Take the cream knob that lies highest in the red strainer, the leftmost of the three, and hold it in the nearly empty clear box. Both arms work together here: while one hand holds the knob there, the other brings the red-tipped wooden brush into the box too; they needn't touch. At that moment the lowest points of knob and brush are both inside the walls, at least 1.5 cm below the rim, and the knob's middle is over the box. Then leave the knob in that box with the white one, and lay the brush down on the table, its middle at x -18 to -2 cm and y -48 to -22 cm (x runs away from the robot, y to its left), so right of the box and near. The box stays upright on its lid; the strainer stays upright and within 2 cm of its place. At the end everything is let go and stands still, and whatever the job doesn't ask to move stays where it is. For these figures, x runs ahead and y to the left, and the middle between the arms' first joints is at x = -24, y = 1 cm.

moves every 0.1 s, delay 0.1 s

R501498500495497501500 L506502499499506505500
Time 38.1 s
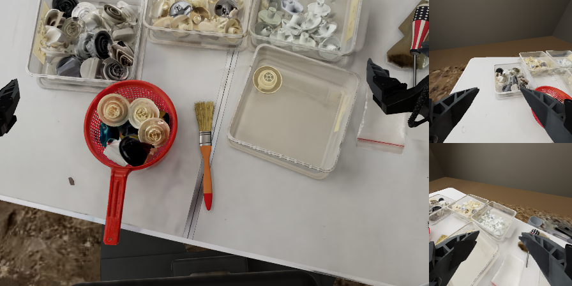C577 R569667323474557578594497534079e570656201 L417669314516558580598502480079e432656191

R502497500490495502500 L511505499497512509500
R504495503494497500500 L509504499497509507500
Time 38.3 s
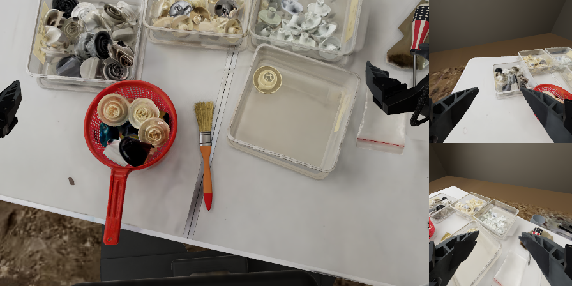C577 R568668322470561574593501536079e573656203 L418669314517559579596506474079e430655190

R501496502495496501500 L509504499498509507500
R497498498491494502500 L513506498497513510500
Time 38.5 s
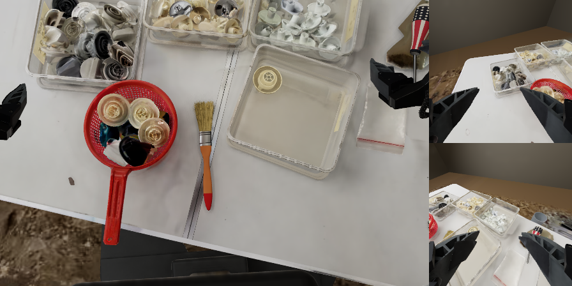C577 R568667322467564569592505540079e580654207 L421670314520562576593512466079e424653190

R500498500494496500500 L510505498497509507500
R499500499492497500500 L510504498498509507500
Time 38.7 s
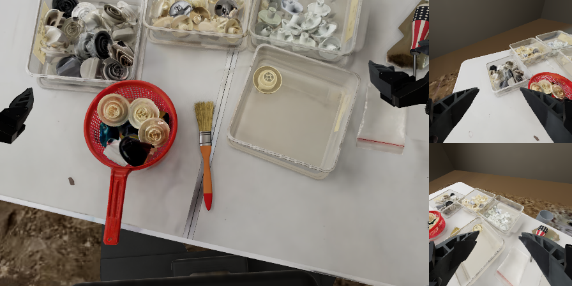C577 R568666322464566566590507543079e585652208 L422671313521565573590516460079e420651191

R496504496488496501500e579428502 L512505498497513510500
R498508493487496500500e563438506 L510504499498510507500
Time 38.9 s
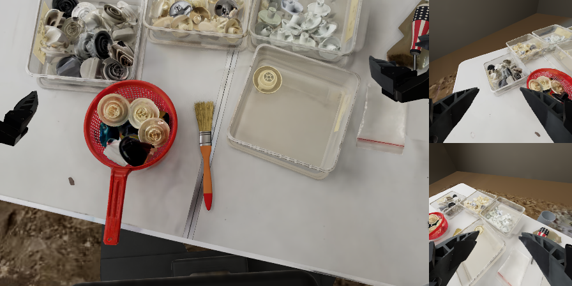C577 R567664323461567563589510544079e597642209 L425672313523569569584522450079e416649191

R498510493486494500500e549446515 L510504499498509507500
R499509494487493499500 L512505498497512509500
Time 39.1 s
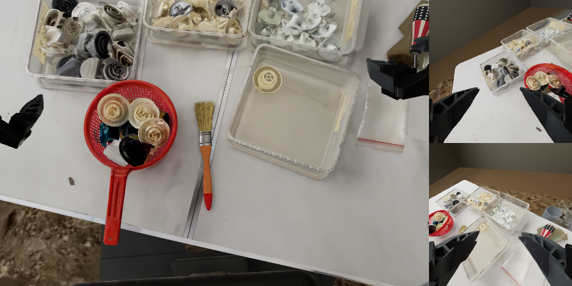C577 R566666321458573554587516547079e607632211 L427673313524571567580525445079e411647193

R501505497492496499500 L509503499498509506500
R500503498493496500500 L509503500498509507500
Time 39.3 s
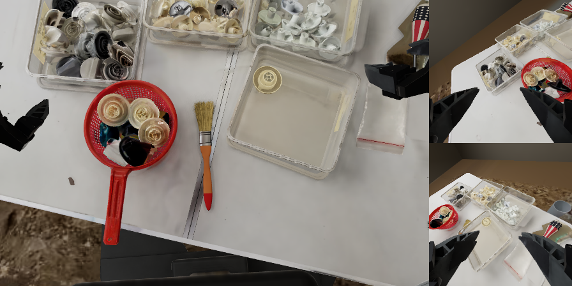C577 R566667321457576548585518549079e612626215 L429674312525573564574527439079e407645194

R497504497490495502500e519468521 L512505499497513510500
R499503498493496500500e515471516 L510503500498510507500
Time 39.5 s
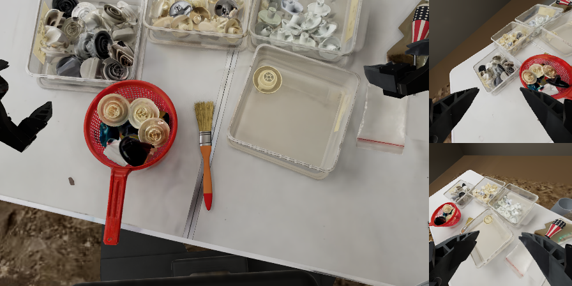C577 R564667320453578541583524550079e615621218 L431675312525576559566531432079e403643197

R497506497496499498500 L507503500498507506500
R491507494496501499500 L508504499498508507500
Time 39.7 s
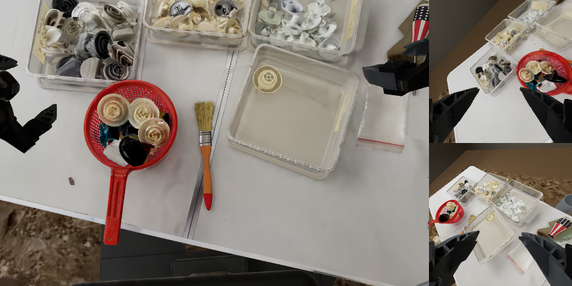C577 R565668320454580539583524551079e616617220 L432675312525578558563532429079e401641199

R487506494496500499500 L510503499498510507500e488494515
R492503496e505486506 L507502499498507504500e494498510
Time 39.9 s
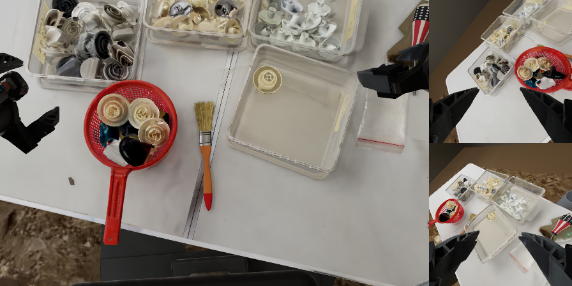C577 R562669318454581536584525549079e617616222 L434676312525581554555534424079e398639202

R492503496499500499500 L504501501499505503500
R491506494498502498500 L504502500499505504500
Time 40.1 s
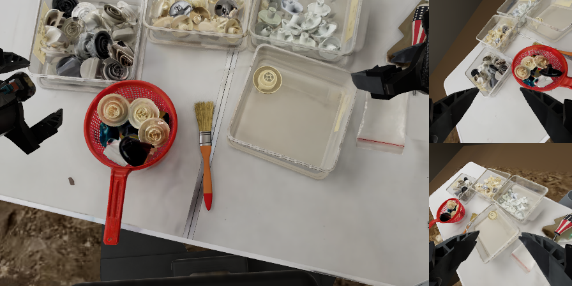C577 R561670318455582536584525548079e617615222 L435677312525582552551535421079e396638204

R487507493 L505502500499505505500
R486505494500501499500e504487503 L506502500499506505500
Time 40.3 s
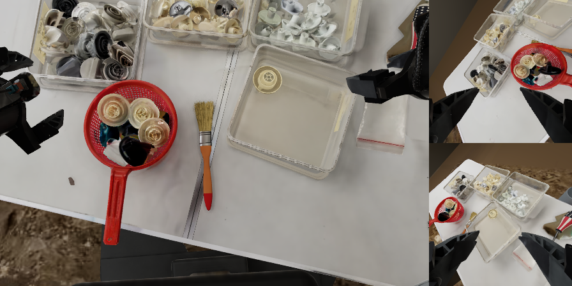C577 R558671316457583535585524547079e618614222 L436677312524583551547536419079e394637205

R487505494499502498500e506481505 L506502499499506504500
R492507492498501497500 L505501500499504503500
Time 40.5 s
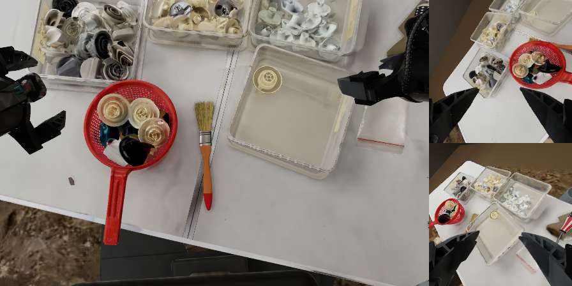C577 R556672315458583536586523545079e618612223 L437678312523584549543536417079e393636207

R490506494499501499500 L504501500499504503500
R488507494499502499500e504485507 L504502500499505504500
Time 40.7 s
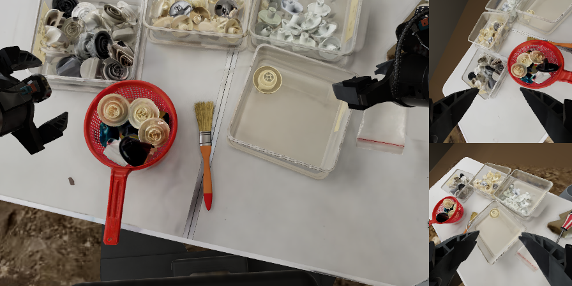C577 R554673314460584536587523544079e619610224 L438678312523585548540536416079e392635209

R487506493499501498500e505481511 L505502500499506505500
R489508491498501497500 L505502500499506505500
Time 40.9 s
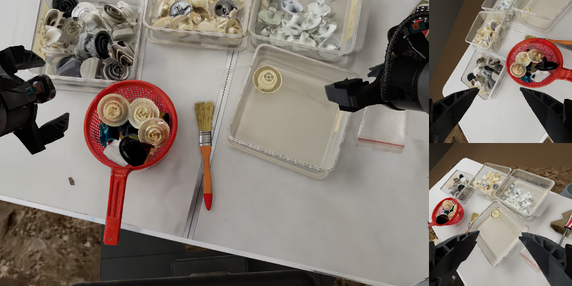C577 R552674314461584537588523542079e619608225 L439678311522586546536537414079e391634211

R488507492 L505502500498506504500e499501511
R489506493499501499500 L504502500498504503500e501503509
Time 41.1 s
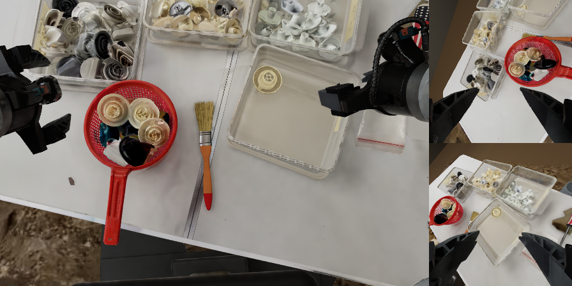C577 R550675312462585537589521541079e620605227 L440679311521587544531537412079e390633213

R489506494498502498493e502485514 L505501501500504503500
R488507494498501498493e502482518 L505502500499505504500
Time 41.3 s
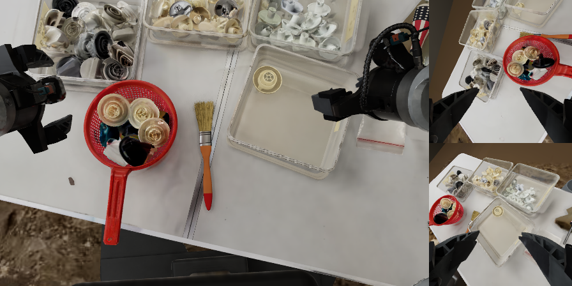C577 R547676311464586537590521539076e620603230 L441679311520588543527537411079e389633216

R488508492499501498500 L506502499499506504500
R489507492499502498500 L505502500499506504500
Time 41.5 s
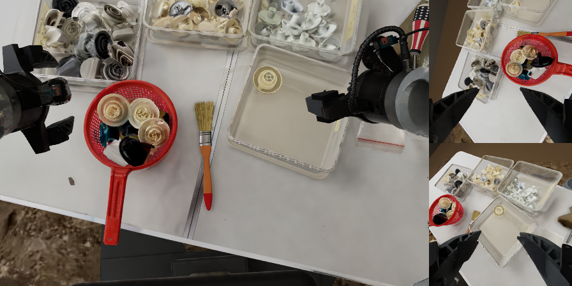C577 R545678310466587537591520537073e621599234 L442680311519589541522537410079e389632218

R488507492 L505503499498506504500
R490506493499500498500 L503502501499504504500
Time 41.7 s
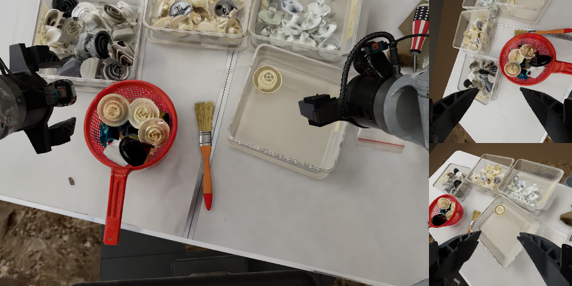C577 R543679309466587537591520536073e621597237 L443680311519590539518536409079e388632219

R491507492498501497492 L504501501499504504500
R489508492498501498492 L504502500499505504500
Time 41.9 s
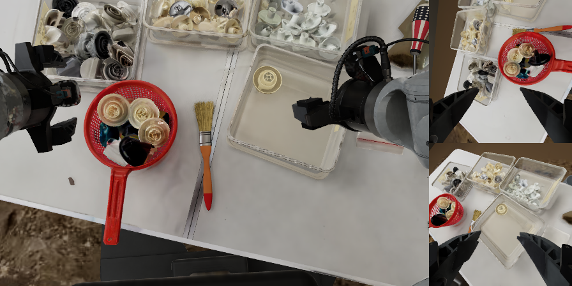C577 R541680308468587537592519534069e620591243 L444681311517591537513536407079e388631222

R488509491498501498500 L504502500499506504500
R489508492498501497500 L505503499499506504500
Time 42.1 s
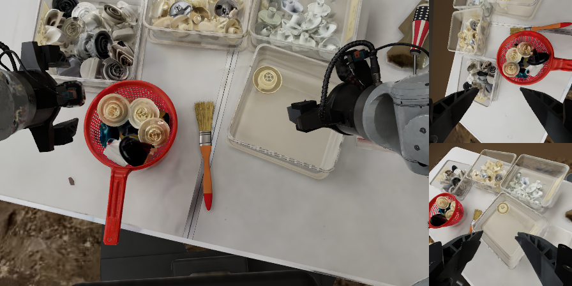C577 R539681307469588536592518533065e618588247 L445681311516592536509535407079e388631224

R488507492498501497500 L505503500499505505500
R490506493e493496520 L504502500499504504500e497493513
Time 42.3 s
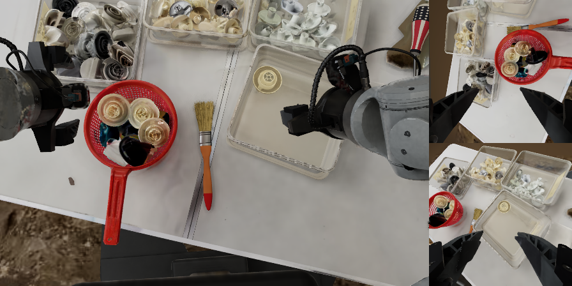C577 R537683306472589536593517532065e616585253 L445682311514593535504535406079e388631226

R489507492499501499492e493499518 L505501501499505503500e496491513
R488507493499502499492 L503502501499505504500
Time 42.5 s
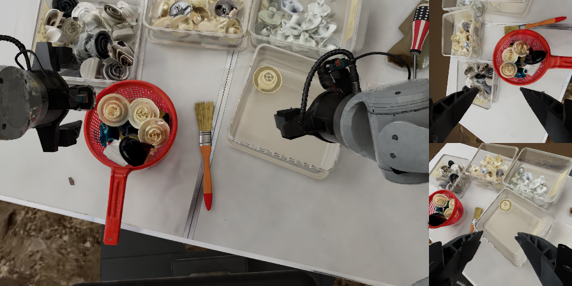C577 R535684305473589536594516530063e614584257 L447682311513593534501534406079e387630229

R487508491498501498500 L504503500499505504500
R488507492498501498500 L505503500499506504500
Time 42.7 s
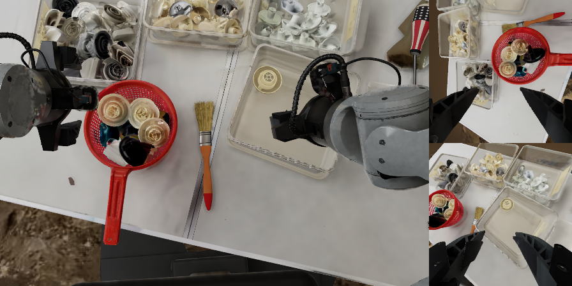C577 R533685303475590536595515528058e612583262 L447682311512594532496533406079e387629231

R487507492498501498500 L505503500499506504500
R489506493 L505502500499505503500e498492513
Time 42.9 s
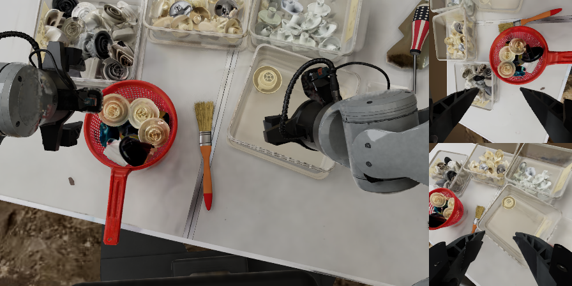C577 R530687302477591535595514526058e609582268 L448683310510595531490532406079e387629234

R489506493499501499492 L505503500499505503500e498490515
R489507493499502498492 L502503501499505505500
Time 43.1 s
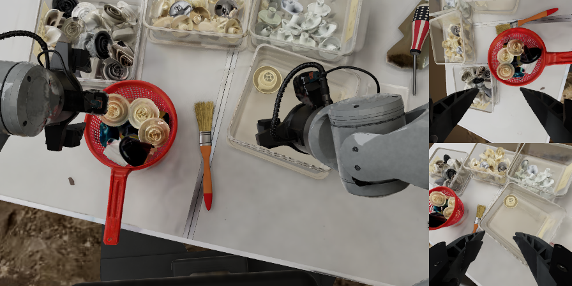C577 R528687301478591535596514526056e607582271 L449684310510595530487531406079e387628235

R487507492499501498500e479497526 L504503500498505505500
R487507492498501498500e477496526 L506503500499505504500
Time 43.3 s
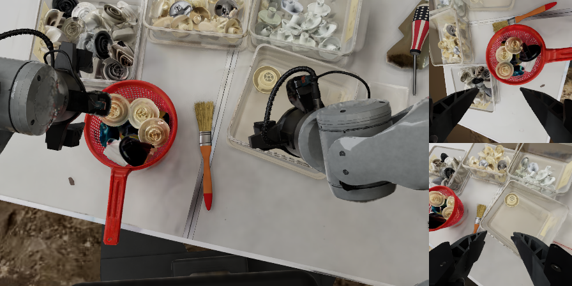C577 R525689299479591535596513523050e602582276 L450685310506596528481529406079e388628239

R489507493498501498500 L505503500499506504500e500493514
R490506495 L504503500499505503500e499489514
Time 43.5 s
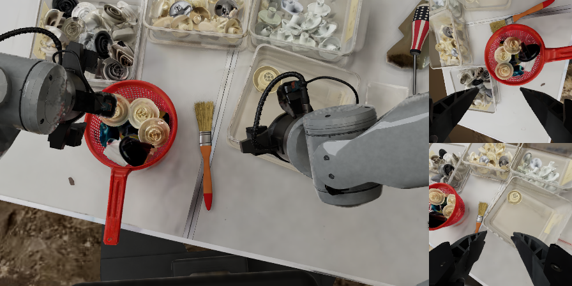C577 R524690298481592534597512523050e599582280 L451685310505596527478528406079e388628240

R490506494499501498492e477498520 L501502502499504504495
R489507494499502498492e472496523 L503503500499505504495
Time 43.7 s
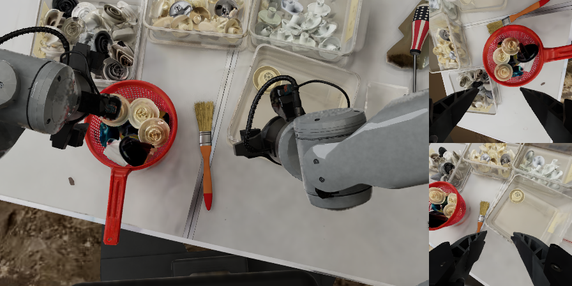C577 R522691297482592534597511521048e595582283 L451686310504596526474526407078e388626243

R488507495500501498500 L505504500499506504500
R489508494499502498500 L504504500498505504500e502492515
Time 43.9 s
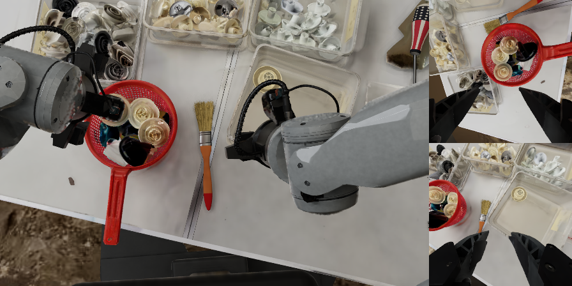C577 R519693296484593534598510519043e589582288 L452687310501597525468524408074e389626246

R488507494499502498500 L505503500499505504500e501488517
R490506495e472495516 L502502502500505504500
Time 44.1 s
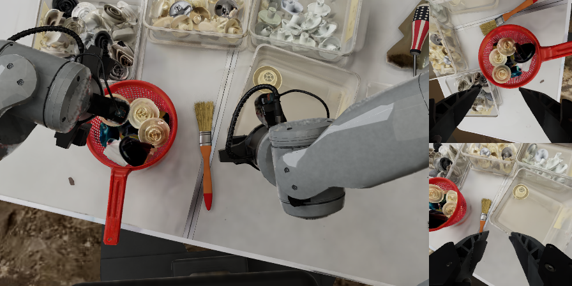C577 R517694295486593534598508518043e584583291 L453687310499597524465522409074e389624248

R489506494499501499492e469492515 L503503501499505504500
R490506497499501497492 L503504500499505504500
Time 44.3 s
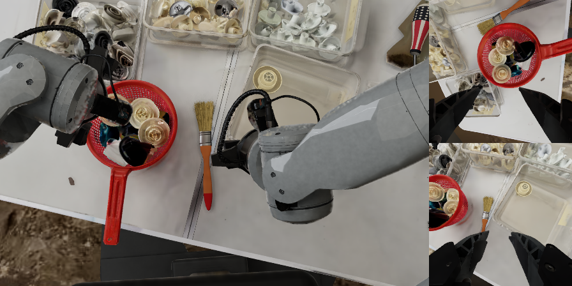C577 R515695293487594533598508516041e580583293 L453688310498597523462521410074e390624250

R488507497499502498500 L504504500499505504500e503490515
R488507495499502499500 L504504500498505505500e503487517
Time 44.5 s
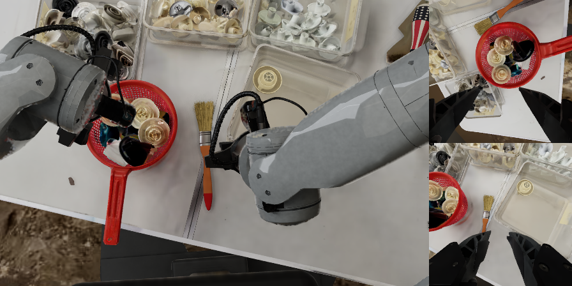C577 R513696293489594532599506515036e576583295 L454689310496597523458519411074e391623252

R488507494499502498500e469498511 L503503502499506505500
R490506495e467493510 L503503501499505503500
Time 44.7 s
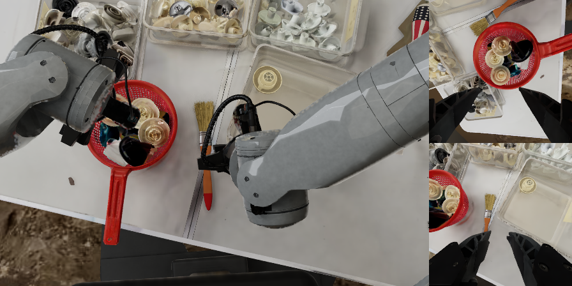C577 R510698290491595531599505512035e569584297 L455690310493597521453516413074e391621256

R491505499500500499500 L502504500499504503500
R492507498500502498500 L502504500499505504500e504487514
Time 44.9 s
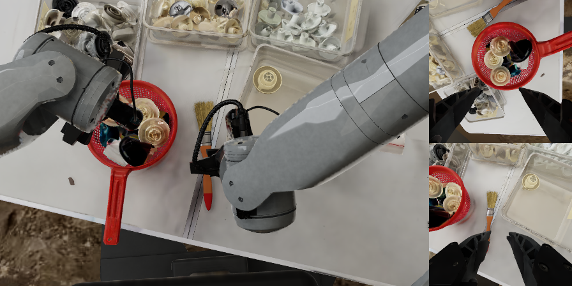C577 R509699290492595531599505512035e564584299 L455690310492597521450514415074e392620258

R491507497e479503505 L503504499499505504500e503484516
R491506495499501499500e480500504 L501502502500504504500
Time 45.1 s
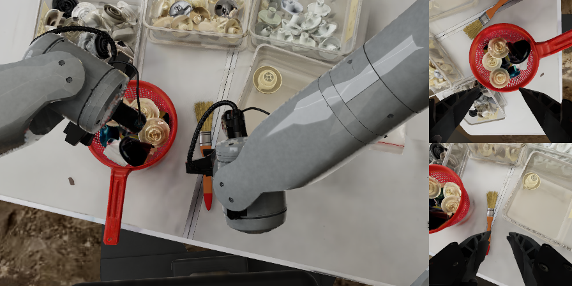C577 R507701289493595531599504510035e561584299 L456691310490597520447512416074e393619260

R494505499 L502502501500503503500
R493504500500501500500 L502502501500503503500
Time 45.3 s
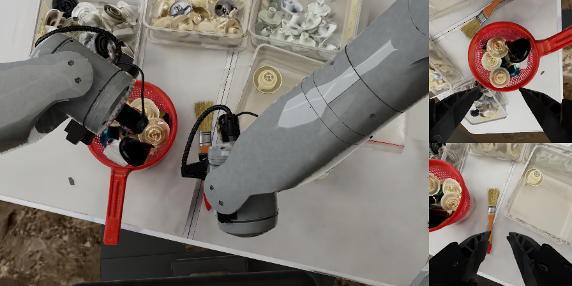C577 R505702289494595531599503510035e558585300 L456692310488597520445511417074e394618262

R494505497 L502502500499503502500e503486512
R494504497499501499500 L501502500499503502500e503482512
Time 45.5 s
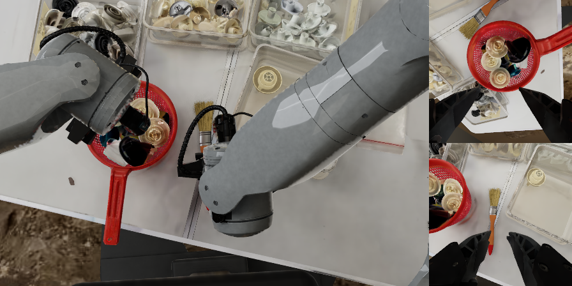C577 R505702289494595531600503509035e557586300 L457692309488597520443509418074e394617264

R496504498 L498501503500503503500
R495503499 L501502501500503502500
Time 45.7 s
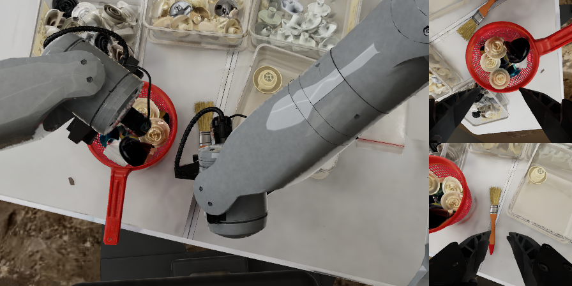C577 R504703288495595530600502509035e555587300 L457693310487597520441508420074e395614266

R496504498499501499500e490501501 L502502500500503502500
R496504498e489501501 L502502500499503503500e506486512
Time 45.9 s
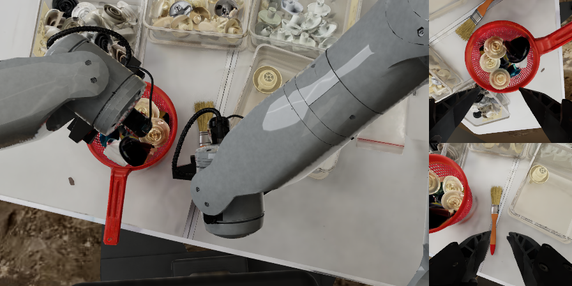C577 R503704287496596529600501508035e554587301 L457693310485597520439507421074e396613268

R495503500 L502503500499503503500e507483514
R497503500500501499500 L499501503500503503500
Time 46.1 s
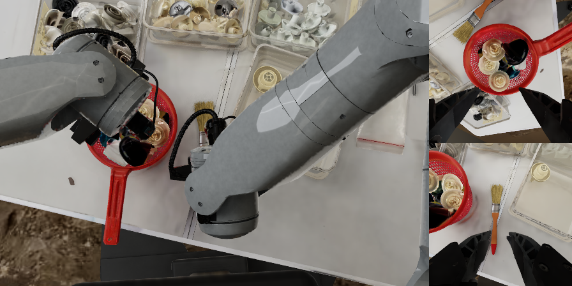C577 R502704287496595530600501508035e552587301 L458694309485597519438505422074e397611269

R497503499 L500502501499503502500
R496503499 L501503501500503502500
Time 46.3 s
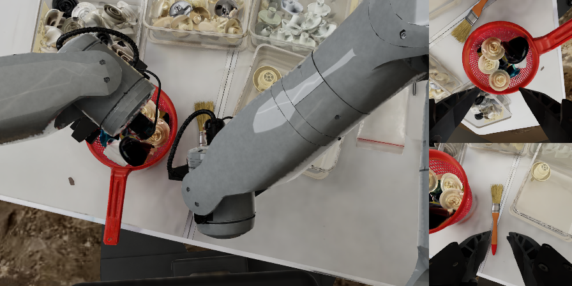C577 R501705287497595530600501507035e551588301 L458694310483597519435504424074e398610271

R496504498 L501503500500503503500e508487511
R496504498500501499500 L501503500499503503500e509483513
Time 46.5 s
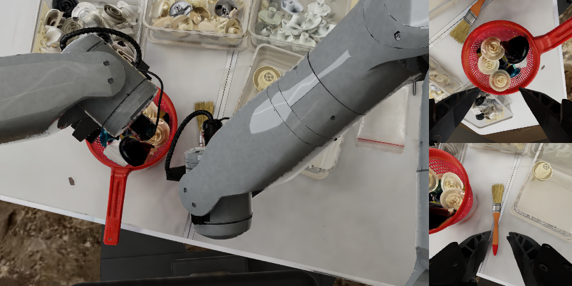C577 R501706287497595530600501507035e550589301 L458695309482597519434503425074e399609272

R496503498 L500501503500503503500
R497502499499501500500
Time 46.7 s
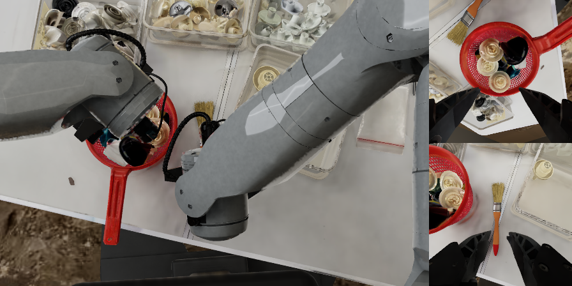C577 R500706287498595530600500506035e549590301 L458695310480596519432501426074e400606275

R499501499
Le503493504
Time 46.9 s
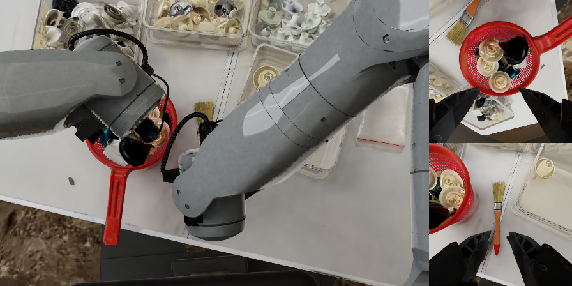C577 R500707287499596529600500506035e549590301 L459695309480596519432500427074e401605275

Le503493504
L499499502
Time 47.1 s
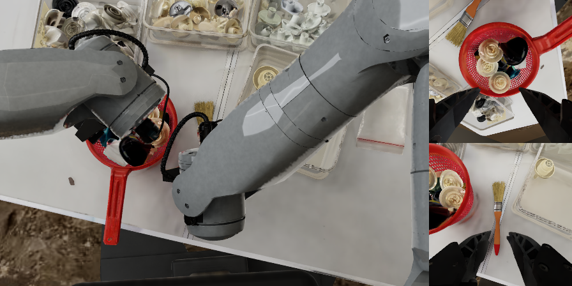C577 R500707287499596529600500506035e549590301 L459695309480596519432500427074e401604276

hold
hold
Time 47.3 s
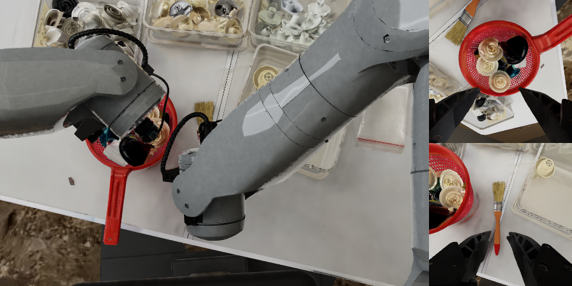C577 R500707287498596529600500506035e549590301 L458695310480596519432500427074e401604276

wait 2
R499506498500499500500 L499505501
R498511495500497500500 L498510502
R498514492499496500500 L497513501
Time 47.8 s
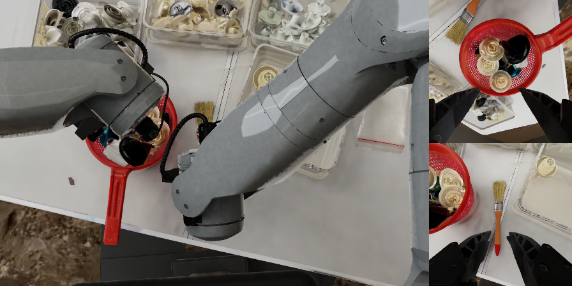C577 R499709286498596529600500507035e548592301 L458697310480596519432501426074e401604276

R499511494 L497511500e504497504
R500511497 L497510500e504496504
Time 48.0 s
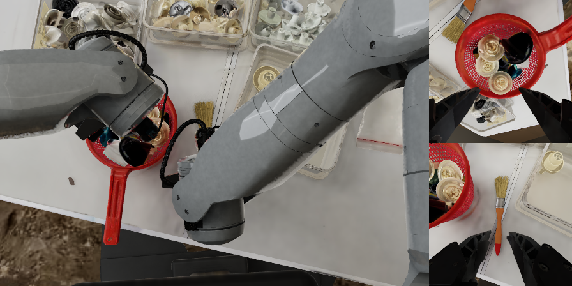C577 R499711284497596528600500509035e547593301 L458700310481596519432501427074e402604276

R499514499500498500500 L496510503
R500515500 L496512502
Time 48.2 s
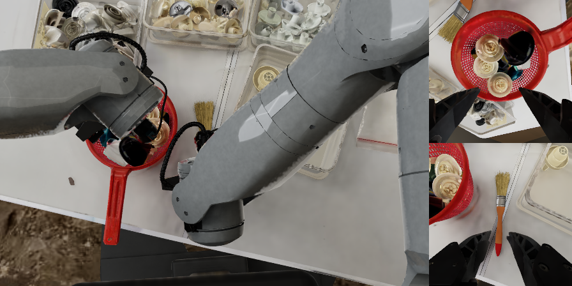C577 R498714284497596528600501510035e544594301 L457701311480596519432501426074e402604277

R501512501 L497510501
R500511503 L498510501
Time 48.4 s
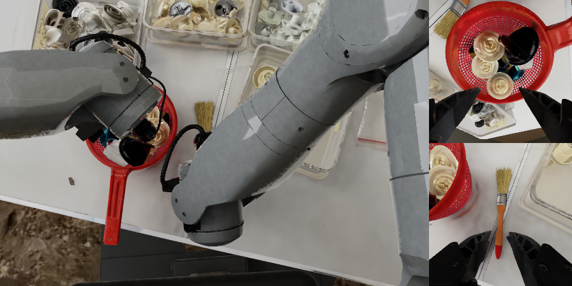C577 R498716284497596528599500510035e541594301 L456703312480596519432501426074e403605277

R500513505 L498511501
R501511505 L497511500499499501500
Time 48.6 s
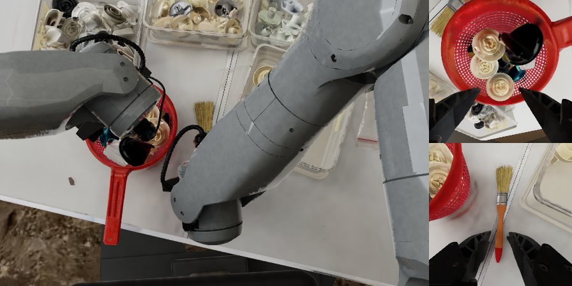C577 R498719285497596528599501510035e539594300 L456705312480596519432501427074e403606277

R501510504 L498510500
R500510504 L498510501
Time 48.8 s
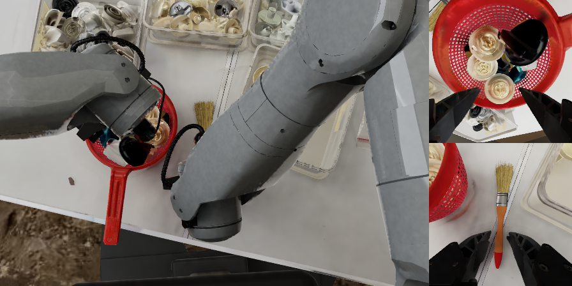C577 R498721286497596528600500510035e536594300 L456707312479596519433500426074e403607277

R501506503500499499465 L498506500500500500460
R501502501500499499465 L499502499500500500460
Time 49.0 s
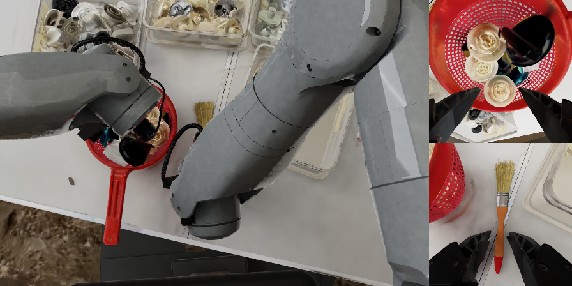C577 R498722287497596528599500510020e534594299 L455709313479596519433500426059e404607277

R501501500500500500481 L500501499500500500460
R501500500500500500487 L500501498500500500460
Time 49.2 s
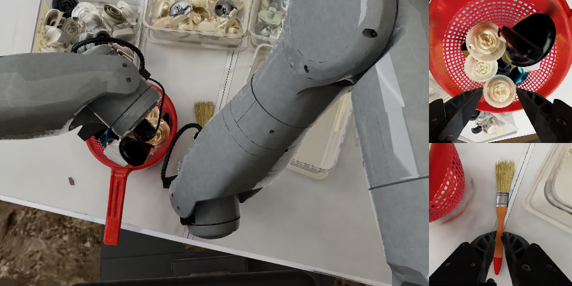C577 R498722287497596528599500511014e534594299 L455709313479596519433500426058e404607277

R501500500500500500487 L500501498500500500460
R501500500500499500487 L500501499500501500460
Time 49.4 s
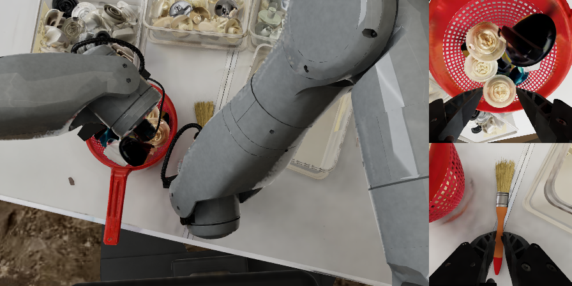C577 R498722287497596528599500510014e534594299 L455709313479596519433500426058e404608277

R503492500500497500490 L502494497
R506483501500496500490 L503486496
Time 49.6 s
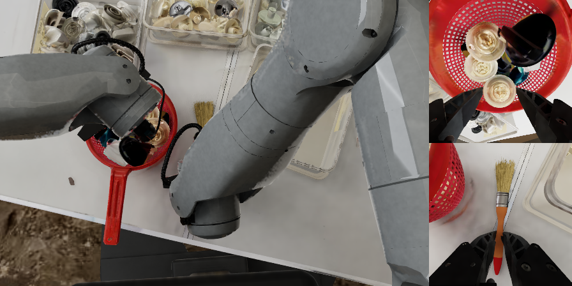C577 R498722286497596527599500511014e534594299 L455708312479596519433500426058e404607277

R508472503500494500490e525480503 L504478496
R508465503500492500490e532476502 L506473496
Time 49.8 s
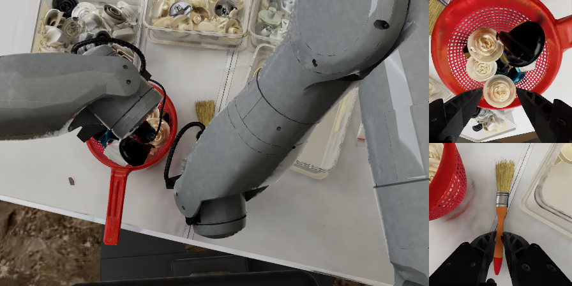C577 R500716287496596527599500517014e539589300 L456704311479596519433499426058e403605277

R510457502500492500490 L508468495
R510451503501490500490 L508464494
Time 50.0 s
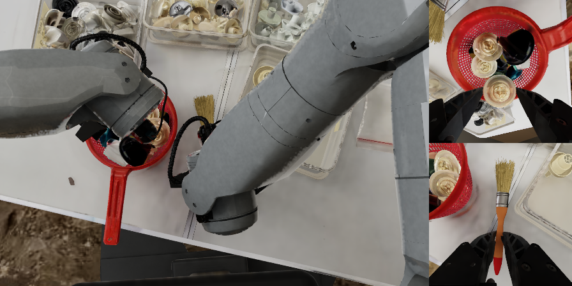C577 R502710286495596526598500521014e543584300 L457699310479596518433499426058e403603277

R506469505501493500490e522474495 L505477497e499483501
R502489504e514495499 L503492500e501490501
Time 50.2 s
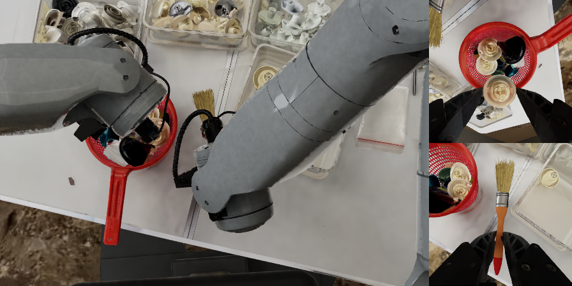C577 R504700288493596526596499528014e548577299 L459692309480596519433500426058e402599277

hold
R500500498
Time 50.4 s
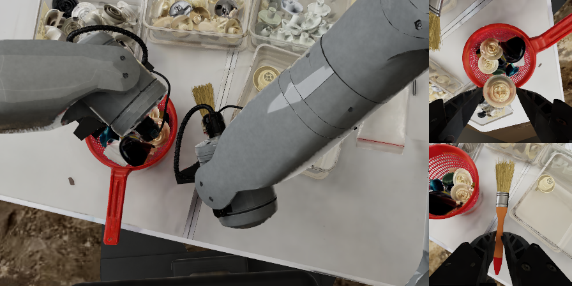C577 R504700288493596526596500528014e550576299 L459692309479596519433500426058e402598278

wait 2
R506499500500498500490 L504499500499500499490
R512498501500496499490 L507499500
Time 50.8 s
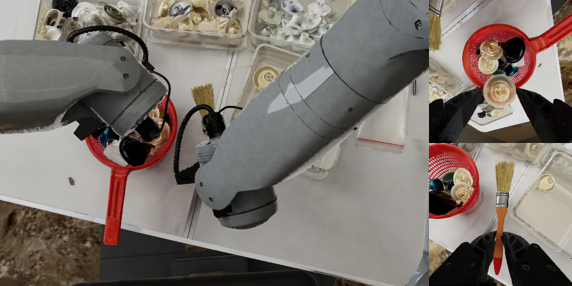C577 R504700288492596526596500529014e550576299 L459692309479596519433500426058e403598278

R516498502499495499490 L509499502499500498490
R515497503499494499490e515493497 L509500500
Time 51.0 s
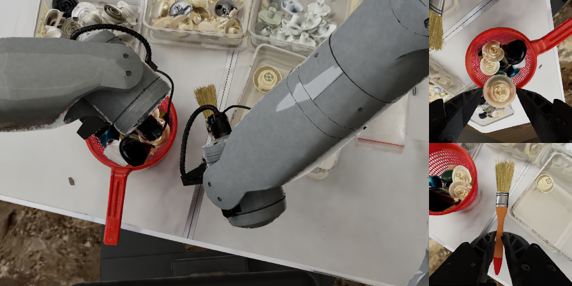C577 R507700288492597525594500533014e553574298 L461692309481597518433500426058e403598278

R516497504500495498490e515493496 L509500501499500499490e508493506
R516498503500496498490 L509500501498500499490e509492507
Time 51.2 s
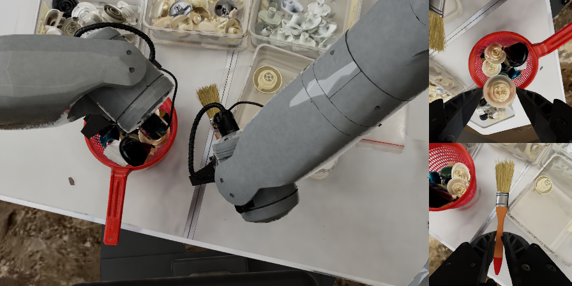C577 R509700288492597524593499536014e555573298 L463692309482597517433500426058e404598279

R515498502499495499490 L506499504
R514498503499495499490 L508500502499500499490
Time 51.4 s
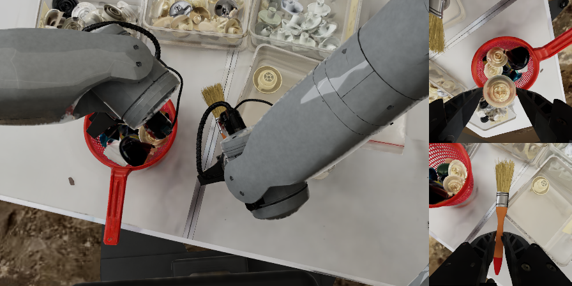C577 R512699289492597523592498539014e557572297 L464692309482597516432500426058e406597281

R515497504500495499490 L511499501498500498490
R515497504500495499490 L513499501498500498490
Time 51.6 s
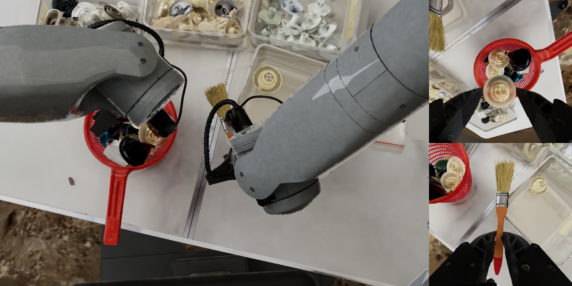C577 R515699289491597522590498544014e559569296 L467692309483598514432499426058e408597282

R516497504499495498490 L513499501499500498490
R516497504499495498490 L513500501498500498490e508496505
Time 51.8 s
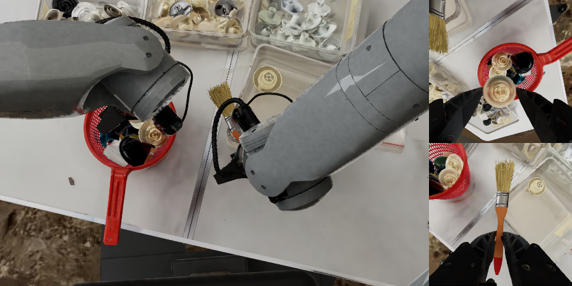C577 R518699290491597522588497547014e560568295 L469691310484598514432500426058e409597282

R516497505500495499490 L513500501498500498490e509495506
R514498504500496499490 L509499503
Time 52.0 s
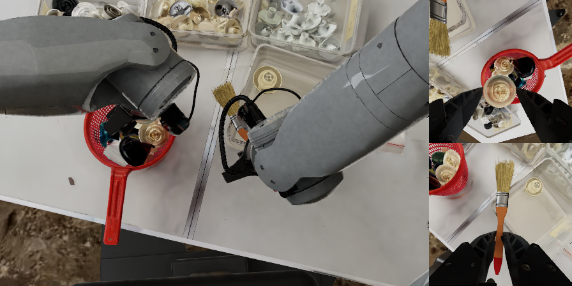C577 R521698291491597521586497551014e561565294 L473691310487598512432500426058e411596284

R514498504499496499490 L510500501499500498490
R514497504499495499490 L512499501498500498490
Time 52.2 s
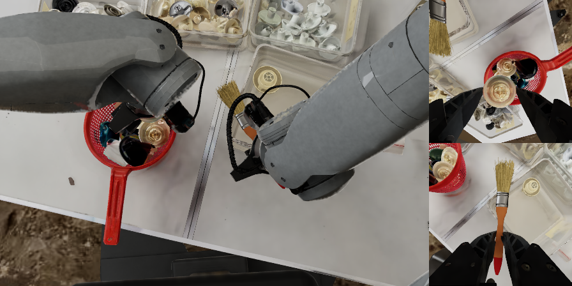C577 R524698291491598519584497554014e562564293 L474691310487599511432500426058e412596285

R515497506500495498490 L513499501498500498490
R515497505499495498490 L513499501498500498490
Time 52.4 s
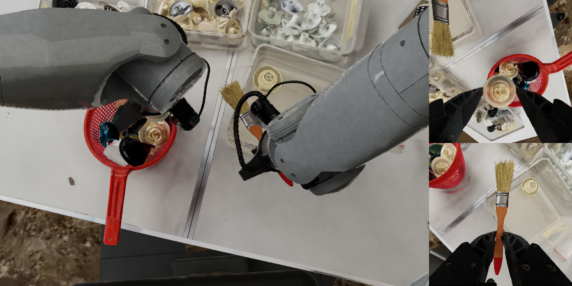C577 R526697292492598519582496557014e563562292 L477691310489599510432500426058e413597285

R515497505499495499490e510493493 L513500501498500498490
R515497508500495499490e511493493 L513500501498500498490
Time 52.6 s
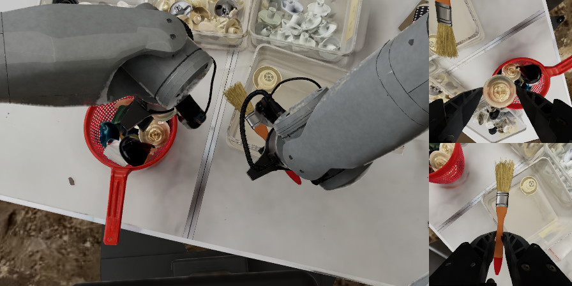C577 R529697293492598517580496560014e564561291 L479691310490599509432500426058e414597286

R513497506500496499490 L511500500e508497504
R513497506500496499490 L511499500498501498490e508496504
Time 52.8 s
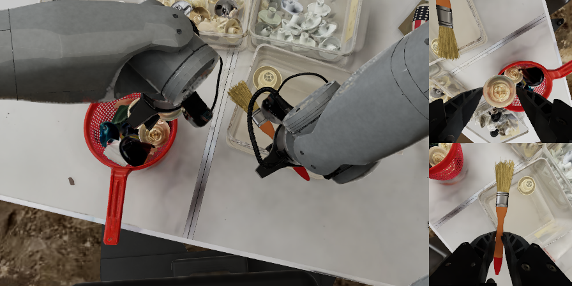C577 R532696294492598516577496564014e566559290 L482691310492599507432500426058e416597287

R514497506500495499490 L511499503
R515497507500495498490 L512499503498500498490
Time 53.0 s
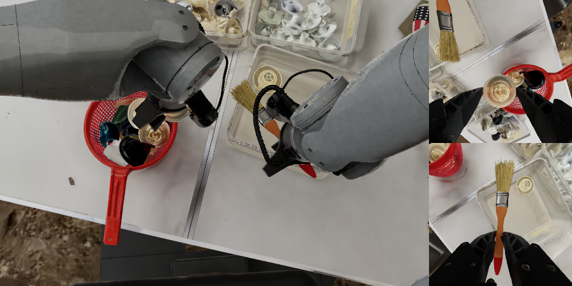C577 R534696295492598516574496567014e567558289 L484691310493600507432500427058e418597288

R515497507499495498490 L514499501498500498490
R515497508499495499490 L514500501498500498490
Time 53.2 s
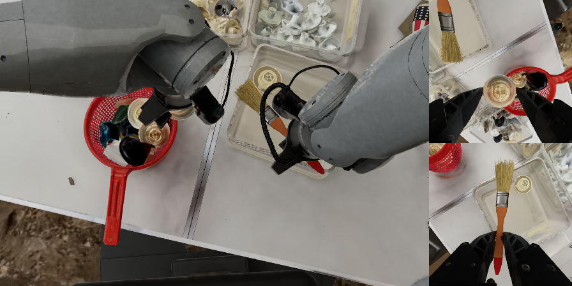C577 R536696295492599515572496569014e567557288 L487690311494600505432500427058e419597288

R516497508500495499490 L514500500498500498490
R512497506500496499490 L510499501
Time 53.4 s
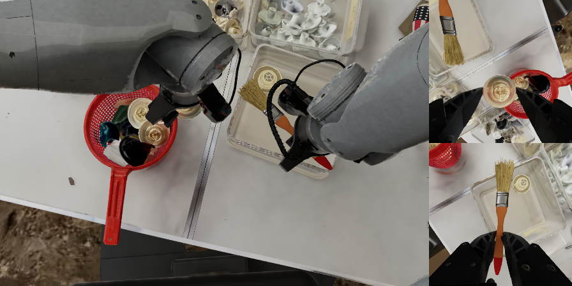C577 R539695297492599513569496572014e568556288 L489690311495600504432500427058e421598289

R512497506500496498490 L510499500498500498490
R513497507500495498490 L513500500497500498490
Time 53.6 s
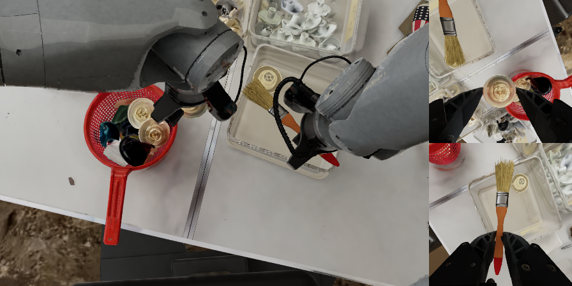C577 R541695298492599513567496574014e568555287 L492690311496600503432500427058e422598290

R515497508500495498490e507497495 L514500501498500498490
R515497508499495499490e508497495 L514499501498500498490
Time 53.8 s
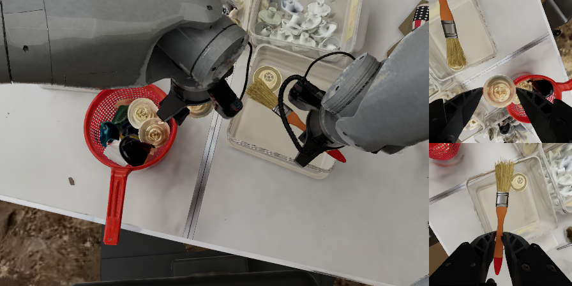C577 R545694299494599512562495578014e569554286 L495690311498600501431500427058e424599290

R514497508499495499490 L514499501498500498490
R515497508500495498490 L514499501498500497490
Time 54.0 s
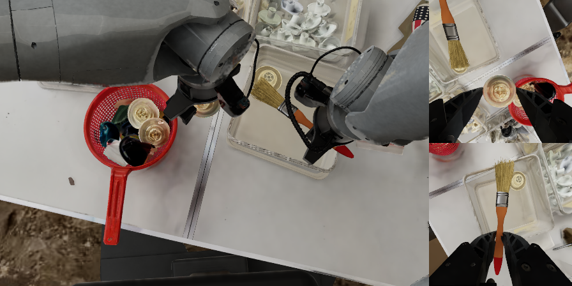C577 R547694300493599511559495580014e570553285 L498690312499600500431500427058e426600291

R511497506500496499490 L510500500
R511497506500496499490 L510500500498500499490e508498502
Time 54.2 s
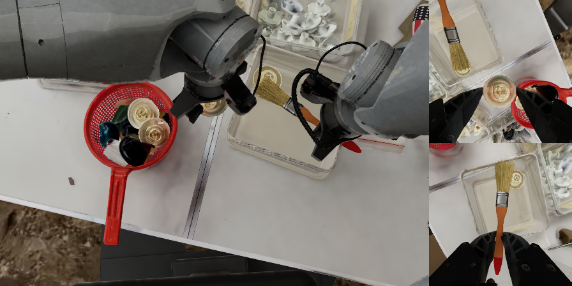C577 R549694301494599510557495582014e570553285 L500690312501600499431500427058e427600291

R513497507500495498490 L513500500498500498490e510498503
R514497508499495498490 L513499503499500498490
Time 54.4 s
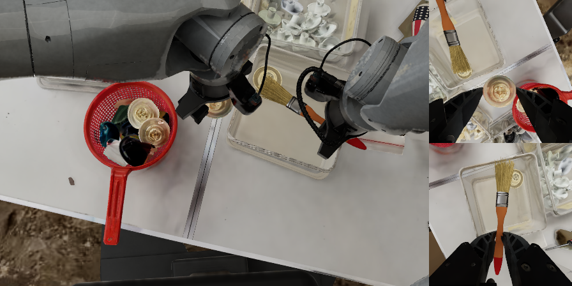C577 R551693302494599510554495584014e570552284 L502690311502600497431500427058e429600292

R514497509499494498490 L513499502498500498490
R515496509500494498490e505498496 L514499501498500498490
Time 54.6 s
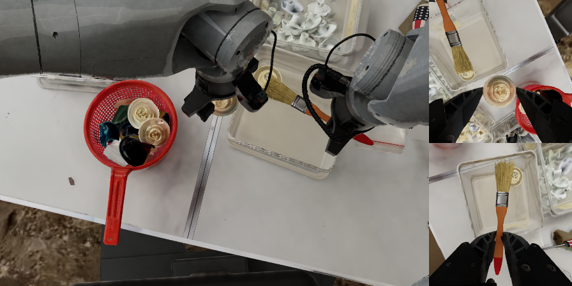C577 R554693304495600508549495587014e570552284 L505689312504600496431500427058e431600292

R515496508500495498490e506498496 L514500500498500498490
R509498506 L509500500
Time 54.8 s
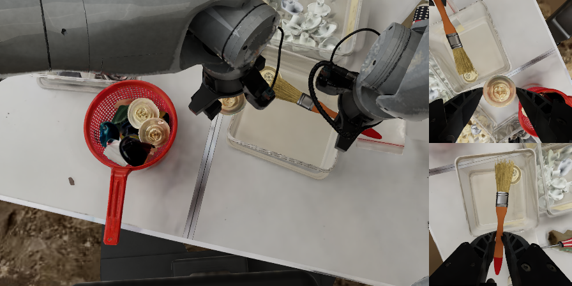C577 R557692305496600508546495589014e571552283 L508689312505600495431500427058e432601293

R509498506499497499490 L509500500498500498490
R512497507499494499490 L513500500498500498490
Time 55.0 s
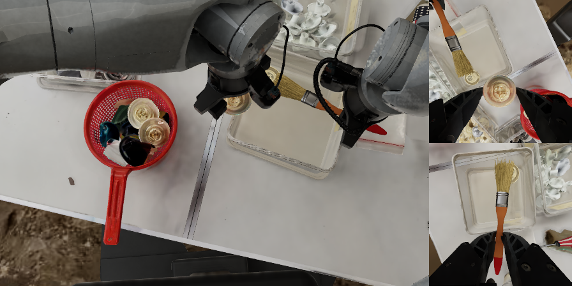C577 R558692306496600507545495589014e571551283 L509689312506600495431500427058e434601293

R514497510500494499490 L515500500498500498490
R514497509499494499490 L515500500497501498490
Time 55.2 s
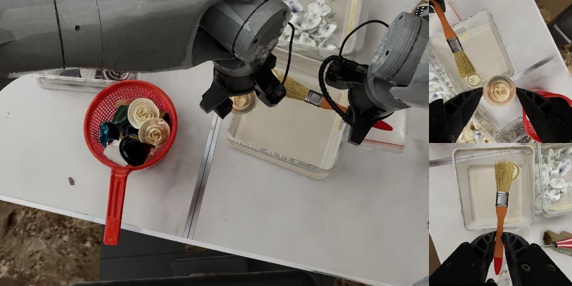C577 R560691308496600506539496592014e571551283 L513689312508599493431500428058e436602293

R514496509499494498490 L514500501497500498490
R513496509500495498490 L514500501498500498490
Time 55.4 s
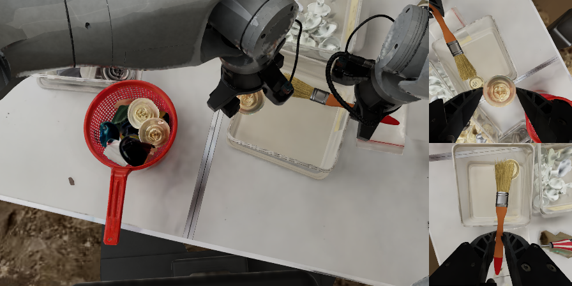C577 R562691309496600505536497593014e571551283 L515689312509599491431500428058e438603294

R512497509500495498490 L513503501498500498490
R513497509499494498490 L513506500498500498490
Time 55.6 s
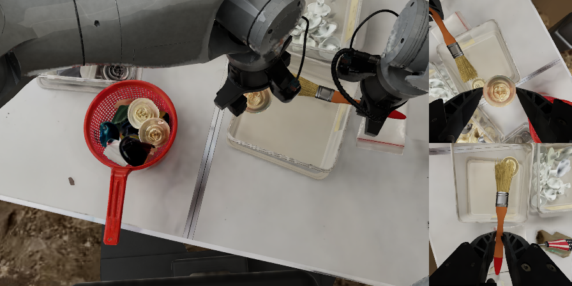C577 R565690311498600505531496595014e570551283 L519690313510599490431500428058e440604294

R513497509499493498490e503501499 L512508500498500498490
R514497509499494498490e504502499 L513508500
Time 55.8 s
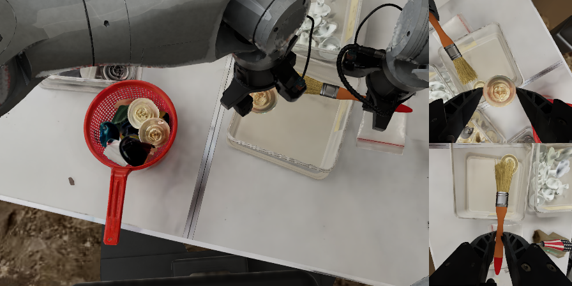C577 R567690313499600504527497596014e570551283 L520691313511599489431500428058e442605294

R512498508499495499490 L513508501498500498490
R511498507499495499490 L511507500
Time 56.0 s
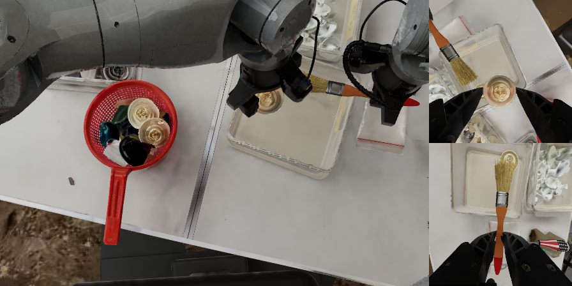C577 R570689315499600503522497598014e571551283 L524693313513598488430500428058e444606294

R511499507499495499490 L506510501
R511500508499494498490 L505513500
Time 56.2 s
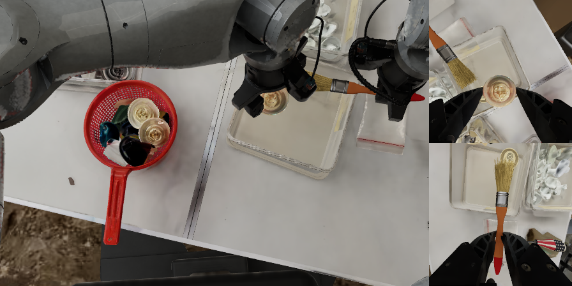C577 R572689317500600502518498598014e571552284 L525694313513598487430500428058e446608294

R511501508499494498490 L503515500
R511500508499494499490 L503515499
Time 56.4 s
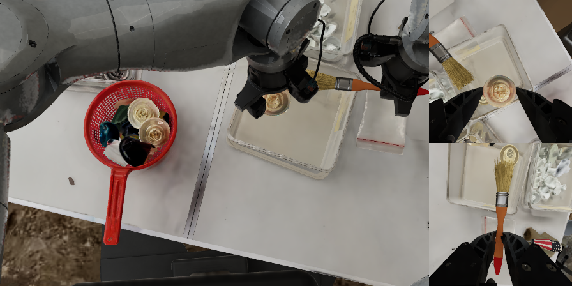C577 R573689318501600502515498599014e570552284 L526696313513598487431500428058e447609293

R512500508499494498490 L502515500
R511500507499494498490 L502514500
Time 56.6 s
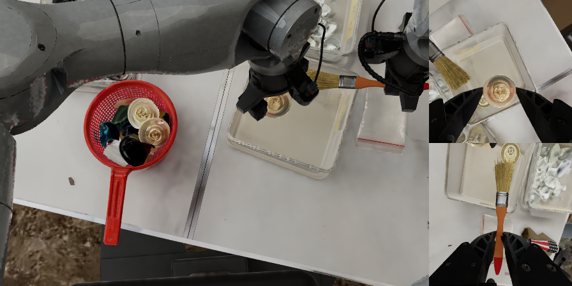C577 R575689320501600501510499599014e570553285 L527699313513598487431500428058e448610293

R507502505499496497490 L501513500
R504504504499497496490 L500512499
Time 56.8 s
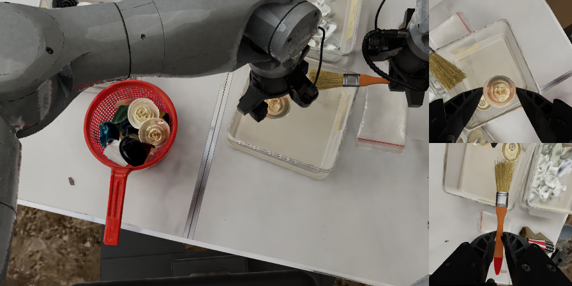C577 R577689321503600501506499600014e569554286 L527702313513598487431500428058e449612293

R501505503499497496490 L499512499
R501504503499498496490 L500511499
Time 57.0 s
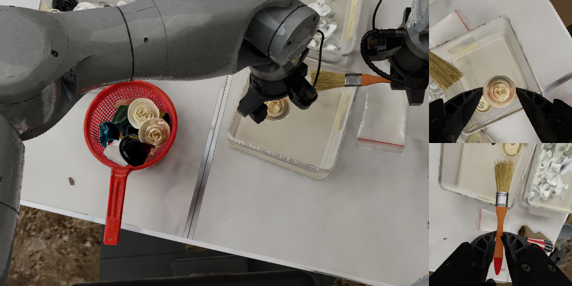C577 R578690322506600500504499600014e568555287 L527705313513598487431500428058e450613292

R501503503499498496490 L500509500
R501503503499498497490 L499508500
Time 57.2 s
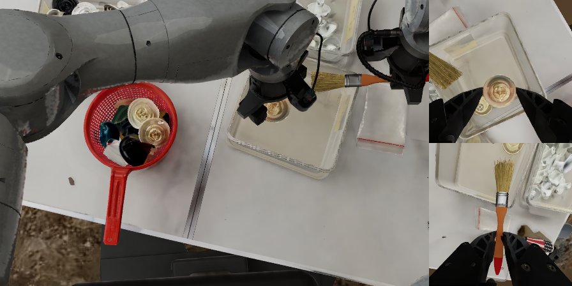C577 R578691323509600500503500600014e566556288 L527706313513598487431500428058e451614292

R501503502499498497490e499504503 L499508500
R501502502499498497490 L500507499
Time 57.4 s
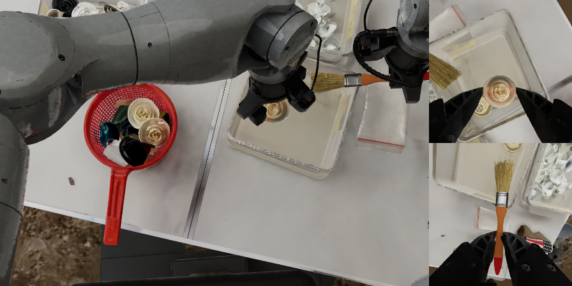C577 R578692323512599500501500600014e565557289 L527708313513598487431500428058e451615292

R500502502 L500506499
R499502502499499497490 L499506500
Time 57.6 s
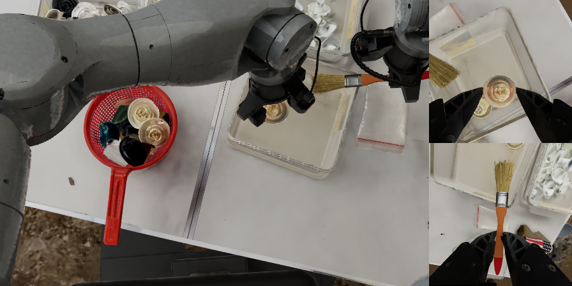C577 R578692324512599499501501600014e565557289 L527709313513598487431500428058e451615292

R498502501499499496490 L499506500
R495503501499499497490 L500506500
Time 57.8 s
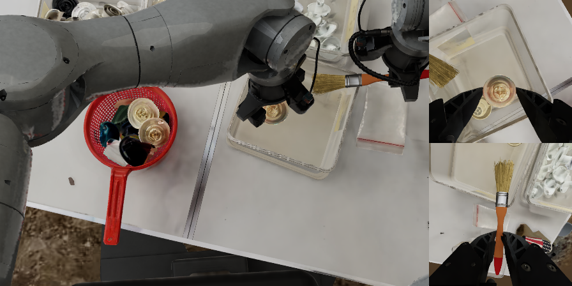C577 R578692324515599499500501600014e564558290 L527710313513598487431500428058e451616291

R496503501499499497490 L500506500
R496503501499499497490 L499505500
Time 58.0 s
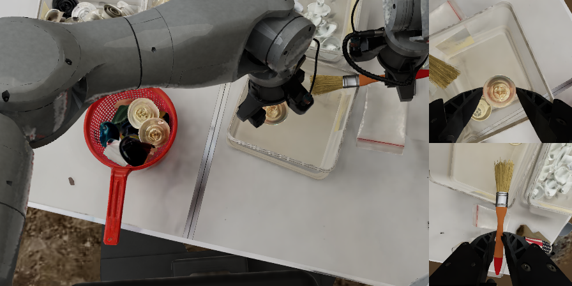C577 R577693324517599499500501600014e562558290 L527711313513598487431500428058e452616291

R497502501500499497490 L499505499
R497502501500499497490 L500506499
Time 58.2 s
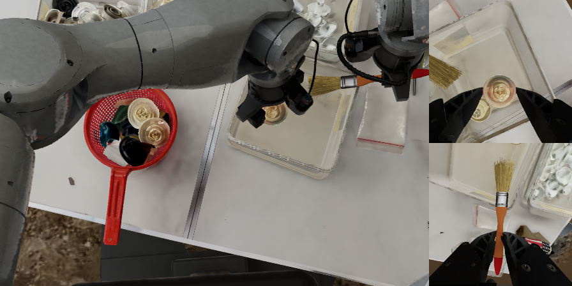C577 R577693324519598498499502600014e561559291 L527711313513598487431500428058e452617291

R496503501499499497490 L500506500
R495503501499499497490 L500506500
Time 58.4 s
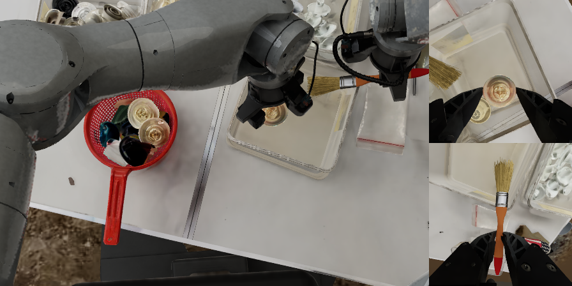C577 R576694325522598498498502600014e559560292 L527713313513598487431500428058e452617291

R496502501499499497490 L499505500
R498501501 L499503499
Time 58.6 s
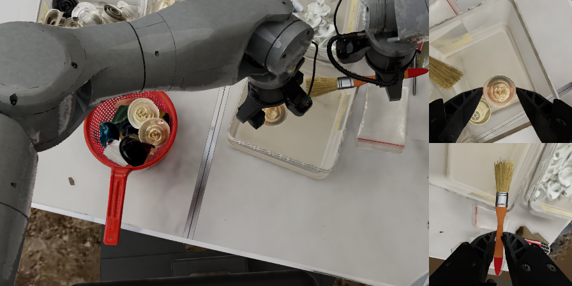C577 R575695325524597498498503600014e558561292 L527713313513598487431500428058e453618291

hold
hold
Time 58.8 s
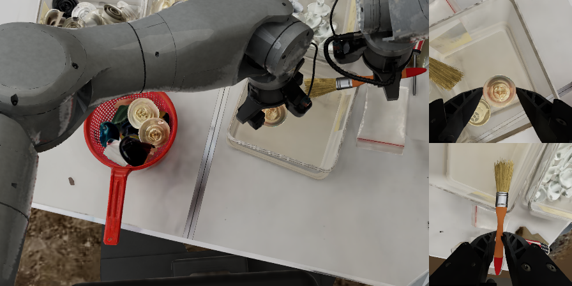C577 R575695325524597498498503600014e557561293 L527714313513598487431500428058e453618291

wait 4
R505496499501500502490
R509492498501501504490
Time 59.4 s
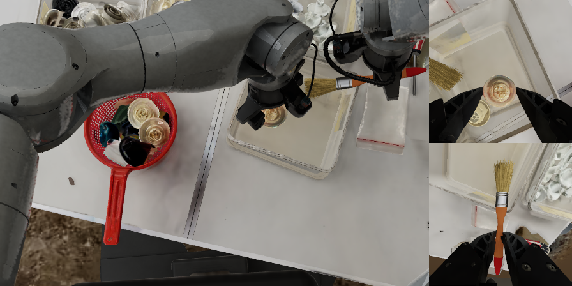C577 R575694325523597498497503600014e558560292 L527714313513598487430500428058e453618291

R512490498501502505490
R511489498501501505490
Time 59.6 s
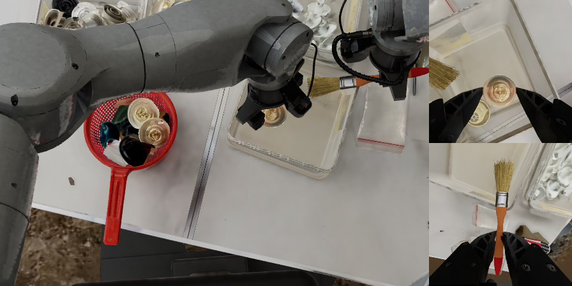C577 R577693325520598498498502600014e560559291 L527714313513598487430500428058e453618291

R510491498501501504490
R508492494501501504490
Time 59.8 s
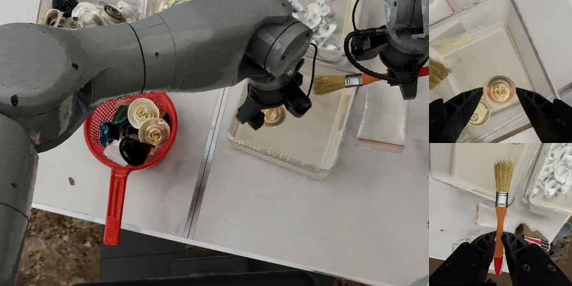C577 R579691324517599499499502600014e563557290 L527714313513598487430500428058e452618291

R507492490501501504490
R508491490501501505490
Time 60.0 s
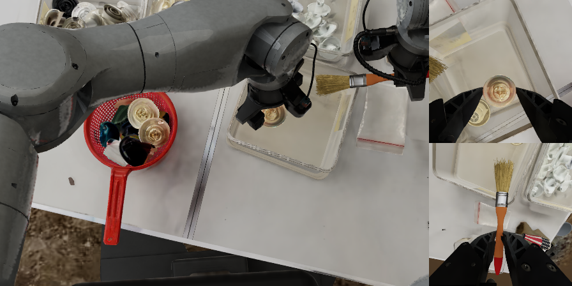C577 R580689322513599499499501600014e566555288 L527714313513598487430500428058e452618291

R507491490501501505490
R507491489501501504490
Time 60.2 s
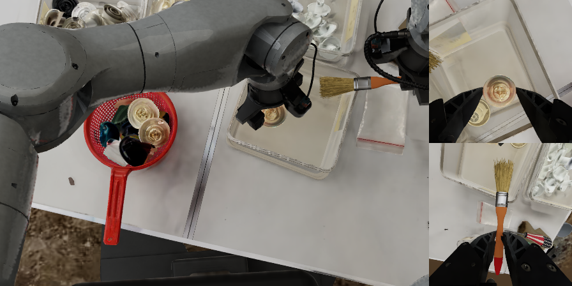C577 R582688321510599499499501600014e568554286 L527714313513598487430500428058e452618291

R506492489501500505490e518491486
R506493492501501504490e517494487
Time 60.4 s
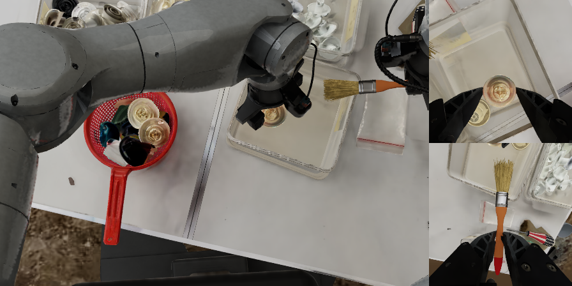C577 R583686318507600500499501600014e571552283 L527714313513598487430500428058e452618291

R502498490501501503490
R498501488500499503490
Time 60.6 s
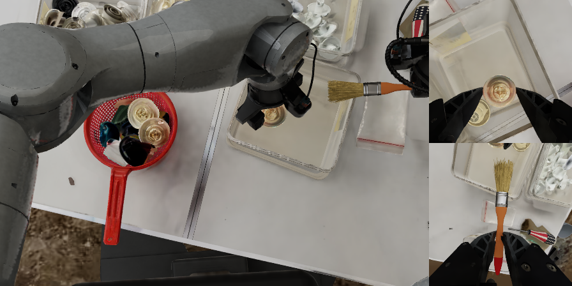C577 R584686316505600500500500600014e574551281 L527714313513598487430500428058e452618291

R497502485
R497502486501500502490
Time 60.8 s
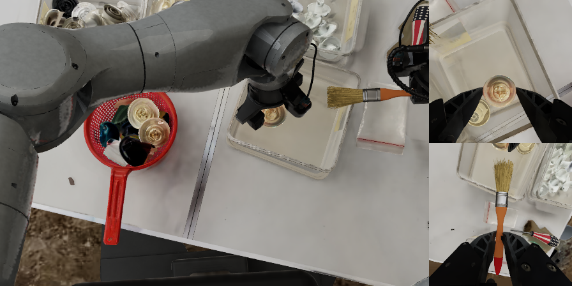C577 R584686314503600500499500600014e575550281 L527714313513598487430500428058e452618291

R497503485501500503490
R497503485500500503490
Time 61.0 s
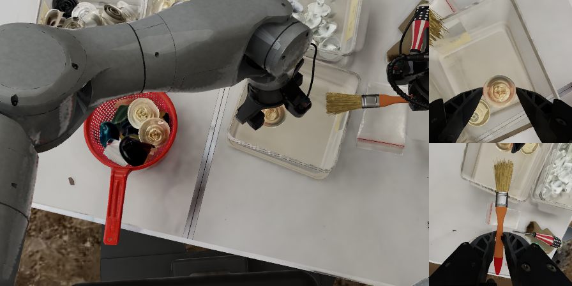C577 R583687311501600500499500600014e576550280 L527714313513598487430500428058e452618291

R497502485500500503490
R497502486500499503490e511499492
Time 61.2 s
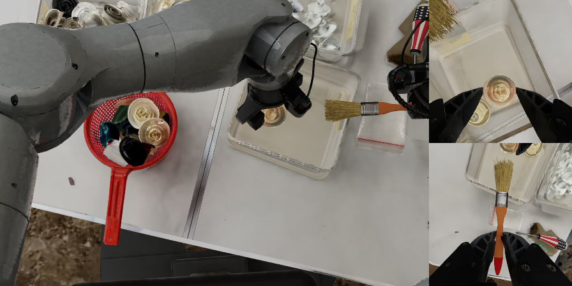C577 R582688308499600500499500600014e577550279 L527714313513598487430500428058e452618291

R498503486e512500492
R497503487500500503490
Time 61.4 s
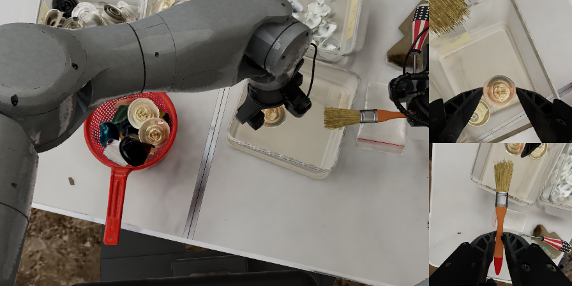C577 R582688305498600500498500600014e579549278 L527714313513598487430500428058e452618291

R496502486500500504490
R497502486
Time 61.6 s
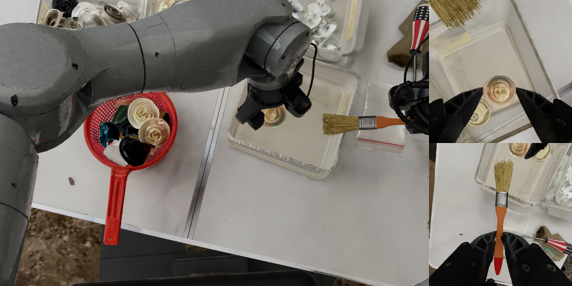C577 R582689302496600500498500600014e581549276 L527714313513598487430500428058e452618291

R496503485500500503490
R496503485500499503490
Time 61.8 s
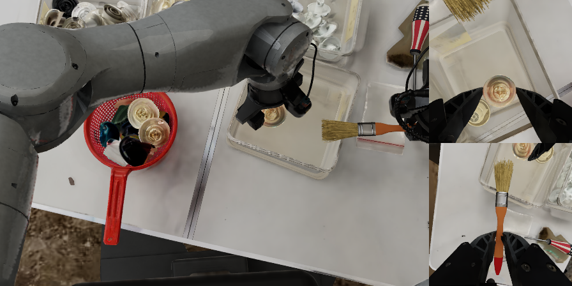C577 R581689299494600499498500600014e582549276 L527714313513598487430500428058e452618291

R497503485500499503490
R496503486
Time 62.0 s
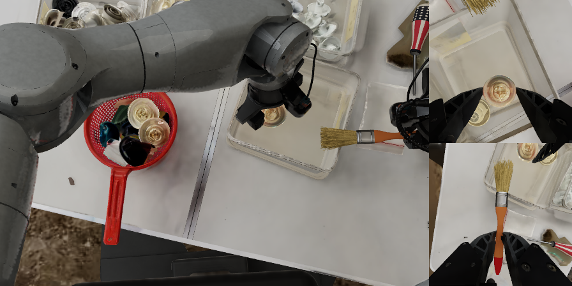C577 R581690297493600499497500600014e583550275 L527714313513598487430500428058e452618291

R496503486500500503490
R496502486500500503490e511501492
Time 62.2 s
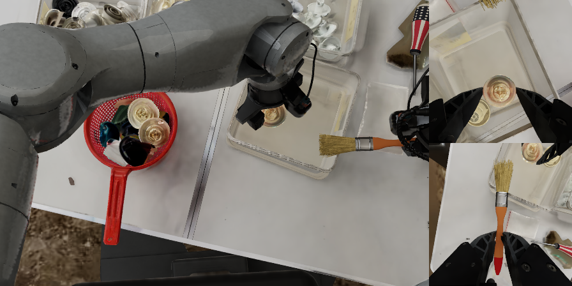C577 R580691293490600499496501600014e584550274 L527714313513598487430500428058e452618291

R497503485501500503490e511501491
R496503486501500503490
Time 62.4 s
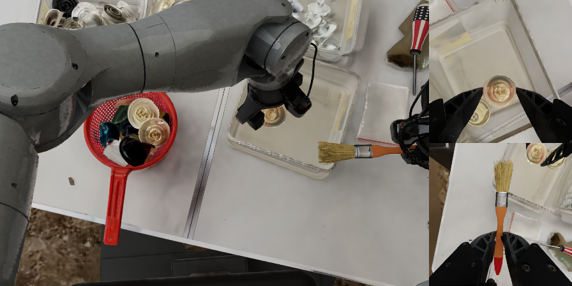C577 R580691291489599499496500600014e586550273 L527714313513598487430500428058e452618291

R496503485500500503490
R495502486
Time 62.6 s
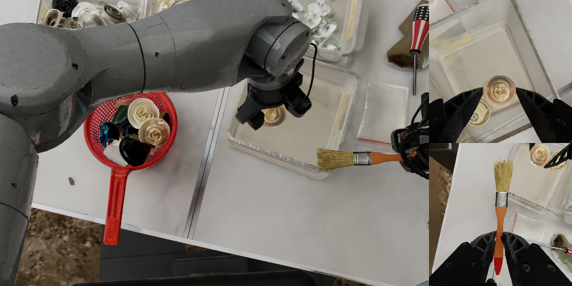C577 R579692288487599500496500600014e587550272 L527714313513598487430500428058e452618291

R495503485500500503490
R496503486500500503490
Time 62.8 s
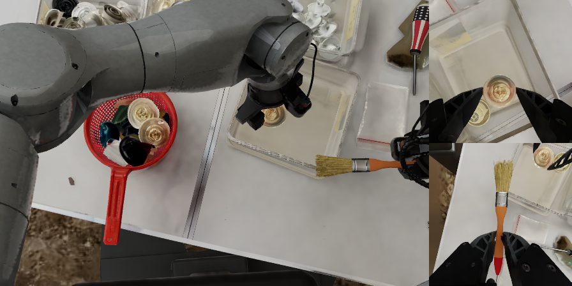C577 R578693285485599500495500600014e588551272 L527714313513598487430500428058e452618291

R497504487500500503490
R496505487
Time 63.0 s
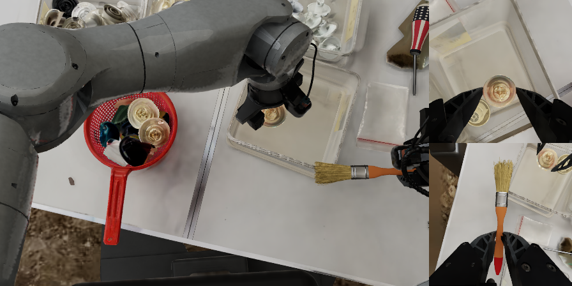C577 R578694282484599500495500600014e589551271 L527714313513598487430500428058e452618291

R496507486500500503490
R495507485499499503490e512508495
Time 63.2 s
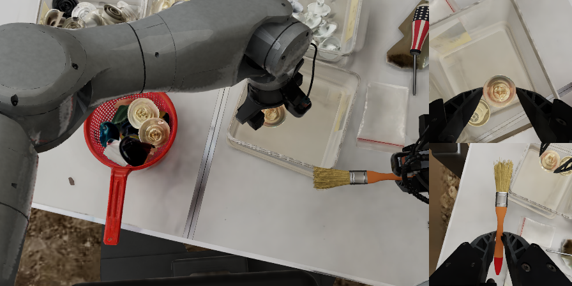C577 R578695280482598500495499600014e591552271 L527714313513598487430500428058e452618291

R496507485499500503490e512508495
R495507486500500503490
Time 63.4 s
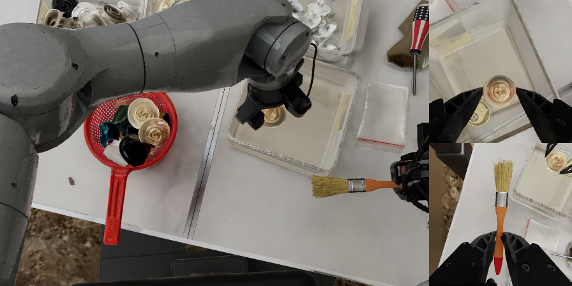C577 R577696277480598499494500600014e593554270 L527714313513598487430500428058e452618291

R495507486500500503490
R496510489
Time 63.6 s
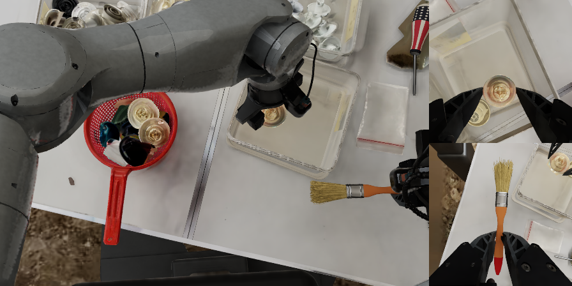C577 R577697276479598499494499600014e594555270 L527714313513598487430500428058e452618291

R497513494499499502490
R498515498
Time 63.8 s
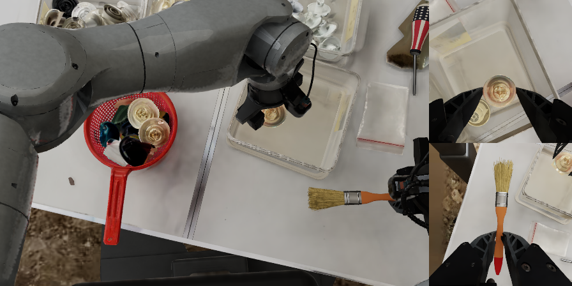C577 R576700273478597498493500600014e596558271 L527714313513598487430500428058e452618291

R498515498500499502490
R498515498500498502490e512517498
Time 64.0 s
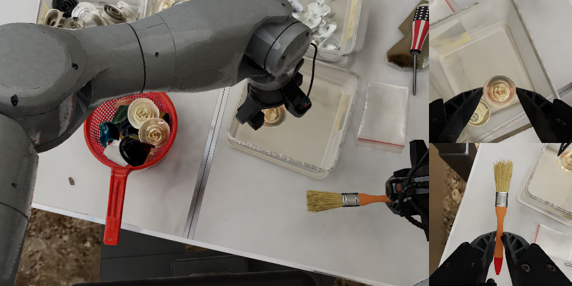C577 R576703273477597498492500600014e597561272 L527714313513598487430500428058e452618291

R498515498e512517497
R498509499
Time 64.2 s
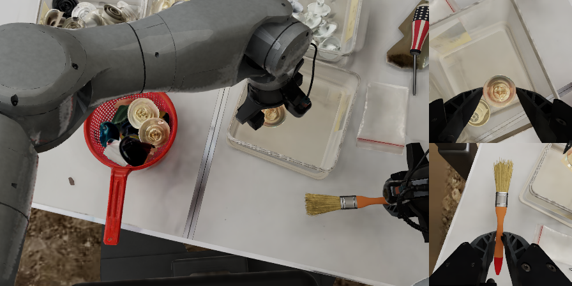C577 R576706273476597498491500600014e599564271 L527714313513598487430500428058e452618291

R499509499500499502490 L500502500
R499512501 L500503500
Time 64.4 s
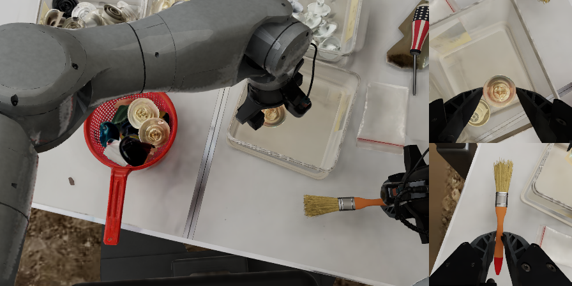C577 R576708273475597497490500600014e601567271 L527714313513598487431500428058e452618291

R499514501500499502490 L501503500
R499515501 L501503499
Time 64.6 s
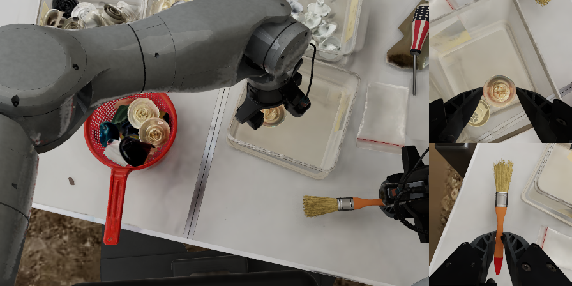C577 R576710273475597497490500599014e601569272 L527714313513598487431500428058e453618291

R499515501 L501503499
R499515500500499501490 L501504499
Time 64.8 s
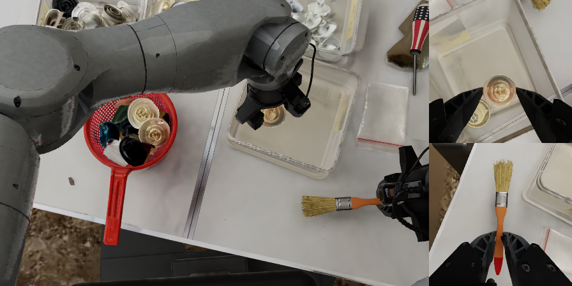C577 R576714273474597497489500599014e603573272 L527715313513598487431500428058e453619290

R499515500 L501504499
R499515499 L501505499
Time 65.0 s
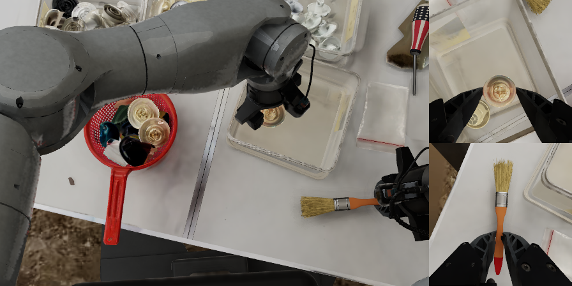C577 R576717273473596497488500599014e603576273 L527716313513598487431500428058e453619290

R499510499e506511497 L501503499
R499510500e506511496 L501503499
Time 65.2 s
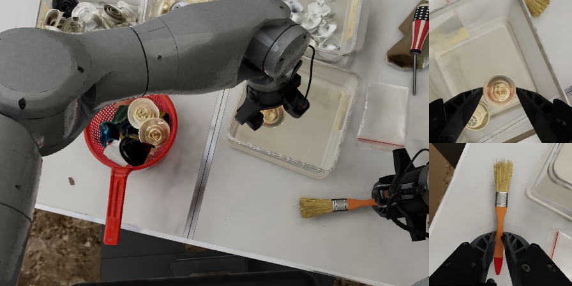C577 R576719273473596497488500599014e604578273 L527717314513598487431500428058e453620290

R499512501 L501504499
R500508499500500501515 L501504498500500500514
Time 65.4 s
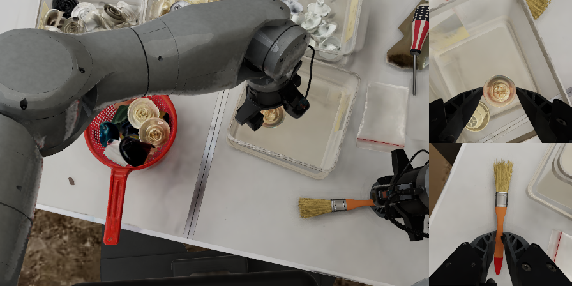C577 R575721274473596497489500599014e605580272 L527717314513598487431500428058e454620290

R500502498500500501515 L501502498500500500514
R500500499500500500511 L501500499500500500512
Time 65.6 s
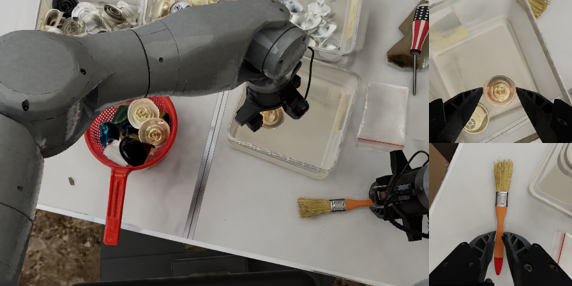C577 R576722273473596497488500599027e605581272 L527718313514598487431500428070e454620290

hold
hold
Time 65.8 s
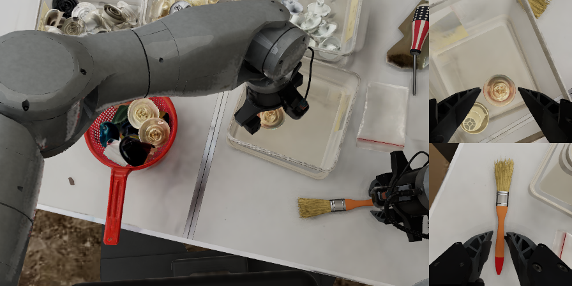C577 R576722273473596497488500599028e605581272 L527718313513598487431500428071e454620290

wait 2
R500492500500500501505 L500491499
R501485501500500501505 L500481500
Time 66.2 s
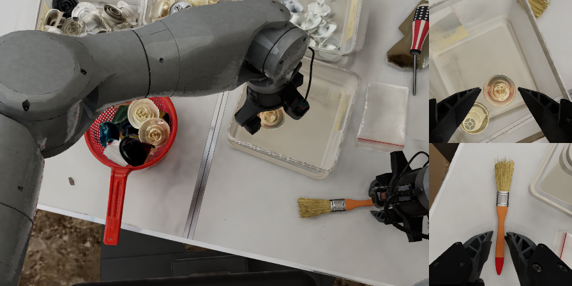C577 R576721273473596497489500599030e605580272 L527717313513598487431500428071e453619290

R502477502500500500525 L500471502
R503472501500500500523 L500465502
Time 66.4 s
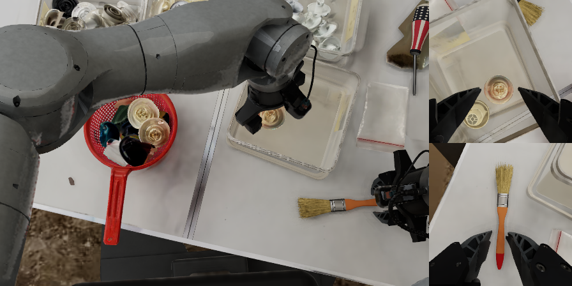C577 R576717273473596496489500599043e605576271 L527712313513598487431499428071e452617291

R504467502501500500536 L501459502500500499508
R505463502501500500526e493463486 L500455502500500499508
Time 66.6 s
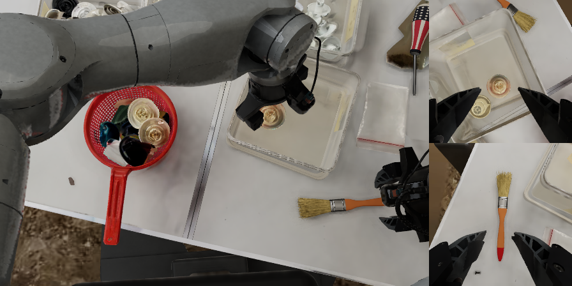C577 R577710273472596497488500599066e603569270 L527704312513598486431499428075e450613292

R505462503501500500512e491462484 L500455503
R505462504 L501456503e492482504
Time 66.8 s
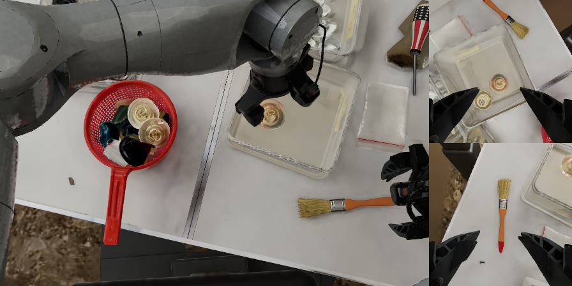C577 R577705273472596496488500599078e602564268 L527697313513598486431499428078e448610293

R503477503 L501473502e495491502
R502493502 L501491502
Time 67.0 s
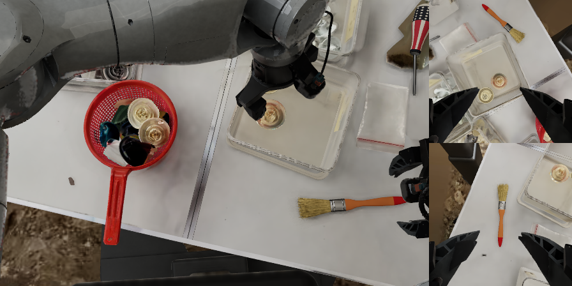C577 R578698273472596497488500599078e600558265 L527689313514598487431500428078e447607294

hold
hold
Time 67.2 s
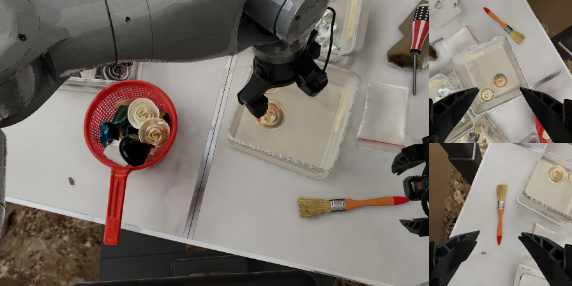C577 R578697274472596498488499599078e599556265 L527688313514598487431500428078e446606294

hold
hold
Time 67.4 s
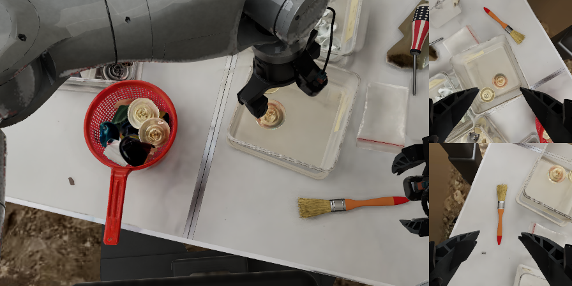C577 R579697274472596497488499599078e599556265 L527688313514598487431500428078e446606294

hold
hold
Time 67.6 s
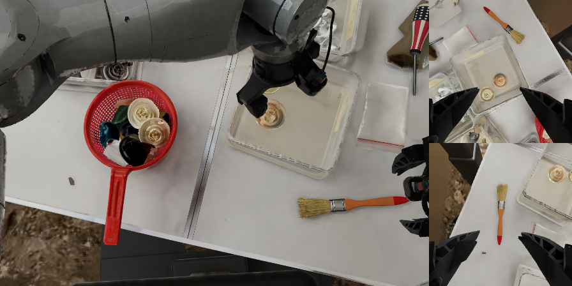C577 R579697274472596497488499599078e599556265 L527688313514598487431500428078e446606294

hold
hold
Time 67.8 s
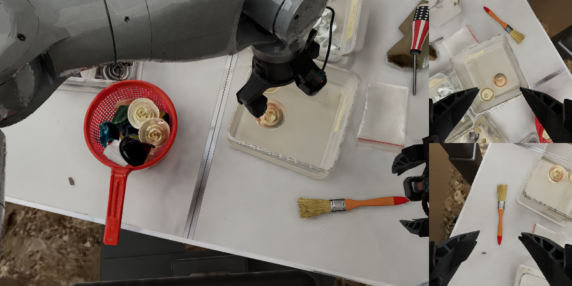C577 R578697274472596497488499599078e599556265 L527688313514598487431500428078e446606294

hold
hold
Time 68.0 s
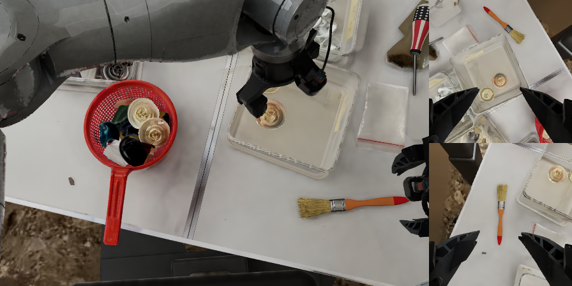C577 R578697274472596497488499599078e599556265 L527688313514598487431500428078e446606294

hold
hold
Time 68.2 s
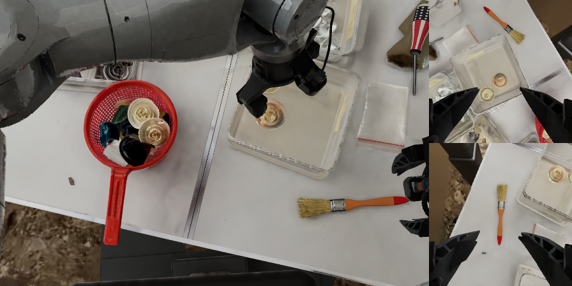C577 R578697274472596497488499599078e599556265 L527688313514598487431500428078e446606294

done
